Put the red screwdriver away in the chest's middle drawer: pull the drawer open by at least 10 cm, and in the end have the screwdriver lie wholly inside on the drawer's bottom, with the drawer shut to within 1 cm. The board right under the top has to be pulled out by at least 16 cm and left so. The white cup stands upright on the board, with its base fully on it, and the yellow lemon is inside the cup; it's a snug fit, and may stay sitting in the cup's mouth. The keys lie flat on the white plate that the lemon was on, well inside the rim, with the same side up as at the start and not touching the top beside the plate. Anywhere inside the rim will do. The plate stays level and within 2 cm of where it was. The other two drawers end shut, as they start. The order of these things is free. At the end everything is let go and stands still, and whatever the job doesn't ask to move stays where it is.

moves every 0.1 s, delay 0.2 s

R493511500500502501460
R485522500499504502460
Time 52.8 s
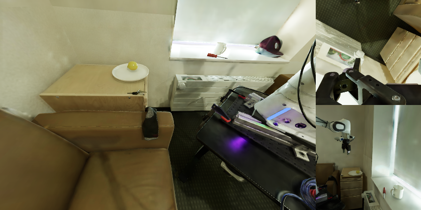C544 R593482404487599496419487443088e653415298

R477534501499506503461
R472541500498508503471
R470544500498508504480
R470544500498509504489
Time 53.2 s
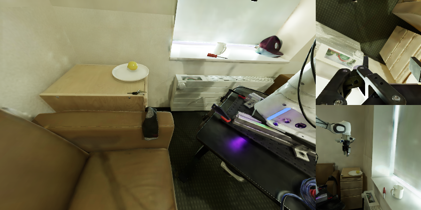C544 R590487405486599495417485446061e652414300

R470543500499509504500
R470542500499509504500
R470542499499509504500
R470542499499509504500
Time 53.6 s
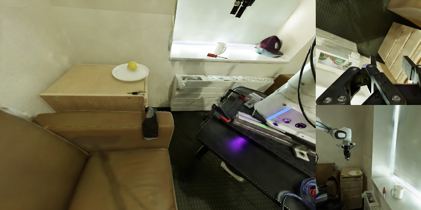C544 R581501405482598494413481454046e649412305

R471542500499509504500
R471542500498509504500
R471542500498509504500
R471542500498509504500
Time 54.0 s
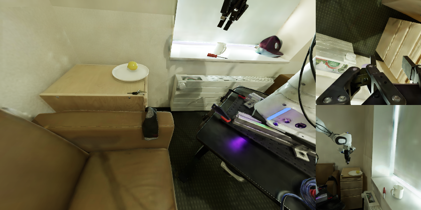C544 R573513405478597494411477461046e644409311

R472543501499508504500
R472543501499508503500
R472543501499508503500
R472543501498508504500
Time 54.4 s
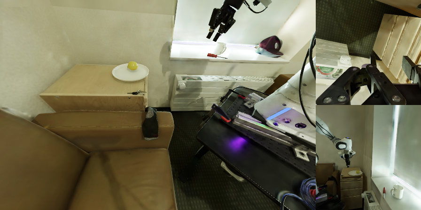C544 R565525405474596494409473468046e638407320

R473544501498508504500
R474544502499507504500
R476545503499505504500
R476544505499505505500
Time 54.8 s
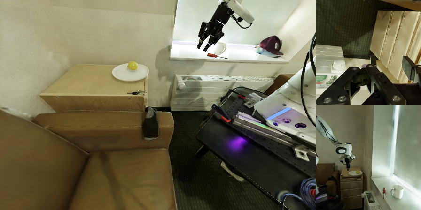C544 R557536405470595494408469476046e630406328

R476543507500504505500
R475543509500504505500
R474544510500504505500
R474544510500504505500
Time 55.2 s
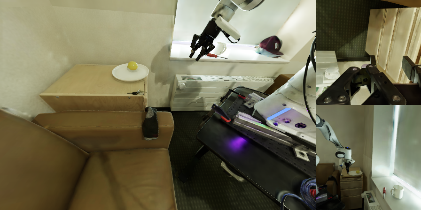C544 R549550404463593494409463483046e616408338

R473545510501503504500
R473546509501503504500
R472546508501503505500
R472546508501503506500
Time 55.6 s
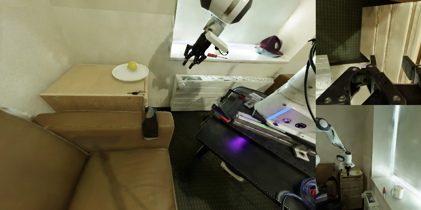C544 R543560404458591494410458487046e604413345

R473546509501502506500
R473546509500502507500
R472545509500502508500
R472545508499502509500
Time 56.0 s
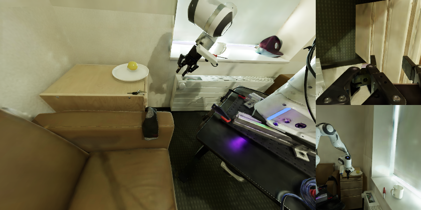C544 R534575404453588496413452491046e590421353

R472545508499502509500
R472544507499502509500
R471544507500501509500
R471544506500501510500
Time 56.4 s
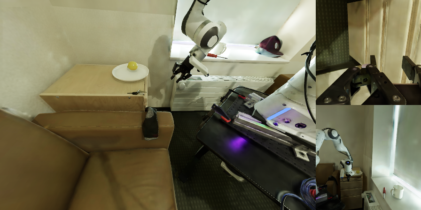C544 R527587405446584495416446494046e581431360

R471544506500501510500
R472545506500501511500
R473545506500501511500
R473545506500501511500
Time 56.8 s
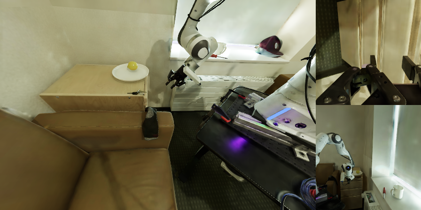C544 R520600405439579495421439495046e574443366

R473544506501501511500
R472544506501501511500
R472544506501501512500
R472544506501501512500
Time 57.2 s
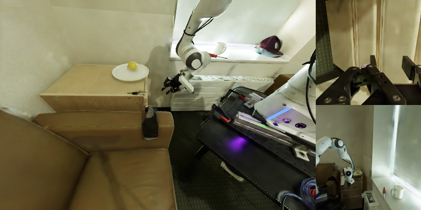C544 R513613405432573494427432496046e569456371

R473544506501501512500
R473544507501501512500
R472544507501501512500
R472544507501501512500
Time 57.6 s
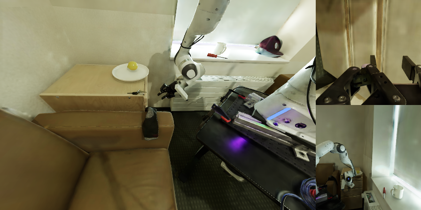C544 R506625404425566494434425497046e566470375

R479532507501501509500
R480529507501501509500
R481525507501502509500
R481523507501502509500
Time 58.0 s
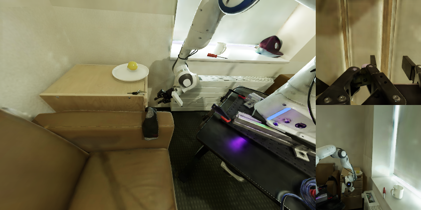C544 R500637404420559493441420497046e565485377

R485517507501502507500
R487515506501502506500
R488512506501502506500
R489510506501502506500
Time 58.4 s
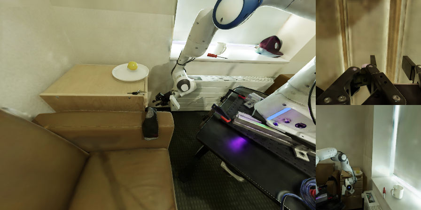C544 R497643405417555493445417497046e566494378

R490509506501502505500
R491508505501502505500
R491507505501502505500
R492507505501502505500
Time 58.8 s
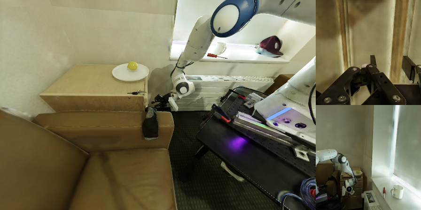C544 R495646405415553493447415497046e566499378

R492506505501502505500
R494504505501502504500
R495501505501502504500
R496498505501502503500
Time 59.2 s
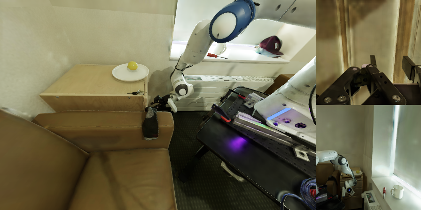C544 R493649405414551493449414497046e567503378

R497497505501502503500
R497496504501502503500
R498496504500502503500
R499497503
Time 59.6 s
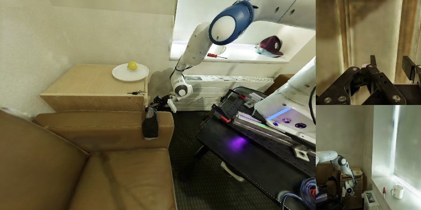C544 R492649405414550493450414497046e567504378

R500498502
hold
hold
hold
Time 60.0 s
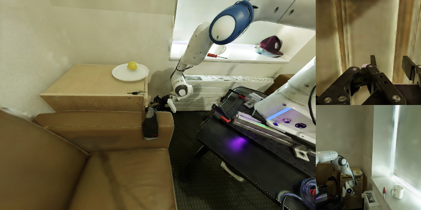C544 R492649406413548495452412498046e568504378

hold
hold
hold
hold
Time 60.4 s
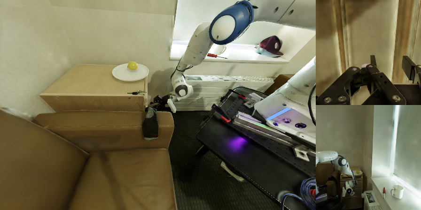C544 R492649406412548495452412498046e568505378

R493505499
R486509499
R483512498
R483514498
R485516499
R487515500
R489514501499500497500
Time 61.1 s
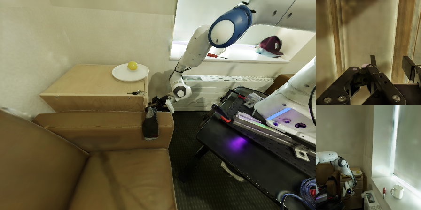C544 R487650405412546494454411496046e568508377

R492511502499500497500
R493510502499501497500
R493511501499501497500
R492511501499501497500
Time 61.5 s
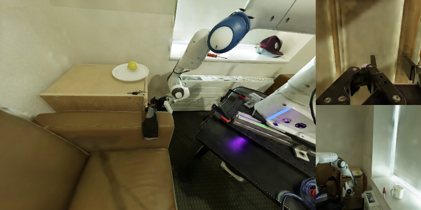C544 R485652405412546494454411496046e568511375

R493510500499501497500
R495508500498501497500
R497507501498501497500
R499506501498501497500
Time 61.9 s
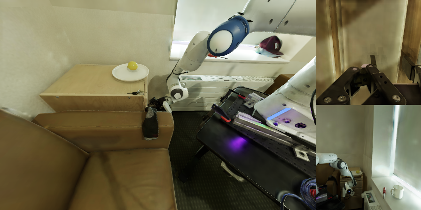C544 R483654405412547494454411495046e568513374

R499505501499501497500
R499504501499500497500
R499503500
R499502499
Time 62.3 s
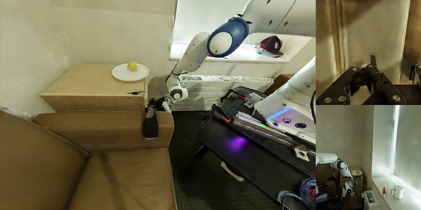C544 R483655406412548495453412496046e568514374

hold
hold
hold
hold
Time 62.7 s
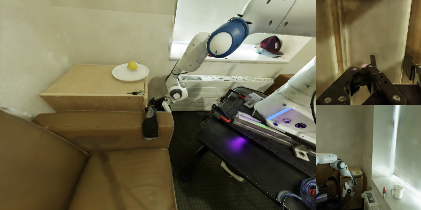C544 R483655406413548495452412497046e568514374

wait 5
R499503500
R500505501
R506505501
R513505502
R522505502
R531505503
R545505504
R558505505
R569505505
R576505506
R580505506501500496500
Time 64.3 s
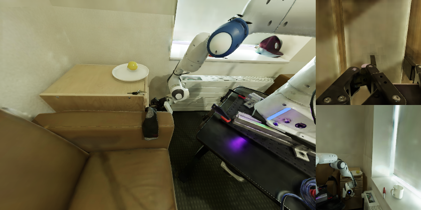C544 R489655406411546494454411497046e569514376

R581505506501500496500
R581505506501501495500
R580505506501501495500
R579504506501501495500
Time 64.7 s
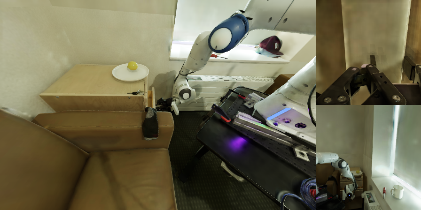C544 R503655407411545493456410498046e573511381

R579504506501500495500
R578504506501500495500
R577504506502501495500
R573502506502501495500
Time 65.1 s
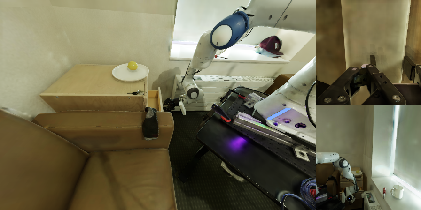C544 R518655408411545493455411498046e577508386

R570500506502501496500
R566494506502501491500e518477519
R562489506502501487500e512466516
R555479505503501480500
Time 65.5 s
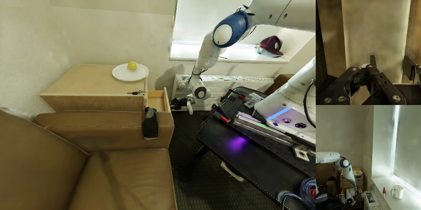C544 R533655409412546493454411498046e580506389

R547468504503501475500
R536457502504500472500
R526446499503499471500
R516440493502500472500
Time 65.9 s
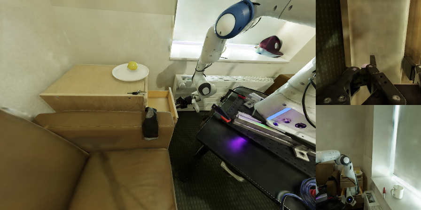C544 R546653412423564495436423496046e579495390

R512437489502500472500
R511437488502501473500
R513439488502501474500
R515444488501501476500
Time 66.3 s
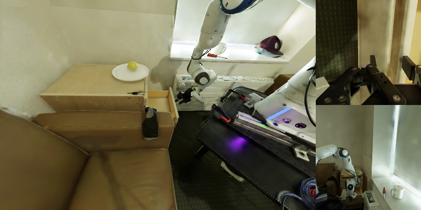C544 R548643413443582496418442494046e572479384

R517449489500500478500
R516463490499499486500
R514475491499499493500
R514485491498499498500
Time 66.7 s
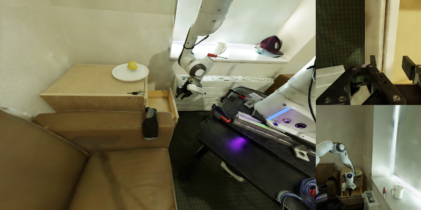C544 R549628413467595500406467494046e565464372

R515490492
R513491493
R511490494
R507490495
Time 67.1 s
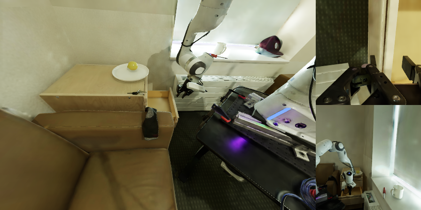C544 R550627412470595500405470494046e565461370

R503491496
R499494497
R497497497
R497500497
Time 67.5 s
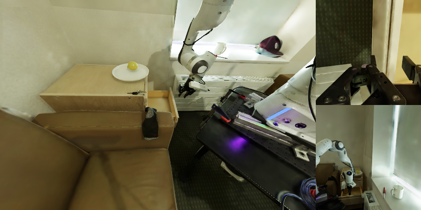C544 R553624411470595498405470494046e566459370

R498502498
R498503499
R499503500
R499503501
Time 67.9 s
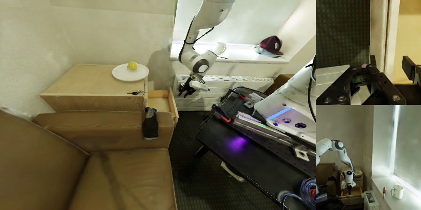C544 R552624410469595498405469494046e566458370

R500503501
R500503501
R500503502
R500503502
R500503502
R500503502
R501487503501498499500
R503471505501495498500
R505447507502493498500
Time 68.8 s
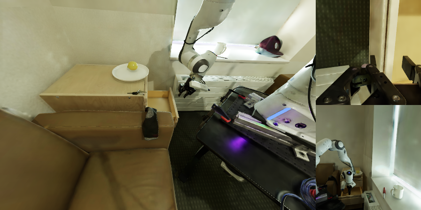C544 R552624410469595497405469493046e567457370

R507425509502492498500
R510410508502491498500
R509426502501495499500
R511425499501495499500
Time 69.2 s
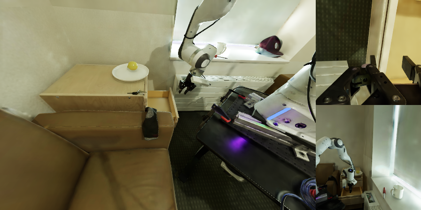C544 R552614414471596496406471483046e570451369

R515425498501493498500
R518420501501491496500
R519414505501490497500
R519412506501489498500
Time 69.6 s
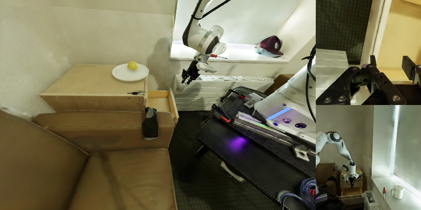C544 R556592419475597495408474472046e580433362

R522414509500489499500
R525418512500488500500
R528425517499488500500
R530430522500487500500
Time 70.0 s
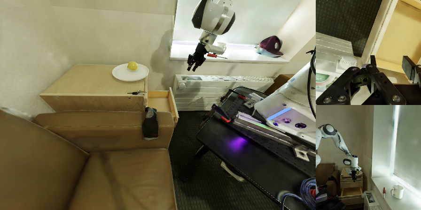C544 R562569426480598494412480457046e593420354

R529442523500489500500
R525451525500490500500
R522461526500491499500
R521468529500490499500
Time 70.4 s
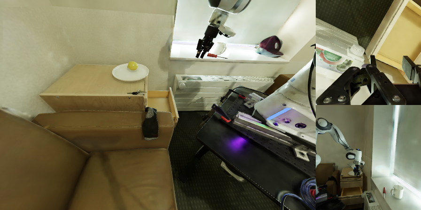C544 R573551435482598493418481445046e606413350

R522473531501490499500
R524476533501490499500
R526479536501490498500
R527483538501490498500
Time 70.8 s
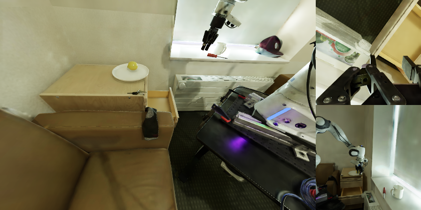C544 R580543443484598492424482437046e609412351

R527487540501490497500
R527490541500491496500
R527494542500491496500
R527495543501491496500e486517529
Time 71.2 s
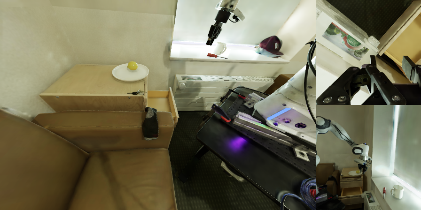C544 R590538453485599492430484430046e609414354

R527498544501491497500e488518531
R525499544501491498500
R525500544500491498500
R523502544500491498500
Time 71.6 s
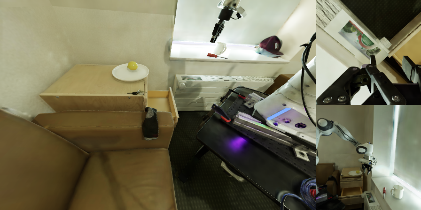C544 R600537464489599492436487424046e607418361

R520504545500492498500
R519505545501492499500
R517507546501492500500
R517507546501492501500
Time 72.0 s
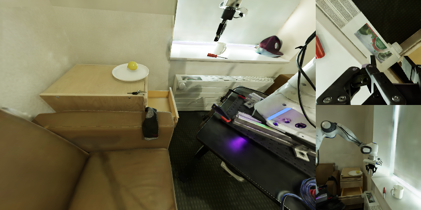C544 R611537475493599492443490419046e606423370

R517507547501492501500
R517507547501493501500
R516507547501493501500
R515507548501492501500
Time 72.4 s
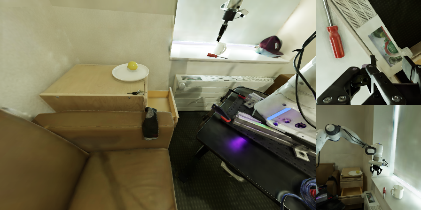C544 R620539486496600492449491414046e607430379

R506505537500494501500
R504504535501494501500
R501504532501495501500
R500503532501495502500
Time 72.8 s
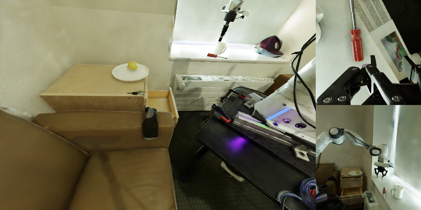C544 R629541495498600492454492412046e609438387

R496502525501496502500
R496502523501497503500
R494502521501497503500
R493501520501497503500
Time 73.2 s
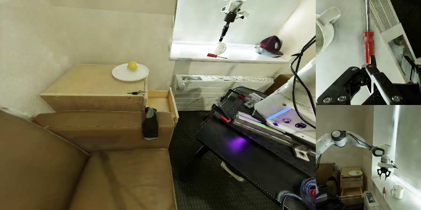C544 R633542501499600492457493410046e611443392

R492501518501497503500
R491501517501497503500
R490501516501498503500
R489500515501498503500
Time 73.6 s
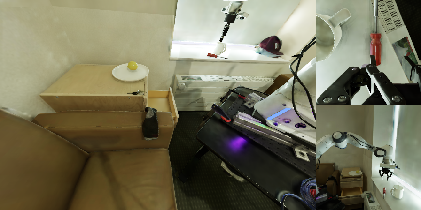C544 R636542504499600492459493409046e613446394

R489500515501498503500
R487500512501498503500
R486500510501498503500
R484500508501499503500
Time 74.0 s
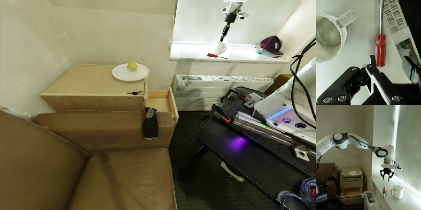C544 R638542507500600493460493408046e614449396

R483500507501499503500
R483499506501499503500
R483499506501499503500
R486499505
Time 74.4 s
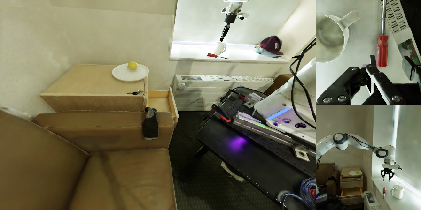C544 R637543508499600493461493408046e615450396

R491500503
R496500501
hold
hold
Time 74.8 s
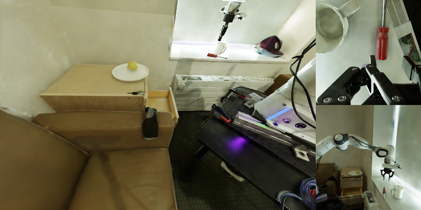C544 R634542509497600494462493408046e614451397

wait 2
R499511498
R497522498502501499500
R496534497503501498500
R495542497504501498500
R495545496505501497500
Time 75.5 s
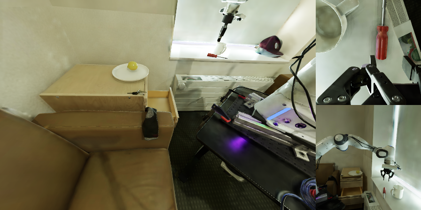C544 R633546509497600494461493408046e613452397

R495544495505501498500
R496543495505500498500
R497542496504500499500
R498538497503500500500
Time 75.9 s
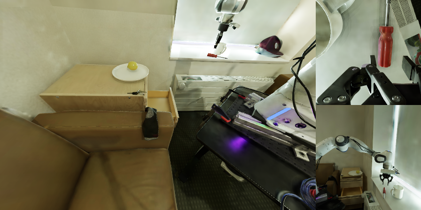C544 R631560508500600497461497408046e610455398

R499535498
R500528500
R501521501
R501513502503500501500
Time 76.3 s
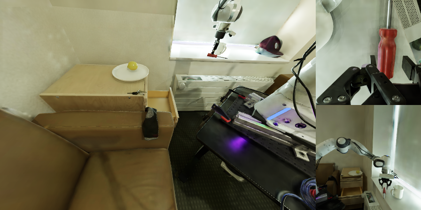C544 R630570507501600497461498408046e609459399

R501506502503500501500
R500502503503500501460
R500500502503500501460
R499500502502500501460
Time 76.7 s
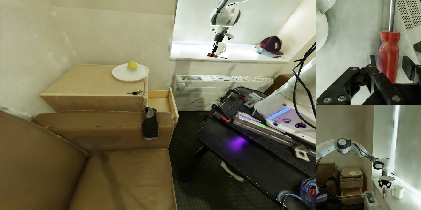C544 R631574507501600497461498408042e608460400

R499500501502500501467
R499501500502500501471
R499501500502500501471
R499501499501500501471
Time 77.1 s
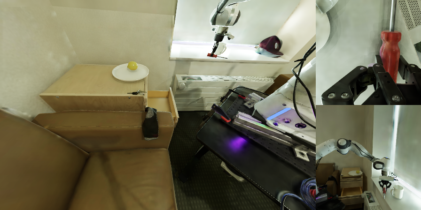C544 R631573508501600499461499408029e609460400

R499501497
R499501496
R499501496
R499501496
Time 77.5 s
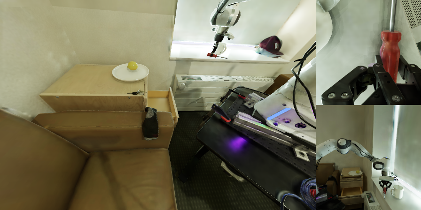C544 R631573508500600500461500408029e609460400

R500488496
R500475496
R500455495
R500437494
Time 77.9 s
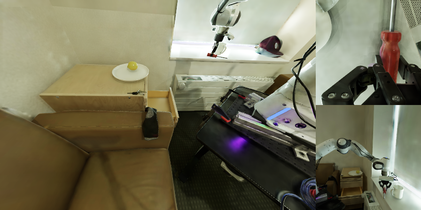C544 R630573508500600500461500408029e609458399

R501424488
R503419481e502448471
R504424476498501498490e502449470
R505431474498502498490
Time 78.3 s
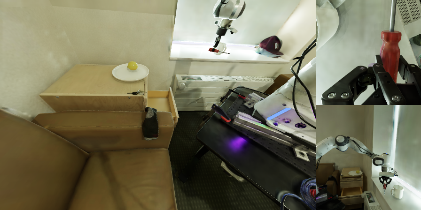C544 R629557508498600502462501407029e610450395

R505452479498503498490
R506470484498503497490
R506484489497503497490
R508492493497503496490
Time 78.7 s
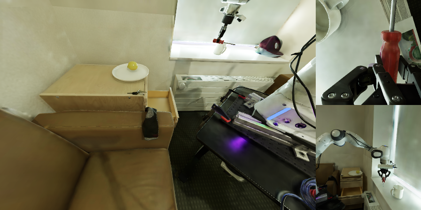C544 R628542503497600502463501407029e611440389

R508492496498503496490
R509491498498503496490
R507490500499502496490
R504492501
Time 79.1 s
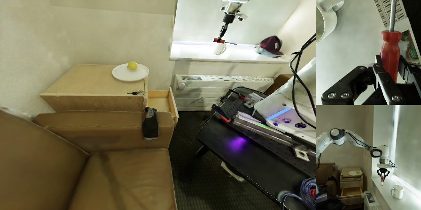C544 R629542501498600500462499408029e610438388

R501494502
R500496503
R500499503
R500500502
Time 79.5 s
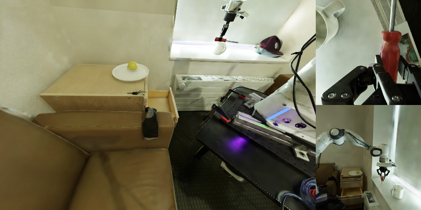C544 R630540501500600500461500408029e610438387

R501501502
R501502502
R501502502
R501502501
R501502501
R501502501
R501502501
R500502501
R500502502
R500501502
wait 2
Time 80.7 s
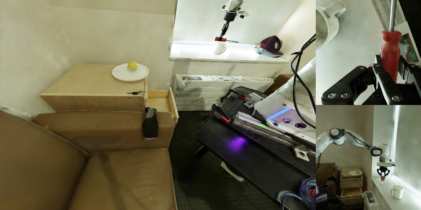C544 R630540501501600500461500408029e610438387

hold
hold
hold
hold
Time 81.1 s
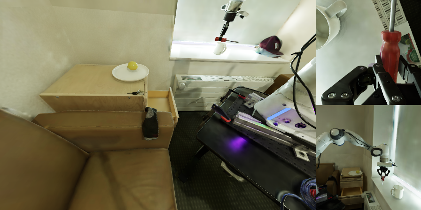C544 R631540502501600500461500408029e610438388

R487501491499503502490
R476501484498507503490
R465501476498510504490
R457500469498512505490
R453498463498513506490
R453496460498514507490
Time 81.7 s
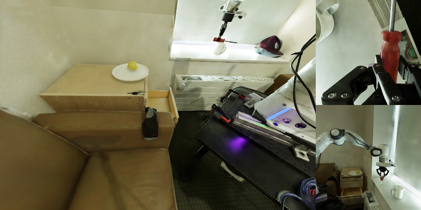C544 R624541499500600497455497411029e608437386

R454495460498515507490
R456495460498515507490
R457496460499515507490
R458496460499515507490
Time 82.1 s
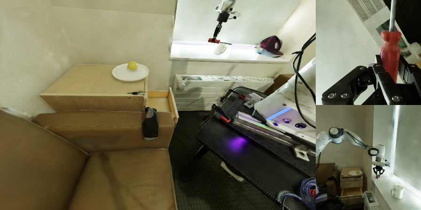C544 R610541491496600494446492416029e604434381

R458497461499516507490
R459497461500516507490
R459497462500516507490
R459498462500516507490
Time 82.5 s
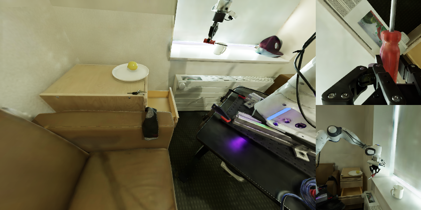C544 R598541482491599491436487424029e602429376

R459497462499516507490
R460497462499516507490e507478472
R460497462499516507490e508478472
R459497462500516507490
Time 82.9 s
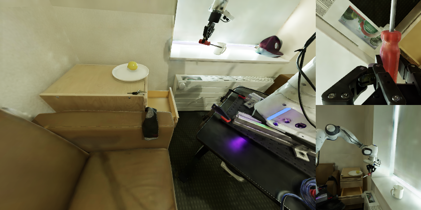C544 R585542474486599490428483433029e600426371

R459497462500516507490
R459498461499516507490
R459499461499516507490
R460500461499516507490
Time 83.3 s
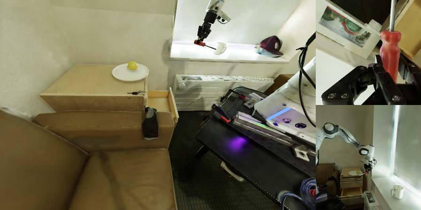C544 R573542465481598490421479443029e600422366

R461501462499516507490
R461502462499516507490
R462504463499515507490
R463506463498515506490
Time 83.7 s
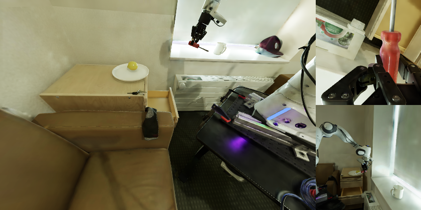C544 R560543457475596491415474454029e599420361

R465509464498515506490
R466512465498515505490
R467515467499515505490
R468517468499515504490
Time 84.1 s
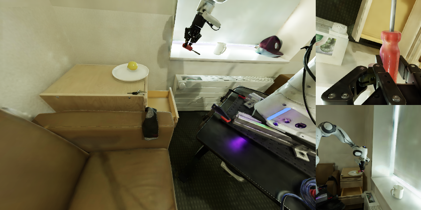C544 R547546448470595491412469464029e597420358

R470521469499514503490
R472525471499514503490
R474530475499513502490
R476534477499513501490
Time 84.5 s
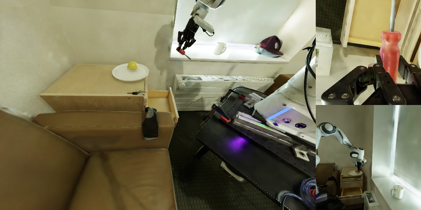C544 R535550440466594492410465474029e594420356

R478538480500512500490
R479540482500511499490
R481543484500510499490
R482544487500510499490
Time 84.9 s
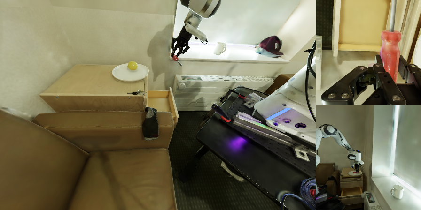C544 R527558433464593493409463481029e589423356

R483545491501509499490
R485547493501509498490
R486548495502508498490
R488550496502507498490e475531514
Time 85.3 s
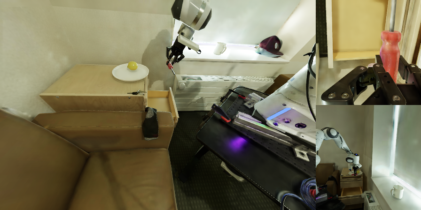C544 R519572427464593494408463488029e581430359

R490551498502506497490e476534515
R492552499502505497490
R494552502502505497490
R495553504502505497490
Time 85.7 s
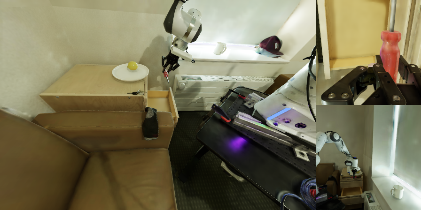C544 R514585424466594494407465491029e574439362

R496553504503504497490
R497554504503504497490
R498554504503503497490
R498554504503503497490
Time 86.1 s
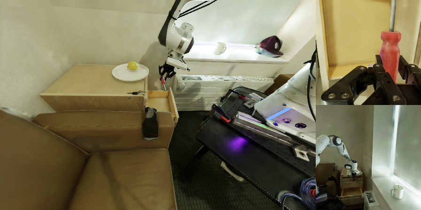C544 R510599422468595495406467492029e568449365

R498554505503503497490
R498554505503503497490
R498554505503503497490
R499555504503503497490
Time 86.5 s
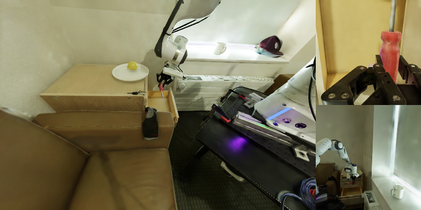C544 R508614421470595494405470492029e563461368

R500555504504503497490
R501555504504503497490
R502556505504504497490
R503556505504504497490
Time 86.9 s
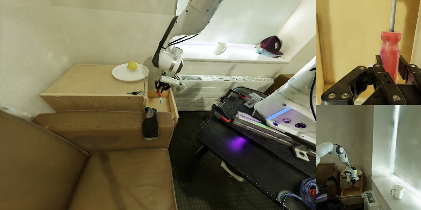C544 R506629420471596494405471492029e560475370

R505556506504503497490
R507556506504503497490
R509556507504502497490
R510553507504502498490
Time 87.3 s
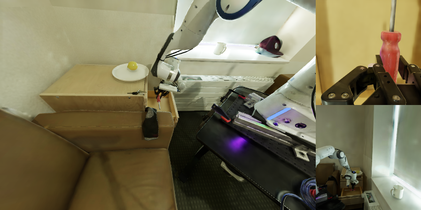C544 R506643420472596494404472493029e559489370

R510541508504502498490e506542499
R510535509504502498490
R510529509504502498490
R509526508503502498490
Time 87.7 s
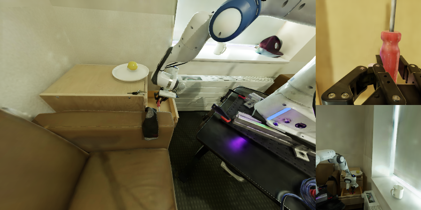C544 R507656420473596495404473493029e560501370

R510524507503501498490
R510518506503501498490
R510516505503501498490
R511514505503501498490
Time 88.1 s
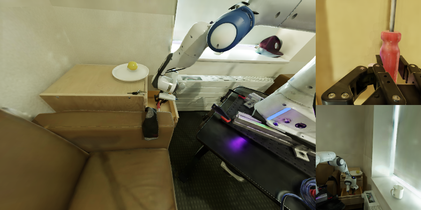C544 R507662420473596495404473494029e562508369

R511513505503501498490
R512514504503501498490
R512514504503501498490
R512514504503501498490
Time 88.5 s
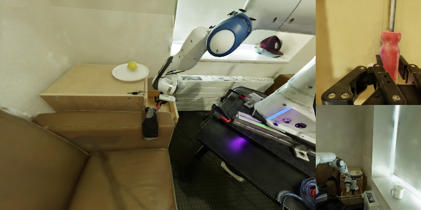C544 R508665421472596496404472494029e563512369

R511511503503501498490
R510508503503501498490
R509505503502501497517
R509504503502501497517
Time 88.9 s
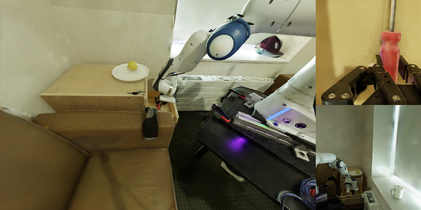C544 R508667421472596496404472494029e564514369

R510503503502500497517e502500502
R510504502502500497510e502500502
R509503500
R506502498
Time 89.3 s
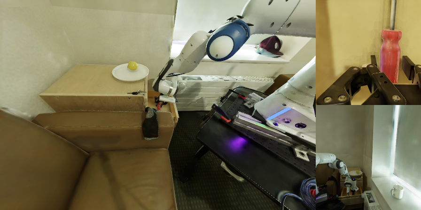C544 R509667422473596497404473494045e564515369

R504500497
R503499497
R502499497
R502498497
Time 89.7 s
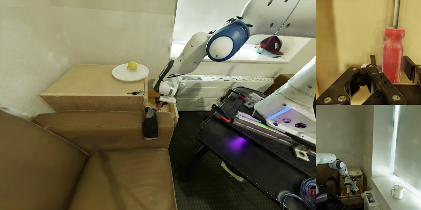C544 R510668422474597498404474494046e565515369

R502499497
R502499497
R502498497
R502499497
R502499497
R502498497
R502498497
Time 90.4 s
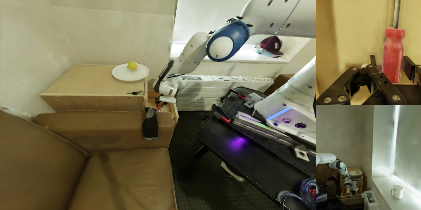C544 R510668422474597499404474494046e564515369

R502498497
R501498498
hold
hold
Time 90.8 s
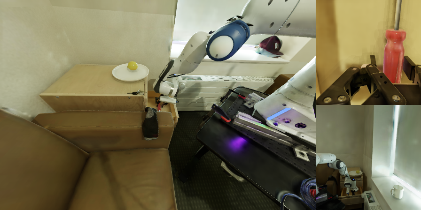C544 R511668422475597498403475494046e564515369

R499498501
R499498501
R498498502
R498499502
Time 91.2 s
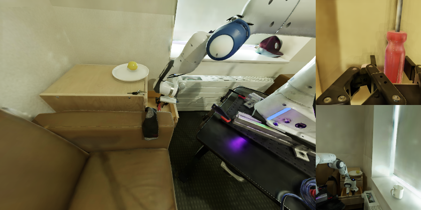C544 R511668421475597498403475494046e564514369

R499499501
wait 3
R500485500
R501469500500500502500
R502446500
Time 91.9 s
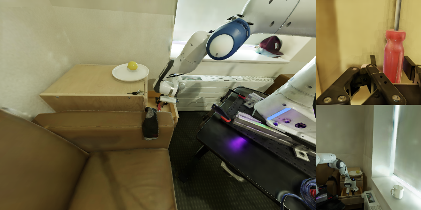C544 R511668422475597498403475494046e564512370

R504429499
R512419497499500503500
R520415492499500503500e514405525
R534428487499500504500
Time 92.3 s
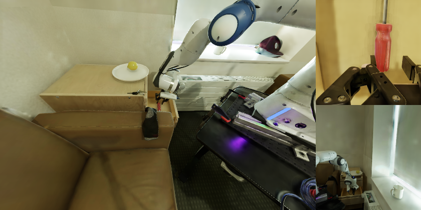C544 R510653424472596499404472493046e564498375

R544441484499500504500
R553461483498500504500
R556475485498500504500
R556488487499501504500
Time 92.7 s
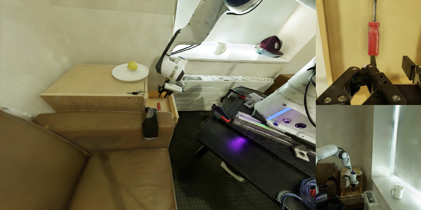C544 R517634421467595498406467493046e573479385

R551496489499501504500
R538501492499502504500e539505524
R537508493498502504500e512496506
R538512493499503504500e491487493
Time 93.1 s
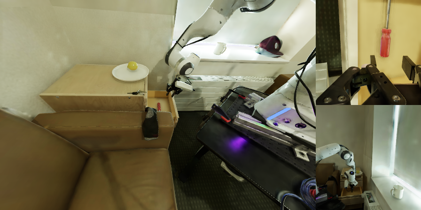C544 R532628417463593497407463492046e590474396

R537510493501502504500
R539505495502501504500
R540507495502502505500
R541511496501502506500
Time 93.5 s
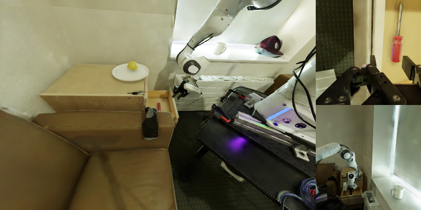C544 R544632413459591495409459493046e595472399

R533523498501503507500
R525533499501503507500
R511543502501503506500e496536505
R500552504501503505500e490548503
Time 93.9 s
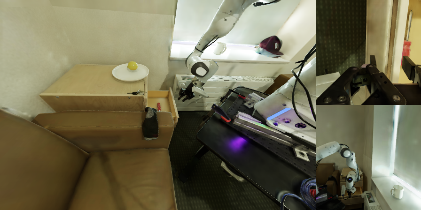C544 R555635409453588494412453493046e597472399

R490558506502503504500
R483561509502503503500
R474554510502502502500
R467546511503503502500
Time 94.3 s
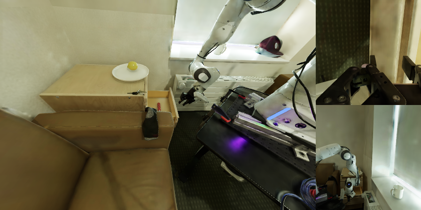C544 R554645407447585493415447494046e597480400

R461535511502503502500
R457527510502504502500
R450520509501504503500e473529485
R444519509501504504500e471529483
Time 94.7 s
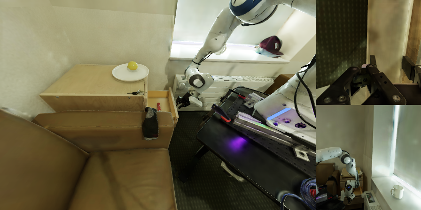C544 R545653406445583493417445492046e592488399

R442519508501504504500
R442520508501505505500
R443520508501505506500
R445520508501505506500
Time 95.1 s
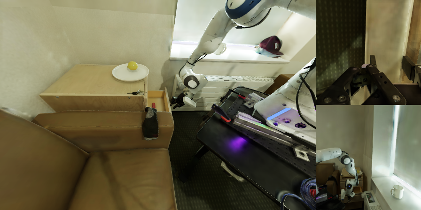C544 R531653406442581493419442492046e587492396

R446520508500505506500
R447520508500505506500
R447520507500505506500e476535476
R447520507500504506500e475536474
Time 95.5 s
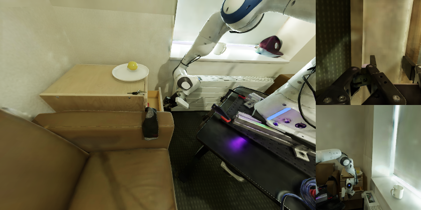C544 R516653405437577493423437493046e582496392

R449520507500504506500
R453520507501503505500
R463520508501503504500
R470520508501503503500
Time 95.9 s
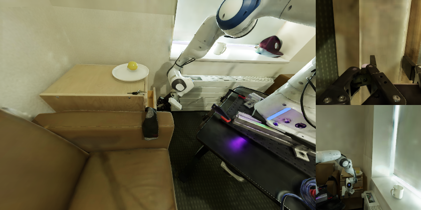C544 R502653404433573493427432494046e577500388

R476520508500503502500e486529478
R481519508500503501500e487527479
R488519508
R490519508
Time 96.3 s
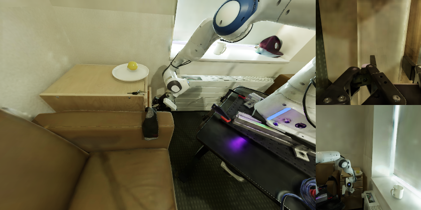C544 R493654404430571493429430495046e573504384

R491518508
R491518507501502500500
R491517507
R490517506e490521481
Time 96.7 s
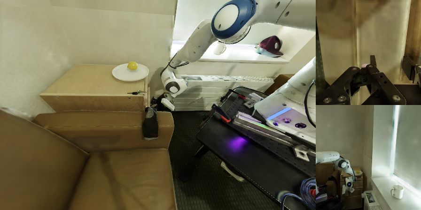C544 R490654404430571493429430495046e571505382

R490517506e489521480
R492516507
R495516507
R498517507
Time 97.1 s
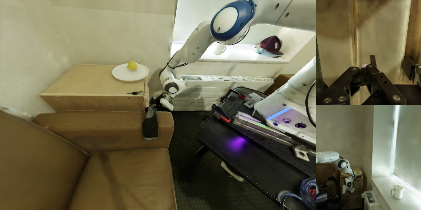C544 R488654404430571493429430495046e570506380

R500517507
R501517507
R501517507
R501516507
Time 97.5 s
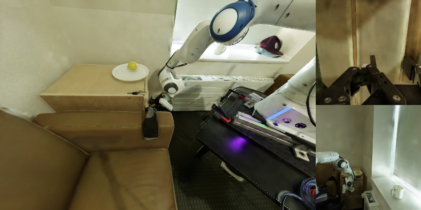C544 R487654404430571493429429495046e569506379

R502516507
R503516507
R504516507
R504516507
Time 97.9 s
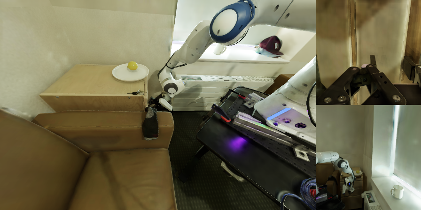C544 R486654404430571493430429495046e568507378

R504516507
R504516507
R501516507
R498516506
R495516506
R496516506
R498517506
R500500500500500500500
hold
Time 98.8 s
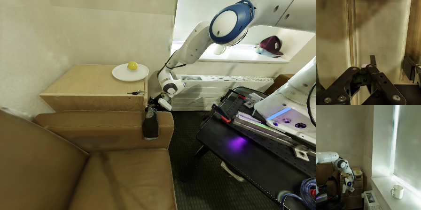C544 R485654404429570493430429495046e568507378

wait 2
R503498500
R505495500
R512494501
R519492501
R531490503
R542489504
R548478505e512458521
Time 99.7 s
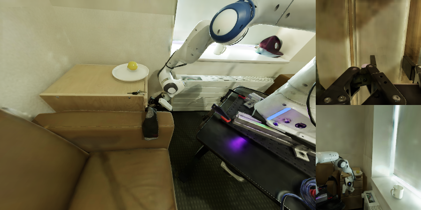C544 R487654404429570492430429495046e569505379

R547466506e513448522
R541446506
R535430505501501502500
R522419504501501504525
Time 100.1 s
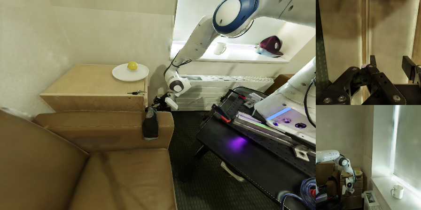C544 R498651404430571492430429496046e572498384

R512414503501501506525
R499416502501501507521
R489419500501502508513
R482423500501502508500
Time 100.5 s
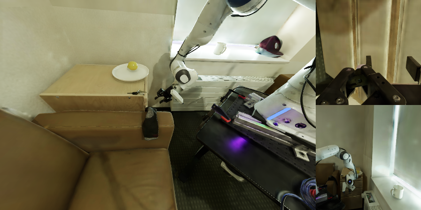C544 R503629407427568492433426496066e576478388

R478427501501502509500e509446487
R477431502501502509500e508452486
R478435504500503508500
R485453503500503506500
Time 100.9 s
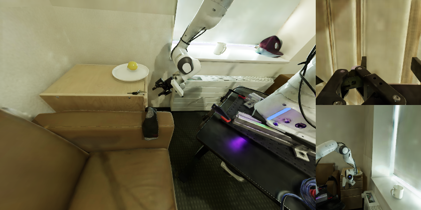C544 R496609406422561492439421495070e579463386

R492470503500503504500
R497484503499503502500
R499492503499503502500
R498494504499503502500
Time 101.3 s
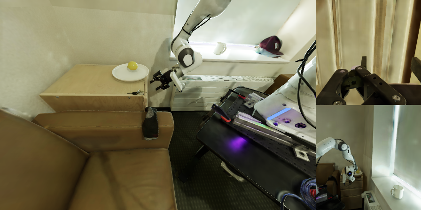C544 R493599406419559493442419494070e580456384

R498493506500503502500
R498493506500503501500
R499494506
R500496504
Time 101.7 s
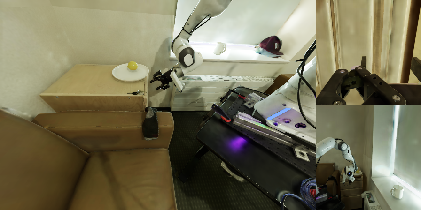C544 R492599406419558493442418496070e581455383

R501498502
hold
hold
hold
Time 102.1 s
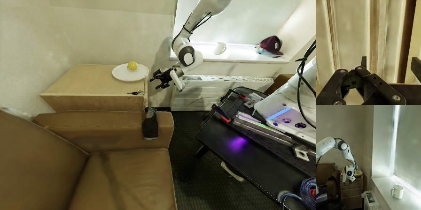C544 R492597408418558495443418497070e581454383

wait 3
R492507498
R484513496
R477518494
R473523494
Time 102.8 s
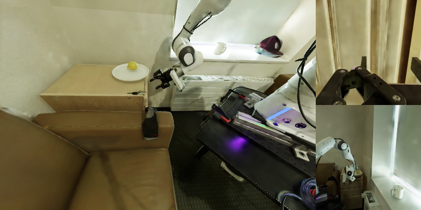C544 R492597407418558495442418497070e580455383

R473526495
R480524498
R484524501
R486522504
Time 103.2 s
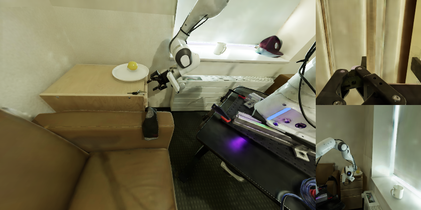C544 R486600404418556494444417497070e578457382

R487521504
R488519504
R489519503
R489520502
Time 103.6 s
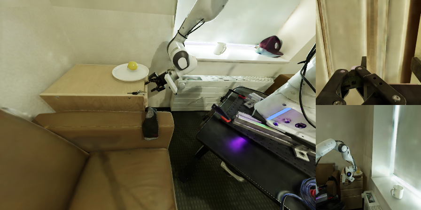C544 R484602404417556494444417497070e576461382

R488520502
R488518502
R489516502
R490513502
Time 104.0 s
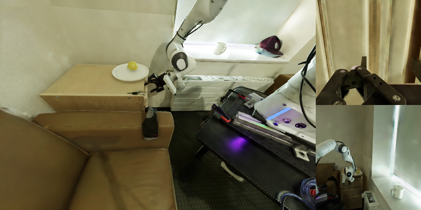C544 R483604404418557494444418497070e575463382

R490512502
R491510502
R494506502
R498503502
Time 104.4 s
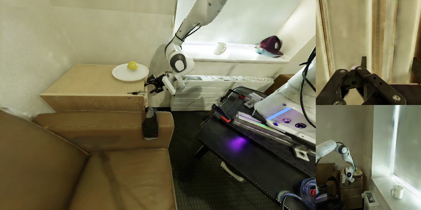C544 R481607404418557494443418497070e574465382

R498503502
R498503502
R498503502
R498503502
R498503502
R498503502
R498503502
R498503502
R498503502
R502505501
R505507501
R512506501
R519506502
R528506502
R537506503500500499500
R551506504500500496500
R564505504500500493500
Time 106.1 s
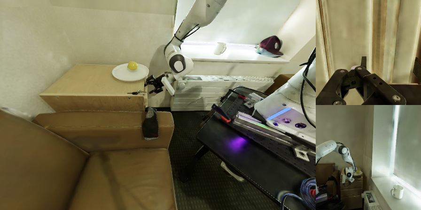C544 R481607404418557494443418496071e574465382

R574505505501500489500
R580505506501500488500
R583504506501500487500
R584504505500500486500
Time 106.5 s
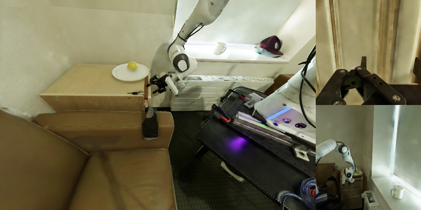C544 R489607405420559495441419496071e576462383

R584504505500500485500
R584504505500500485500
R583504505500500485500
R582504505500500485500
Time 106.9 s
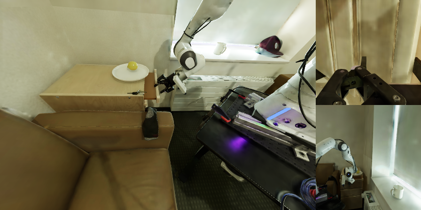C544 R505606406426567496433425495071e580455383

R582504504500500485500e515477497
R582504504500500485500
R579502504499500485500
R576500503499501485500
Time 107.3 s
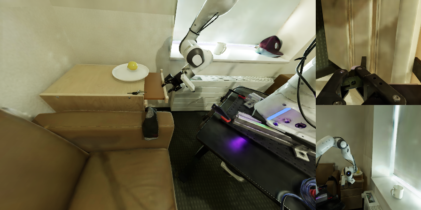C544 R519606407432573496427432494071e583450382

R564489502499501486500
R553477501499501487500
R543457500499501483500
R535438499500501480500
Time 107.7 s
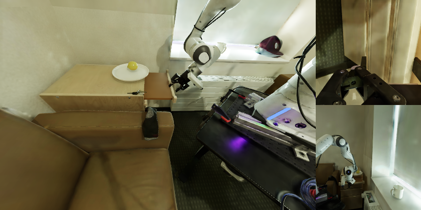C544 R533605409441581497420441493071e586444380

R528426495500500478500
R521423490501500480500
R517439485500500485500
R517460482500500491500
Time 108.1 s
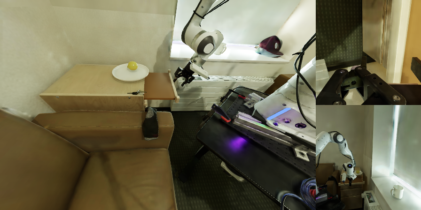C544 R538591413459591498409458494071e588434372

R520480483499500495500
R523492488498500497500
R522497492498500497500
R519497493498500498500
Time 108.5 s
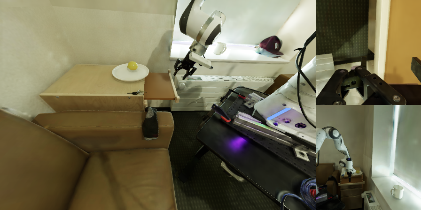C544 R538582410464593499407464493071e590426364

R516496493
R513495493
R508494495
R503494497
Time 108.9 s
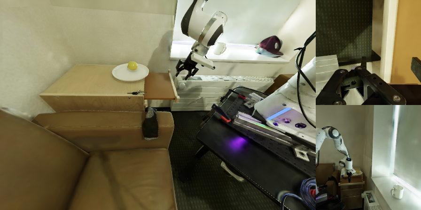C544 R542582409466594499406466494071e591425363

R499496498
R497498498
R497500499
R498502500
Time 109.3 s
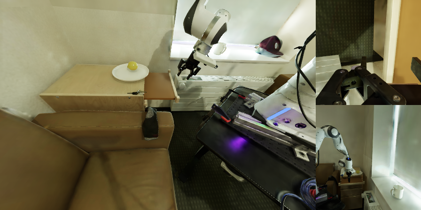C544 R543580409466594498406466494071e593424362

R499502500
R499502501
R499502501
R499502501
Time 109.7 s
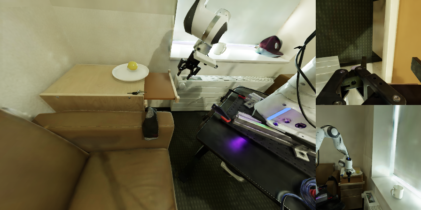C544 R543580408466594498406466494071e593424362

R499502501
R499502501
R499502501
R499502501
R507498510500500499475
R515494520500500498475
R524490530501500497478
R528485535501501498488
R529481536501502498500
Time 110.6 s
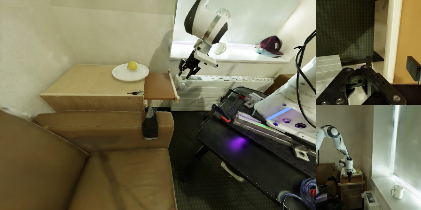C544 R546580412468595498406468493048e594423363

R528478535
R527478534501501498500
R526478534
R526478534501501498500
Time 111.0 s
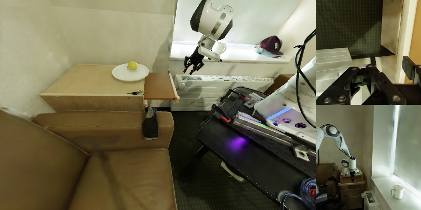C544 R556577423471596499405471493046e597422363

R526478535
R526478535501501498500
R526479535502501498500
R526479536
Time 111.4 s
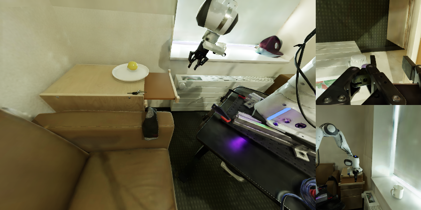C544 R564573432473596499404473493046e600421363

R525479536502501498500
R525479536
R525479537501501498500
R525479537501501498500
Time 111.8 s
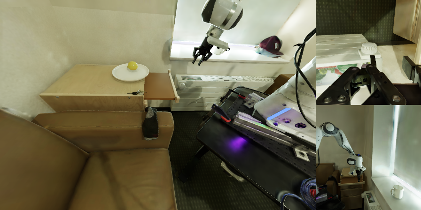C544 R574568443476597501403476493046e603420364

R525479538501501497500
R525480538502501497500
R525482539502501497500
R525483539501501497500
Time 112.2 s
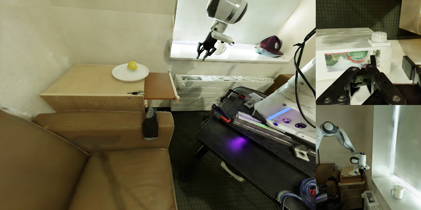C544 R583562453479598502402479494046e606420365

R526485540501501497500
R526486542501500497500
R526487542501500497500
R525487543502500496500
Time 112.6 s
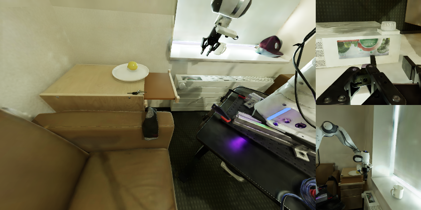C544 R592557463481598503402481494046e607421367

R525487543502500496500
R525487543502499496500e502513519
R525487543501499496500e503514520
R525487544501499497500
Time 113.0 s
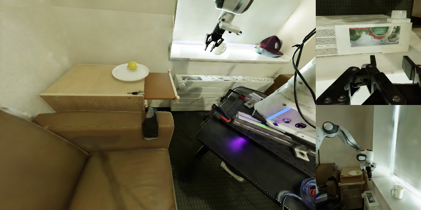C544 R601553473484599505401484495046e609423371

R524486544501500497500
R522487545502500497500
R522487545502499496500
R522487545502499496500
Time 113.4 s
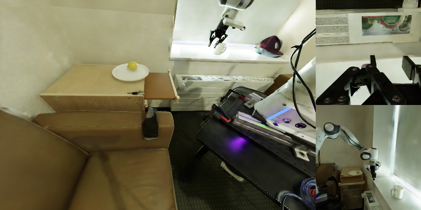C544 R610549482486599505401486495046e611425375

R523487545502499496500
R524487545502499496500
R524486545501498496500
R524486545501498496500
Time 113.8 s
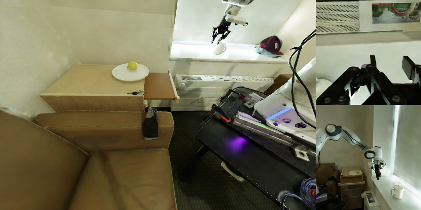C544 R618544492489599507401489496046e613429380

R523486546502497496500
R523487547502497496500
R522487547502497496500
R522487547502497495500
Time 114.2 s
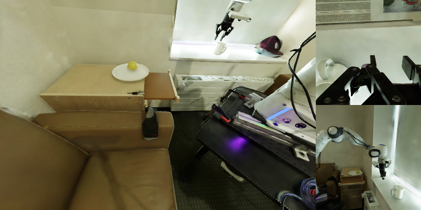C544 R628539504492599508400492498046e615435386

R522487547502497495500
R512491537501496496500
R510492535501496496500
R508493533501496497500
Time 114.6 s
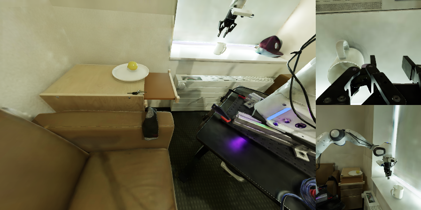C544 R637535513495600508400495498046e619442392

R507493532502497497500
R503495526502497497500
R501496524502497497500
R498496522501497498500
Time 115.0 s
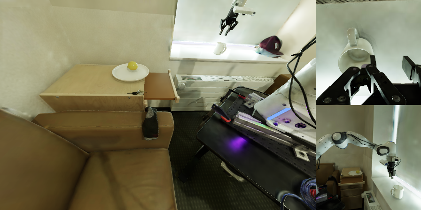C544 R643533520497600509400497498046e622448396

R497495521501497498500
R497495519501497498500
R496496518502497498500
R494497517502498498500
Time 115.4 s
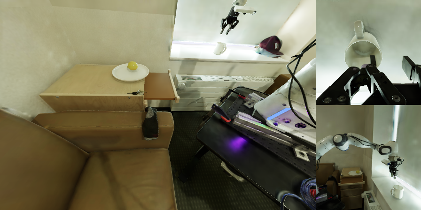C544 R646532523498600509400498497046e624453399

R493497517501498498500
R492497516501498498500
R491498514501498498500
R490500512501498499500
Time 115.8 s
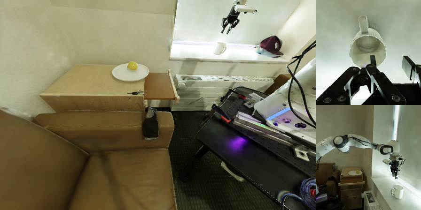C544 R648531525498600509400499497046e626456401

R488500510
R487500508
R486500508502497499500
R485500507502497499500
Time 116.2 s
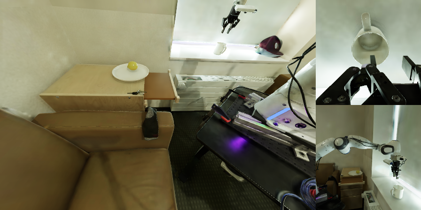C544 R649531527499600509400499497046e627459402

R486500506
R490500505
R495500504
R501500503
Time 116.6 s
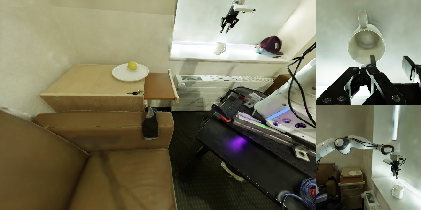C544 R645531528499600509400500495046e627460402

R503500502
R504500501
R503500500
R503500499
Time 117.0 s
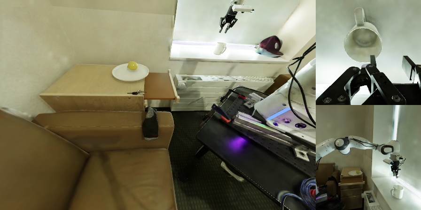C544 R645531528499599510400500495046e626460402

R502501499
hold
hold
hold
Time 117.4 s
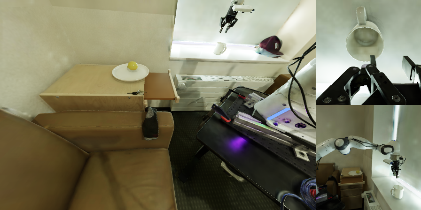C544 R646531529500599511400500495046e626461402

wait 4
R499499499
R498499499
R498511501
R498523502
R498536504
R497544506
R495548508
R495548509
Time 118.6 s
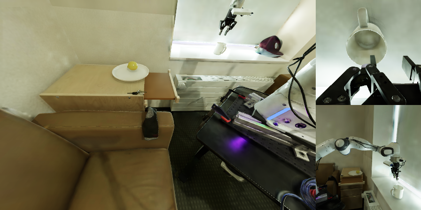C544 R646538529501599510400501495046e626463403

R495543509
R495539510
R495529511501501503500
R495522511501501503500
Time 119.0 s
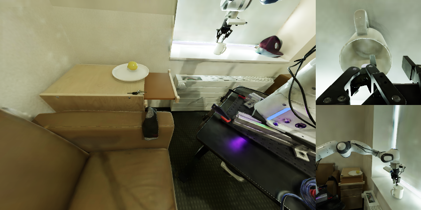C544 R646553529502600509400503494046e626469405

R495512511502501504500
R495505509502502504500
R495501508502502504460
R494499507502502504460
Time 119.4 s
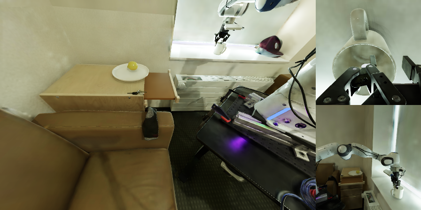C544 R646558530502600509400503494046e627474406

R494499507501502503460
R494500506501501503467
R495501505501501503476
R497502502500501502485
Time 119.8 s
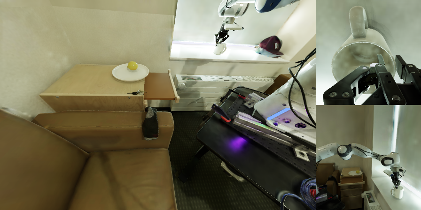C544 R646558531501599510400502494015e627475406

R498502500499501501492
R498502499499501501492
R498503498499500501492
R498503498
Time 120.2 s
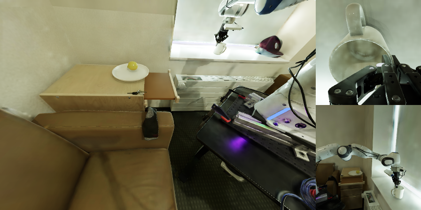C544 R645557532500599511400500495008e628476406

R498503498
R498503498
R498503498
R498490498
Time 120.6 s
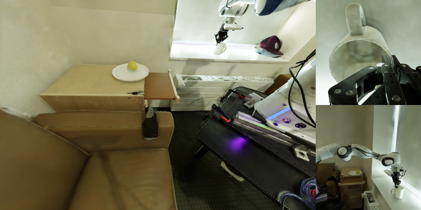C544 R645557532500599511400500495008e628477406

R498477498
R498463498
R501448499
R504450500
R506457501
R507468500
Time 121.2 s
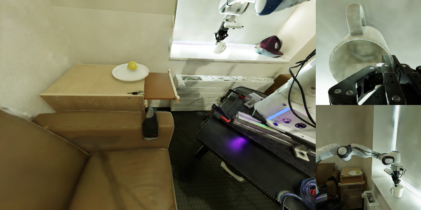C544 R643552532497600509400498494008e629476406

R507477499
R507481499
R507481500
R507482499
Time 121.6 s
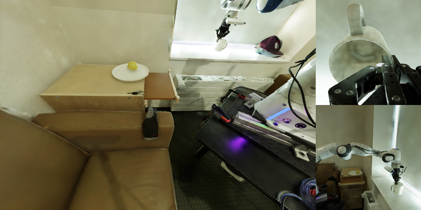C544 R643549532497600509400497494008e629474406

R507485498
R506491497
R504498496
R502503497
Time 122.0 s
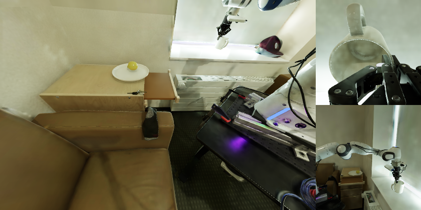C544 R644544532497599511400498495008e629472405

R500504498
R499503499
hold
R500499502
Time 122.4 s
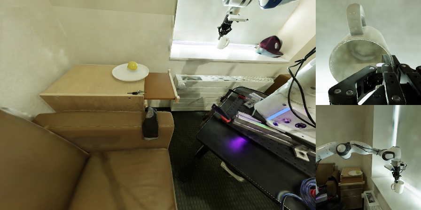C544 R645545531498600509400499495008e629471405

R501498503
R501499503
R501500502
R500500502
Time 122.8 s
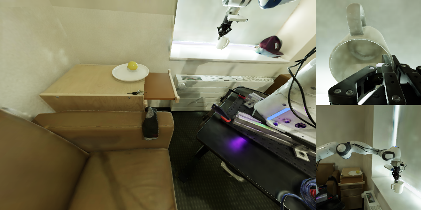C544 R645544531499600509400499495008e628471405

R500500502
R500501502
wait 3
R489501492
R479501484500499500492
R467500474499498500492
R460498465499496500492
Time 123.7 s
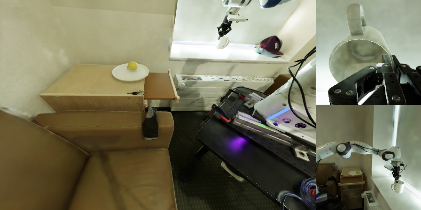C544 R644545532499599511400500495008e626468404

R459496459498496500492
R462495455498496500492
R465495454498495500492
R467495455499495500492
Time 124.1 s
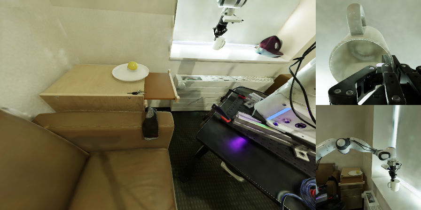C544 R631546525500599511400500493008e617457400

R468495457499495501492
R468495458500496501492
R468494460500496500492
R468494462500496500492
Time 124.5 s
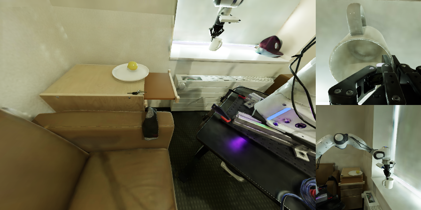C544 R619546514499599510401500490008e610446393

R468493463500496500492
R468493465501497500492
R469492466501497500492
R469492467
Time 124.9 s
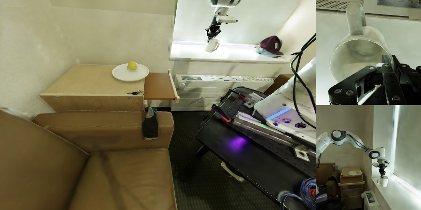C544 R607546504498600509401500485008e605438386

R469491468501498500492
R469491469
R469491470501498500492
R469491471
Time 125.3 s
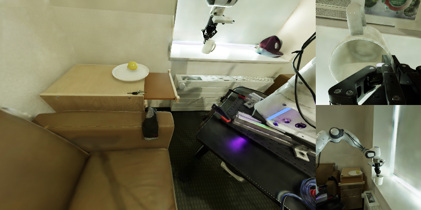C544 R596546494498600509402500481008e602432379

R469490472502498500492
R469490472
R469490473502498500492
R469490473
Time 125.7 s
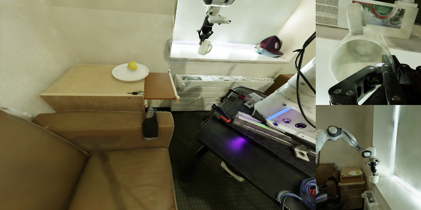C544 R584547484498600509402500478008e599428373

R469490474502498500492
R469490475
R469490476502498501492
R469490477
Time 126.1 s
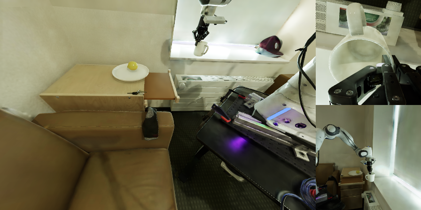C544 R573547475498600509403500475008e598425367

R468490477502498501492
R467489477
R466490477502499501492
R465490477501499501492
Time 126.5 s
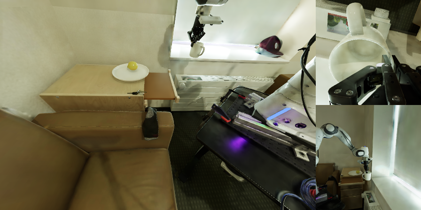C544 R564547466498600509404500472008e596422363

R465490478501498501492
R465490479
R465491479502499501492
R465492479502499501492
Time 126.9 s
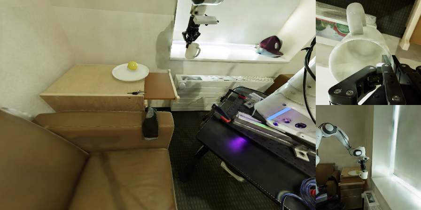C544 R551546456498600508405500469008e595421358

R465494479
R465495480502499501492
R465498481
R464500481502499501492
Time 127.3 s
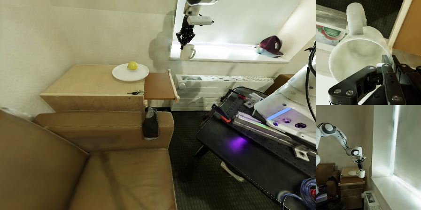C544 R540547446498600508406501466008e593420354

R464503482e494503499
R464505483501499501492e492504500
R465509484
R466513487501500501492
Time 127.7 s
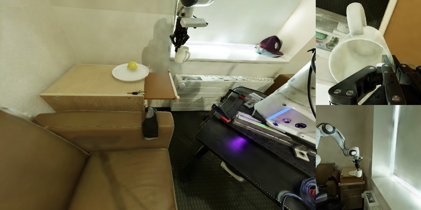C544 R529549437497600508407501463008e590420352

R466518489
R465522490502500500492
R465526491
R464528492
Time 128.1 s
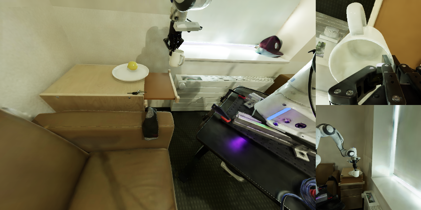C544 R520554428496600508408500462008e587422351

R464530494
R463531496502501501492
R464533498
R466534500
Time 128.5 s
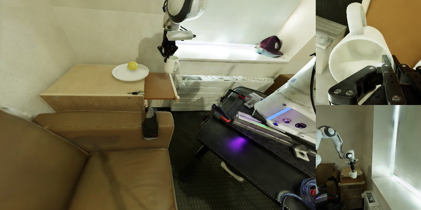C544 R512562420497600509408500460008e581426350

R472526504
R475524507
R477521508
R478519508
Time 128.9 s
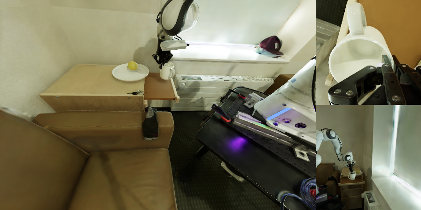C544 R506570416497600509409501459008e575430350

R480518508500503501492
R482515509500503501492
R484513510500503501492
R486512511500503502492
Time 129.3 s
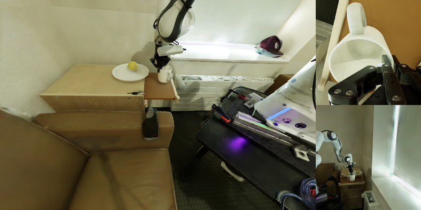C544 R503575414497599510409502459008e572434351

R487512512500503502492
R488512512499503502492
R488513511499503502492
R488511511499503502492
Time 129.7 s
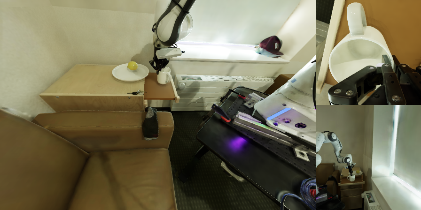C544 R502578414498599510409502459008e570436351

R488509512499503502492
R489506512499503502492
R489504512499503502527
R489503512499504502527
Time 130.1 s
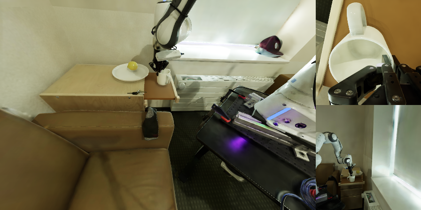C544 R502580414498599510409502459008e569438352

R490503512499504502526
R493505510499503502517
R497507506499502500508
R499507502
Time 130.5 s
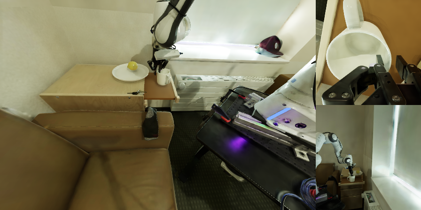C544 R499579416496599511408500461035e568439352

R500504499
R500501498
R501498497
R501497498
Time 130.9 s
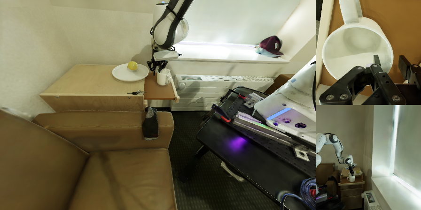C544 R499582417496599510408500462035e567440353

R501497498
R501497499
R502497499
R502497499
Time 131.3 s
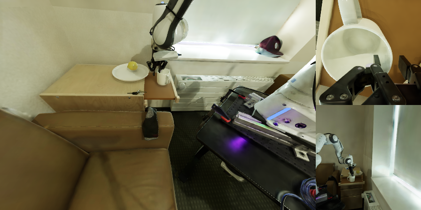C544 R499582417496599510408500462035e567440353

R502497499
R502497499
R502497499
R502498499
R502498499
R502499499
R502500499
R502500499
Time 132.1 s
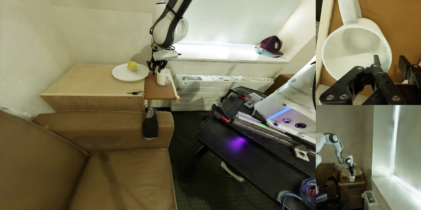C544 R499581417496599510408500462035e567440353

R502500499
hold
hold
hold
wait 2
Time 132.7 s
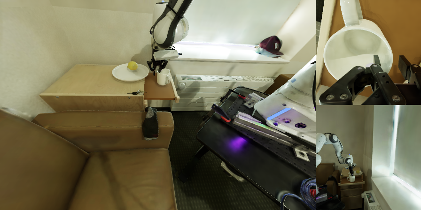C544 R499581417497599509408501462035e568440353

hold
R500486501
R499472501
R492460506501496501540
R485454509502493502540
R477462514504488503540
R471473519506486503540
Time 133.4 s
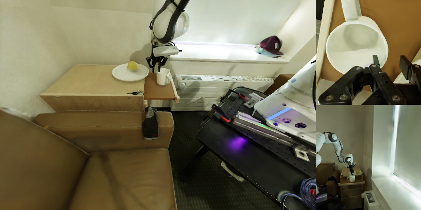C544 R496573417494599510409499459047e570436352

R466484522507484503532
R461491525507483503523
R457495528507483504515
R454498530508482505506
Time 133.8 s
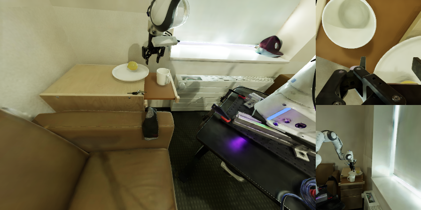C544 R489563421488598514416497446082e572434352

R452500532508482505500
R451501533508483505500
R462504527506488504500
R464504525506489504500
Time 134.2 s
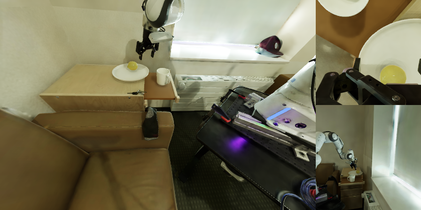C544 R478559427481597517427498432088e571437354

R466504523506489504500
R467504522505489504500
R473505519504492504500
R475505519504493503500
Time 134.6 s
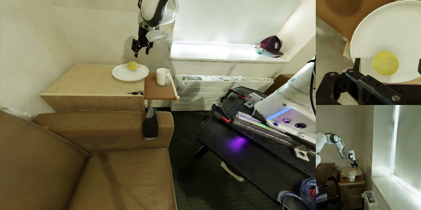C544 R472558430477595519433498425088e569440357

R478506518504494503500
R478506516504494503500
R480506515503495503500
R481507514503495502500
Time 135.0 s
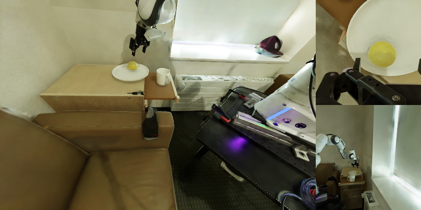C544 R466556433473594519439499421088e568443359

R482507515503496502500
R482507514503496502500
R484507513502496502500
R487508512502497502500
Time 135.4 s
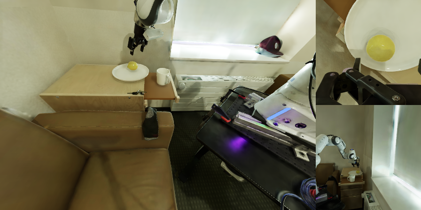C544 R464556435471594520442500418088e568445360

R490508511
R492509510
R492509509
R492508508
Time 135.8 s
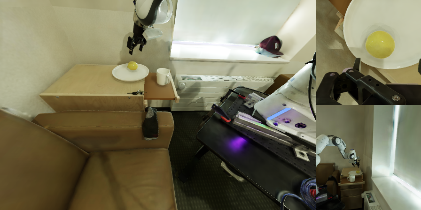C544 R462555436470593520444500417088e567446361

R493508508
R495506506
R497503504
R498500501
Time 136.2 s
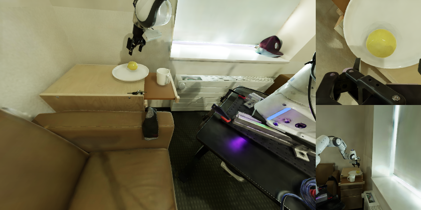C544 R461558438469593520445500416088e567448363

R499498499
R500498498
R502498498
R502499498
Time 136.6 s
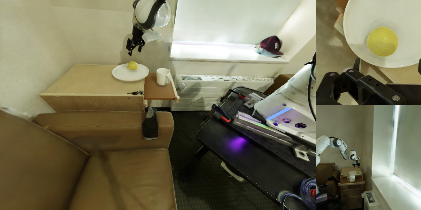C544 R460558438468593521445500416088e567449364

R503499498
R503499498
R503499498
R503499498
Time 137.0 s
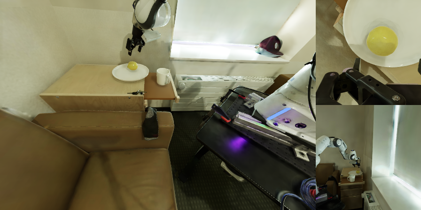C544 R459558438468593521445500417088e566449364

R503499498
R500510500
R497521502
R494532505
R490541508
R484544511
R479544514
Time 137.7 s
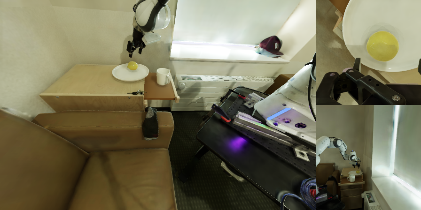C544 R460564438470593520445500417088e565453364

R478540515
R478537515
R480529514
R483523513
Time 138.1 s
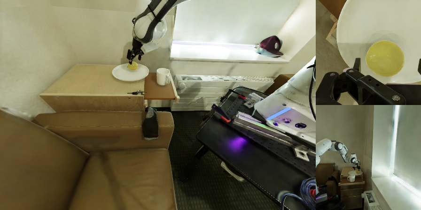C544 R458575439471594520445500417088e562462366

R486515511
R489509509
R492505508501500501460
R494503506500500501460
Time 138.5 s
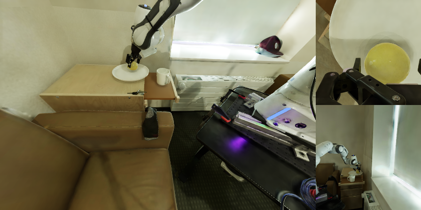C544 R455580441470593520445500417088e560469368

R496503505500500501460
R497504504500500500460
R499505502500500500460
R500505501500500500460
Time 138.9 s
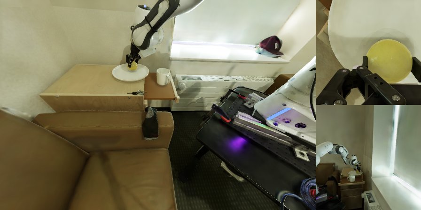C544 R453580442469593521445500417065e560470368

R500505500500500500460
R501505499500500499460
R502504499
R502504499
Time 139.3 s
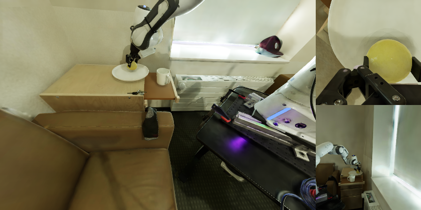C544 R453580443468592521445500417065e560471368

R502504499
R502504499
R502493499
R502481498
R503468498
R503455498
R503457498
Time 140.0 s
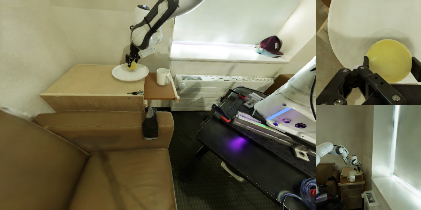C544 R453579443469593521445500417065e560471368

R505464497
R507475496
R509483495
R509487495
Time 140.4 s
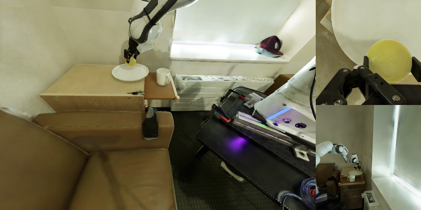C544 R451572444468592521445500417065e561468368

R509486495
R509487495
R509489495
R508495495
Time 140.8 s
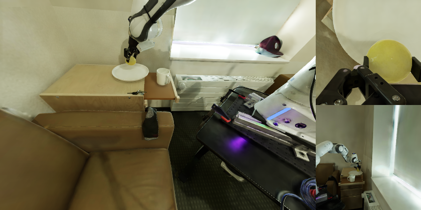C544 R451570444468592521445500417065e561466367

R507501495
R504505497
R501505499
R499504501
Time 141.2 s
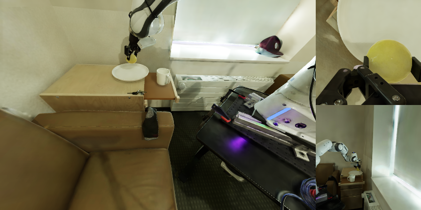C544 R454567442470593521445501417065e562463367

R497501502
R496500502
R496500502
R496500502
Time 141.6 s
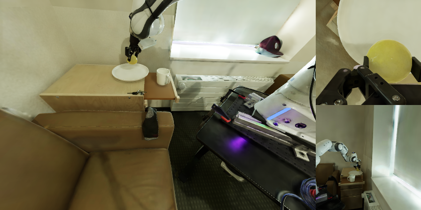C544 R454568442470593521445501417065e562462366

R496500502
R496500502
R496500502
R497501502
R497502502
R498502502
R498503501
R499502501
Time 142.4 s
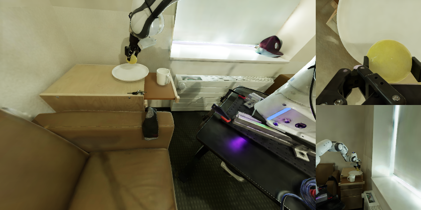C544 R454568442470593521445501417065e562462366

R499502501
hold
hold
hold
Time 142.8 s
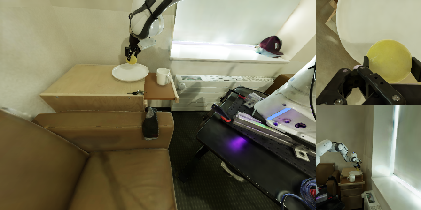C544 R453569442470593521445501417065e562463367

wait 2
R511494496498500498490
R522488492497500496490
R533483487495500494490
R544478481494500492490
R551476476493499491490
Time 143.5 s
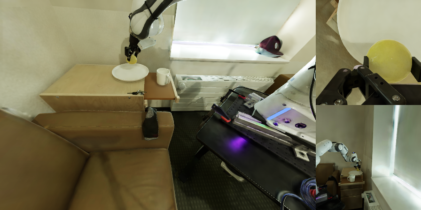C544 R454568443470593521444501417065e562462366

R556476472492499490490
R559479470492498490490
R561482468492498490490
R561487468493497490490
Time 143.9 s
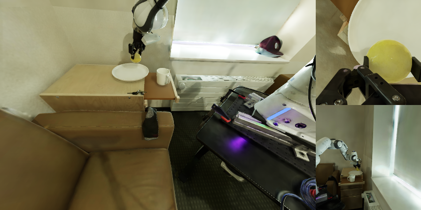C544 R465563440477596517443501418065e566452365

R562490467493497490490
R561492467493497490490
R561493468493497491490
R560492469493497491490
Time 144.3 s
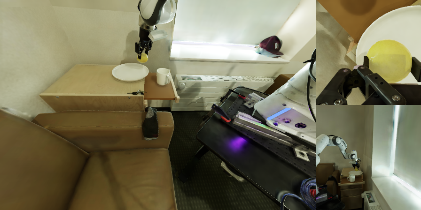C544 R477562434484598512443501418065e571443363

R560492469493497491490
R547491475495497494490
R544491476495497494490
R541492477495497495490
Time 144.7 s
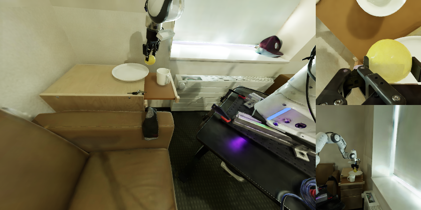C544 R490562429491599507443501418065e575437361

R540492477495497494490
R533492480496497496490
R530491482497497496490
R527491483497497497490
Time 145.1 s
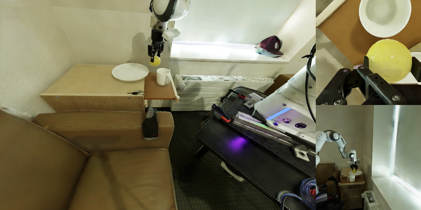C544 R498562426495600504443501418065e578433359

R526492484497497497490
R525492484497497497490
R524492485497497497490
R523492485497497497490
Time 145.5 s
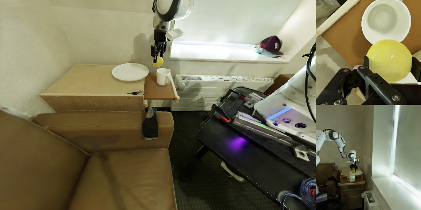C544 R501562424497600504443501418065e579431359

R523492486497497497490
R522491487497497497490
R519491488497497497490
R516491489497497498490
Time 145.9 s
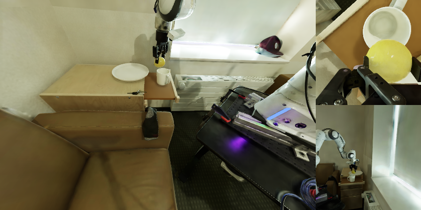C544 R504562423498600502443501418065e580430358

R514492490497497498490
R513492490498497499490
R512492490498498499490
R512492490498498499490
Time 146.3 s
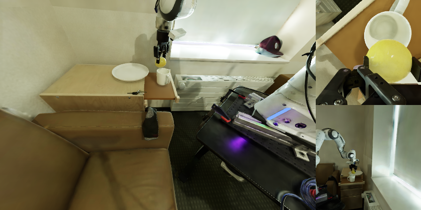C544 R505562423499600502443501418065e581429358

R510492491
R507494493
R503496495
R500500497
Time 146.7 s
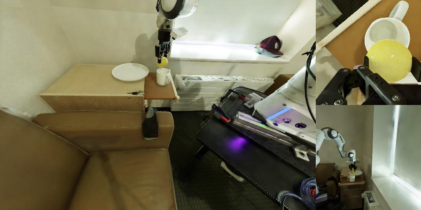C544 R508560421500600501445501417064e582428357

R498502499
R497503500
R497502501
R497502502
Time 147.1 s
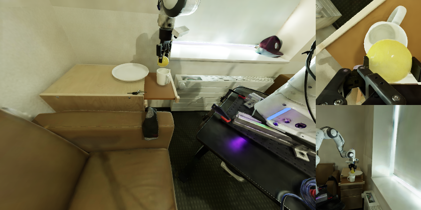C544 R509559420500600500445500416064e584426356

R498502502
R498502502
R497502502
R497502502
R497502502
R501511499
R504520496
R505527495
R504530495
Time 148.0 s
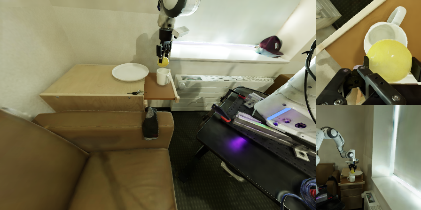C544 R509560419501600500445500417064e583427357

R504527495
R502518497
R501514498
R500511499
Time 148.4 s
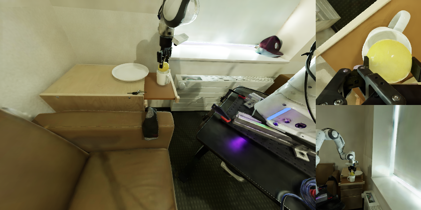C544 R511569418502600500445501416064e581430358

R500510500
R500511500
R499511500
R499512500
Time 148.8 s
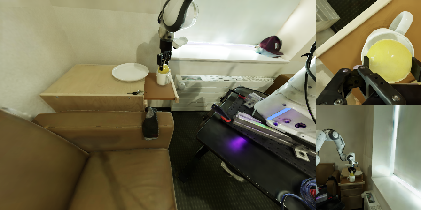C544 R511572418502600500445501416064e579431359

R499511500
R498508500
R498505500
R498502500500500502517
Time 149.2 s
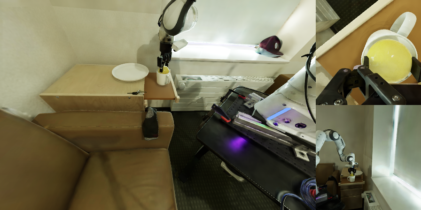C544 R511575418502600500445501416064e579432360

R497501500500500502517
R497500500500500502517
R498500500500500502512
R499501500
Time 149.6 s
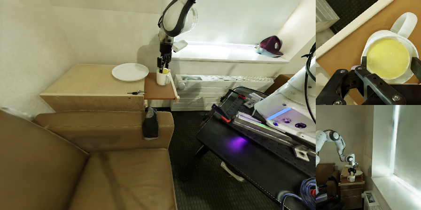C544 R511575418501600500445501416079e578433360

hold
hold
R501502499
R501502499
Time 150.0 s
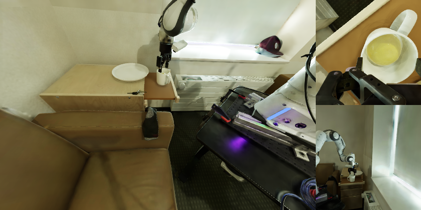C544 R511575418500600500445500416082e579433360

R501501499
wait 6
R497489496501499500500
R494478493501498500500
R485477483501494499500
R477479473501490499500
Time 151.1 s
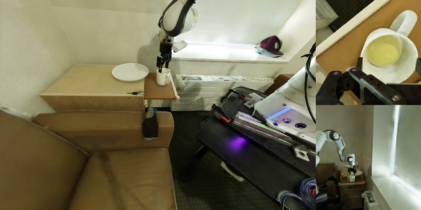C544 R510575418500600500445500416082e578432360

R474484466501487498460
R473489463501486497460
R474491465501486496460
R473491468502486496468
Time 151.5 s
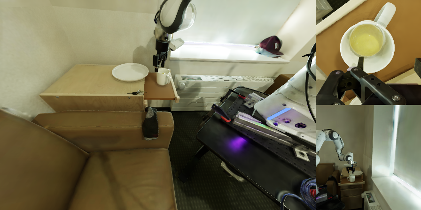C544 R501571409497600500454499411069e578431356

R473491471502486496477
R472492472502485496486
R471494472502485496495
R470496473503485496500
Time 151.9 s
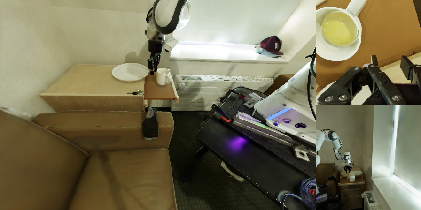C544 R492569397497600500467499406037e576431353

R469498473503486496500
R469499473503486496500
R468499473503486496500
R468499474503485496500
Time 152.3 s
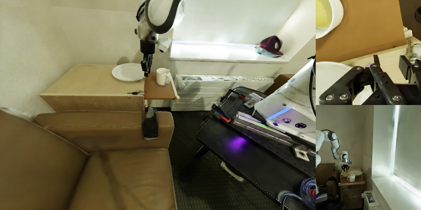C544 R484567388497600501479500402036e573432350

R477500484503489496500
R479500487503490496500
R481501489503491496500
R481500489503491496500
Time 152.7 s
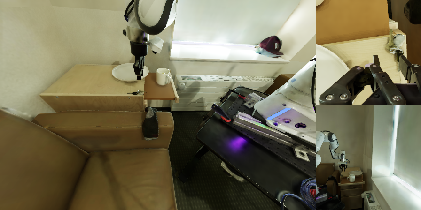C544 R475567378497600501492501400036e570434347

R485500493503494497500
R487500494503494497500
R489500496503495496500
R490500496503495496500
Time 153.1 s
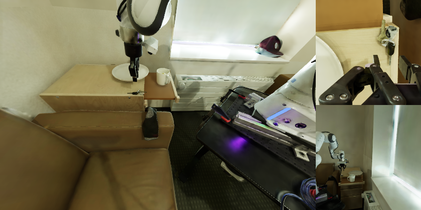C544 R470567374497600501499501400036e568436346

R490500497503495496500
R491500497503495497500
R492501498503496497500
R493501498503496497500
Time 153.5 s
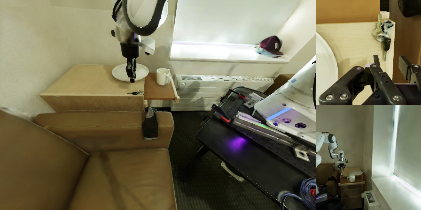C544 R467567371497600501503501400036e567437345

R493500498503496496500
R495500500503497496500
R496500502503498496500
R498500504503499497500
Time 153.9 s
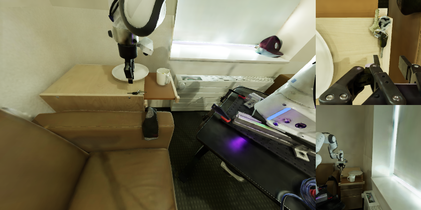C544 R466567369497600501506501400036e566438345

R499500505503499497500
R500500505503499497500
R500500505503499497500
R500501504503499497500
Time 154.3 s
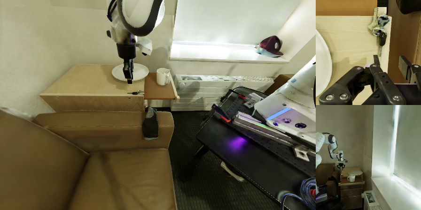C544 R465567369498600501506501400036e565439345

R499501503
hold
hold
hold
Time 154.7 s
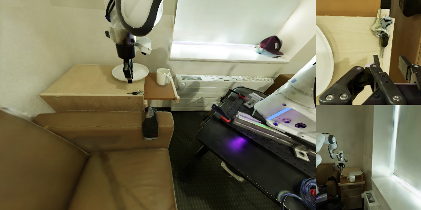C544 R465567370500600503508503400036e565439345

hold
hold
hold
hold
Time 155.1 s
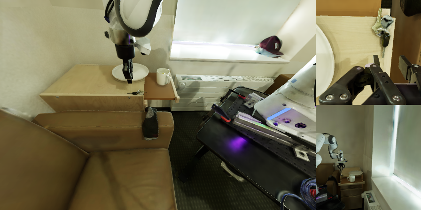C544 R465567370500600504507504400036e564440345

hold
R502509499500501500494
R503520499500502500494
R504531499
R504539499500503501500
R500530500
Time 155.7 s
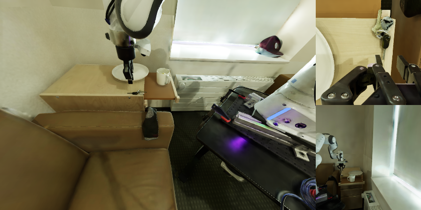C544 R466570370502600504506504400030e563441345

R499528500
R497524501
R496522501
R495517501
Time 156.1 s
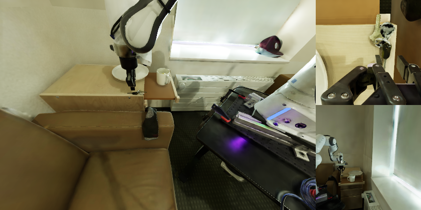C544 R468579370503600504504503400030e561445345

R495515501
R494513502
R494513502
R494513502
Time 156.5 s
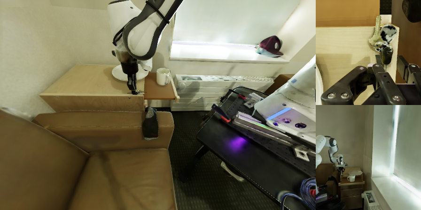C544 R468584370503600504504503400030e559448346

R494513502
R494513501
R494512501
R494509501
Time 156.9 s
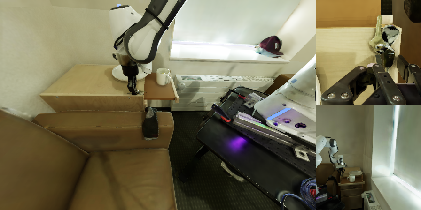C544 R468587370503600504504503400030e558450346

R494506501
R495504501
R495504501
R497504501
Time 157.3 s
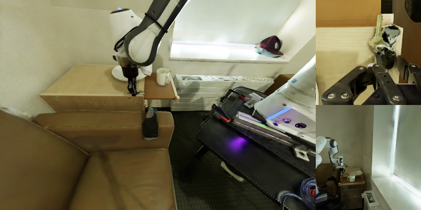C544 R467588370502600504504504400030e558451346

R498504501
R500504501
R501504500
R501504500
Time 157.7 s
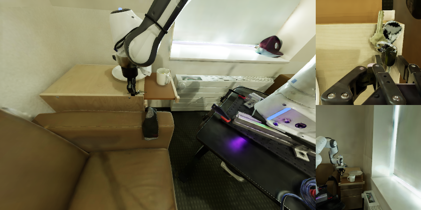C544 R466588370500600504504504400030e558451346

R501504500
R501504500
R501504500
R501504500
R501504500
R501504500
R501502500
R501501500
R501501500500500500470
R501501500500500500470
R502501500500500500473
R503498500500500500482
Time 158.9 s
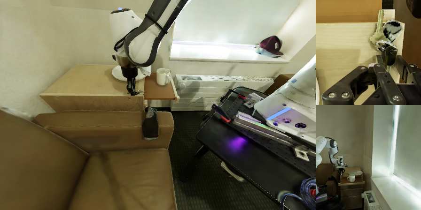C544 R466588370500600504504504400018e558451346

R503498500500500500484
R503498500500500499484
R504498500500500499484
R504498500
R504498500
R504498500
R504498500
R504485500
R504471500
R504455500
R504440499
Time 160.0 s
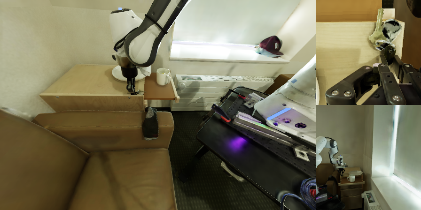C544 R466588371499600504504504400016e558450346

R506447498
R509461496
R511477494
R511487493
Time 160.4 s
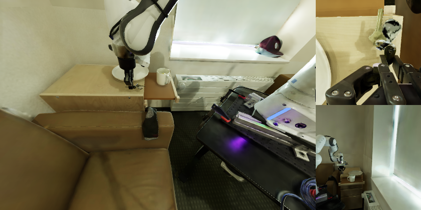C544 R464576372499600506503506400016e560446345

R510491494
R508490494
R506489495
R504489495
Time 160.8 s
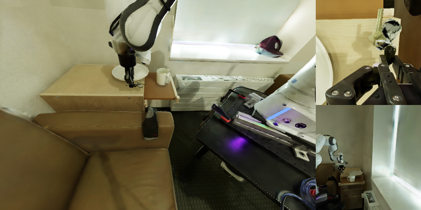C544 R466575371500600505503505400016e562443345

R502493496
R501497497
hold
R499503500
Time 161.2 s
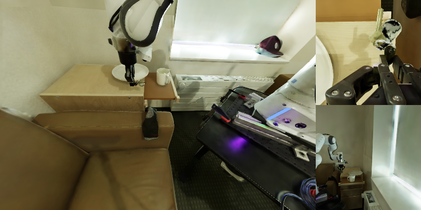C544 R467572370501600505504505400016e563441344

R498503501
R497502501
R497502500
R497502500
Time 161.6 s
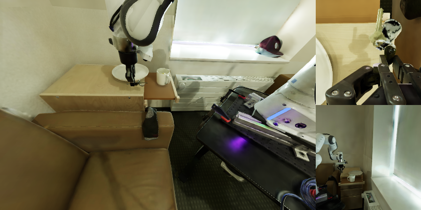C544 R467572370501600504504504400016e563441344

R497502500
R497502500
R497502501
R497502501
R495502514500496501490
R493501526500492501490
R490500539500489501490
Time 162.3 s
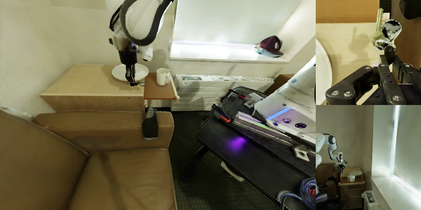C544 R467572370501600504505504400016e563441345

R489500546500487501490
R488501548500486500490
R488501547500485499490
R487501545500485499490
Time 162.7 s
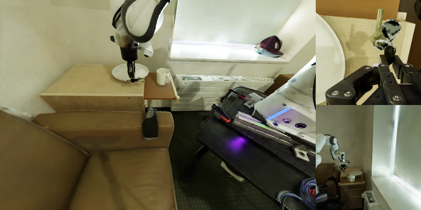C544 R466572383499600504517504401016e563444350

R487501545500484499490
R487501545500484499490
R487502546501484499490
R487503547501485499490
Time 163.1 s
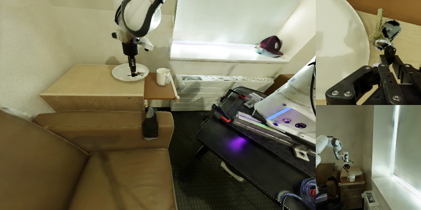C544 R464571396498600502532503405016e563449357

R486504548502485499490
R487510546502486499490
R487516544502488499490
R489516532502491499490
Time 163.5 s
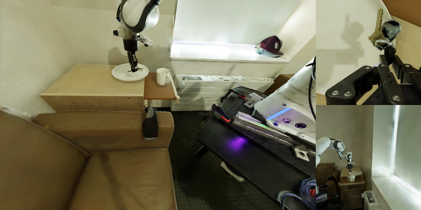C544 R462571407498600502543502410016e563455362

R491520525502494499490
R492521519502496498490
R493521516503497498490
R494519515503497498490
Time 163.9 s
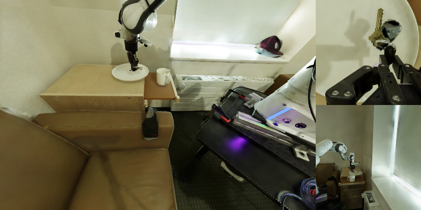C544 R460576417497600501551502414016e561464367

R495514512503498498490
R497511511503498498490
R498509509503499499490
R498509508503499499490
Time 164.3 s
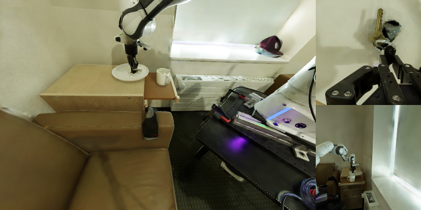C544 R458581419497600501552502415016e560470368

R499510508503499498490
R499511507503499498490
R499511507503499498490
R500508506503499498490
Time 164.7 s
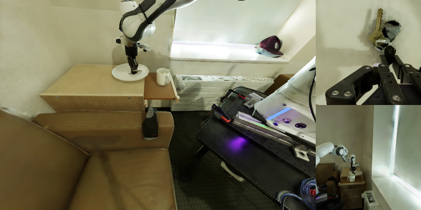C544 R458583420497600500552502415016e560473368

R500505506503499498490
R500502505503499498519
R500500505503499498519
R501500504503499498519
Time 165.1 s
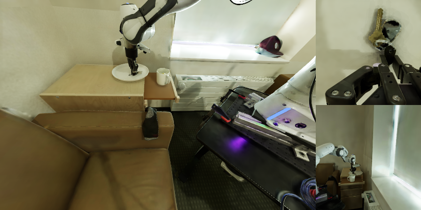C544 R458585421497600500552502414016e559475368

R501501504503499498510
R501502502503499498500
R500502501
hold
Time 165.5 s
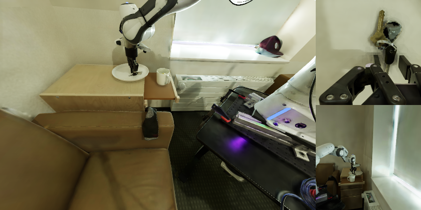C544 R458585422498600502553503415035e559476368

hold
hold
hold
hold
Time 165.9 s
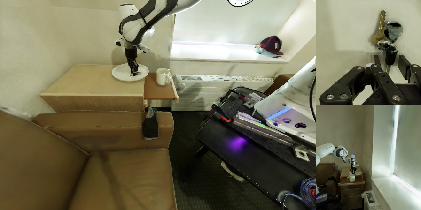C544 R458586422499600503553503416035e559476368

hold
hold
hold
hold
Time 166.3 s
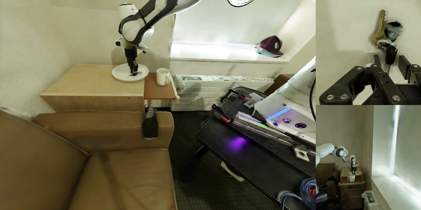C544 R458585422498600503553504415035e559475368

hold
R501485500
R502471500
R509451496500500500540
R517436491499500500540
R530429483499500499540
R543428476498500498540
R549434471497500498532
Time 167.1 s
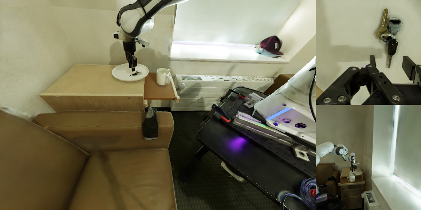C544 R457572423497600505553506415055e561466367

R551440468497500498524
R542459472497500499515
R532477477497500500506
R522491482497500500500
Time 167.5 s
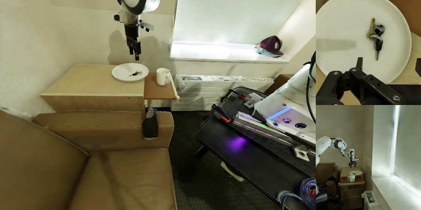C544 R465554419499600506553506415088e567450364

R515499486497501501500
R509500489497501502500
R506499491497501503500
R505497492497500502500
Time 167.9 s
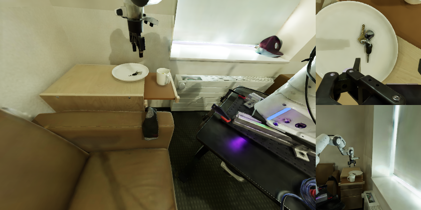C544 R470552416501600506553504415088e571443363

R505498493
R503500495
R501502497
R500503499
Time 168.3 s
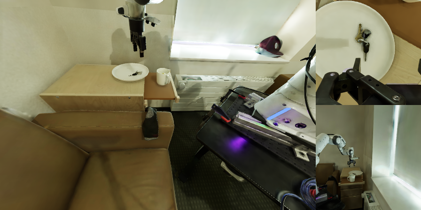C544 R471551415499600504552504415088e572441362

R499503500
R499501501
R498501502
R498500502
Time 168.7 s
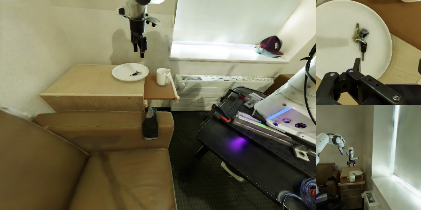C544 R471552414499600503553503415088e572440362

R498500502
R498500502
R498500501
R498500501
R498500501
R498500501
R498501501
R498501501
R499502501
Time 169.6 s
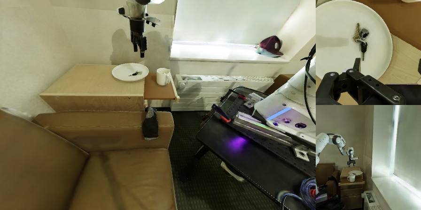C544 R471551414499600503553503415088e572440362

R499502500
R499502500
R499502500
hold
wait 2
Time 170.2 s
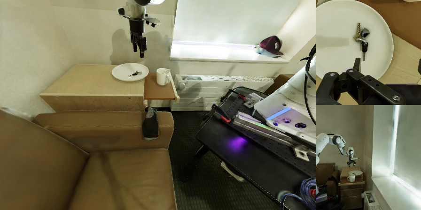C544 R471552414499600503553503415088e572441363

done
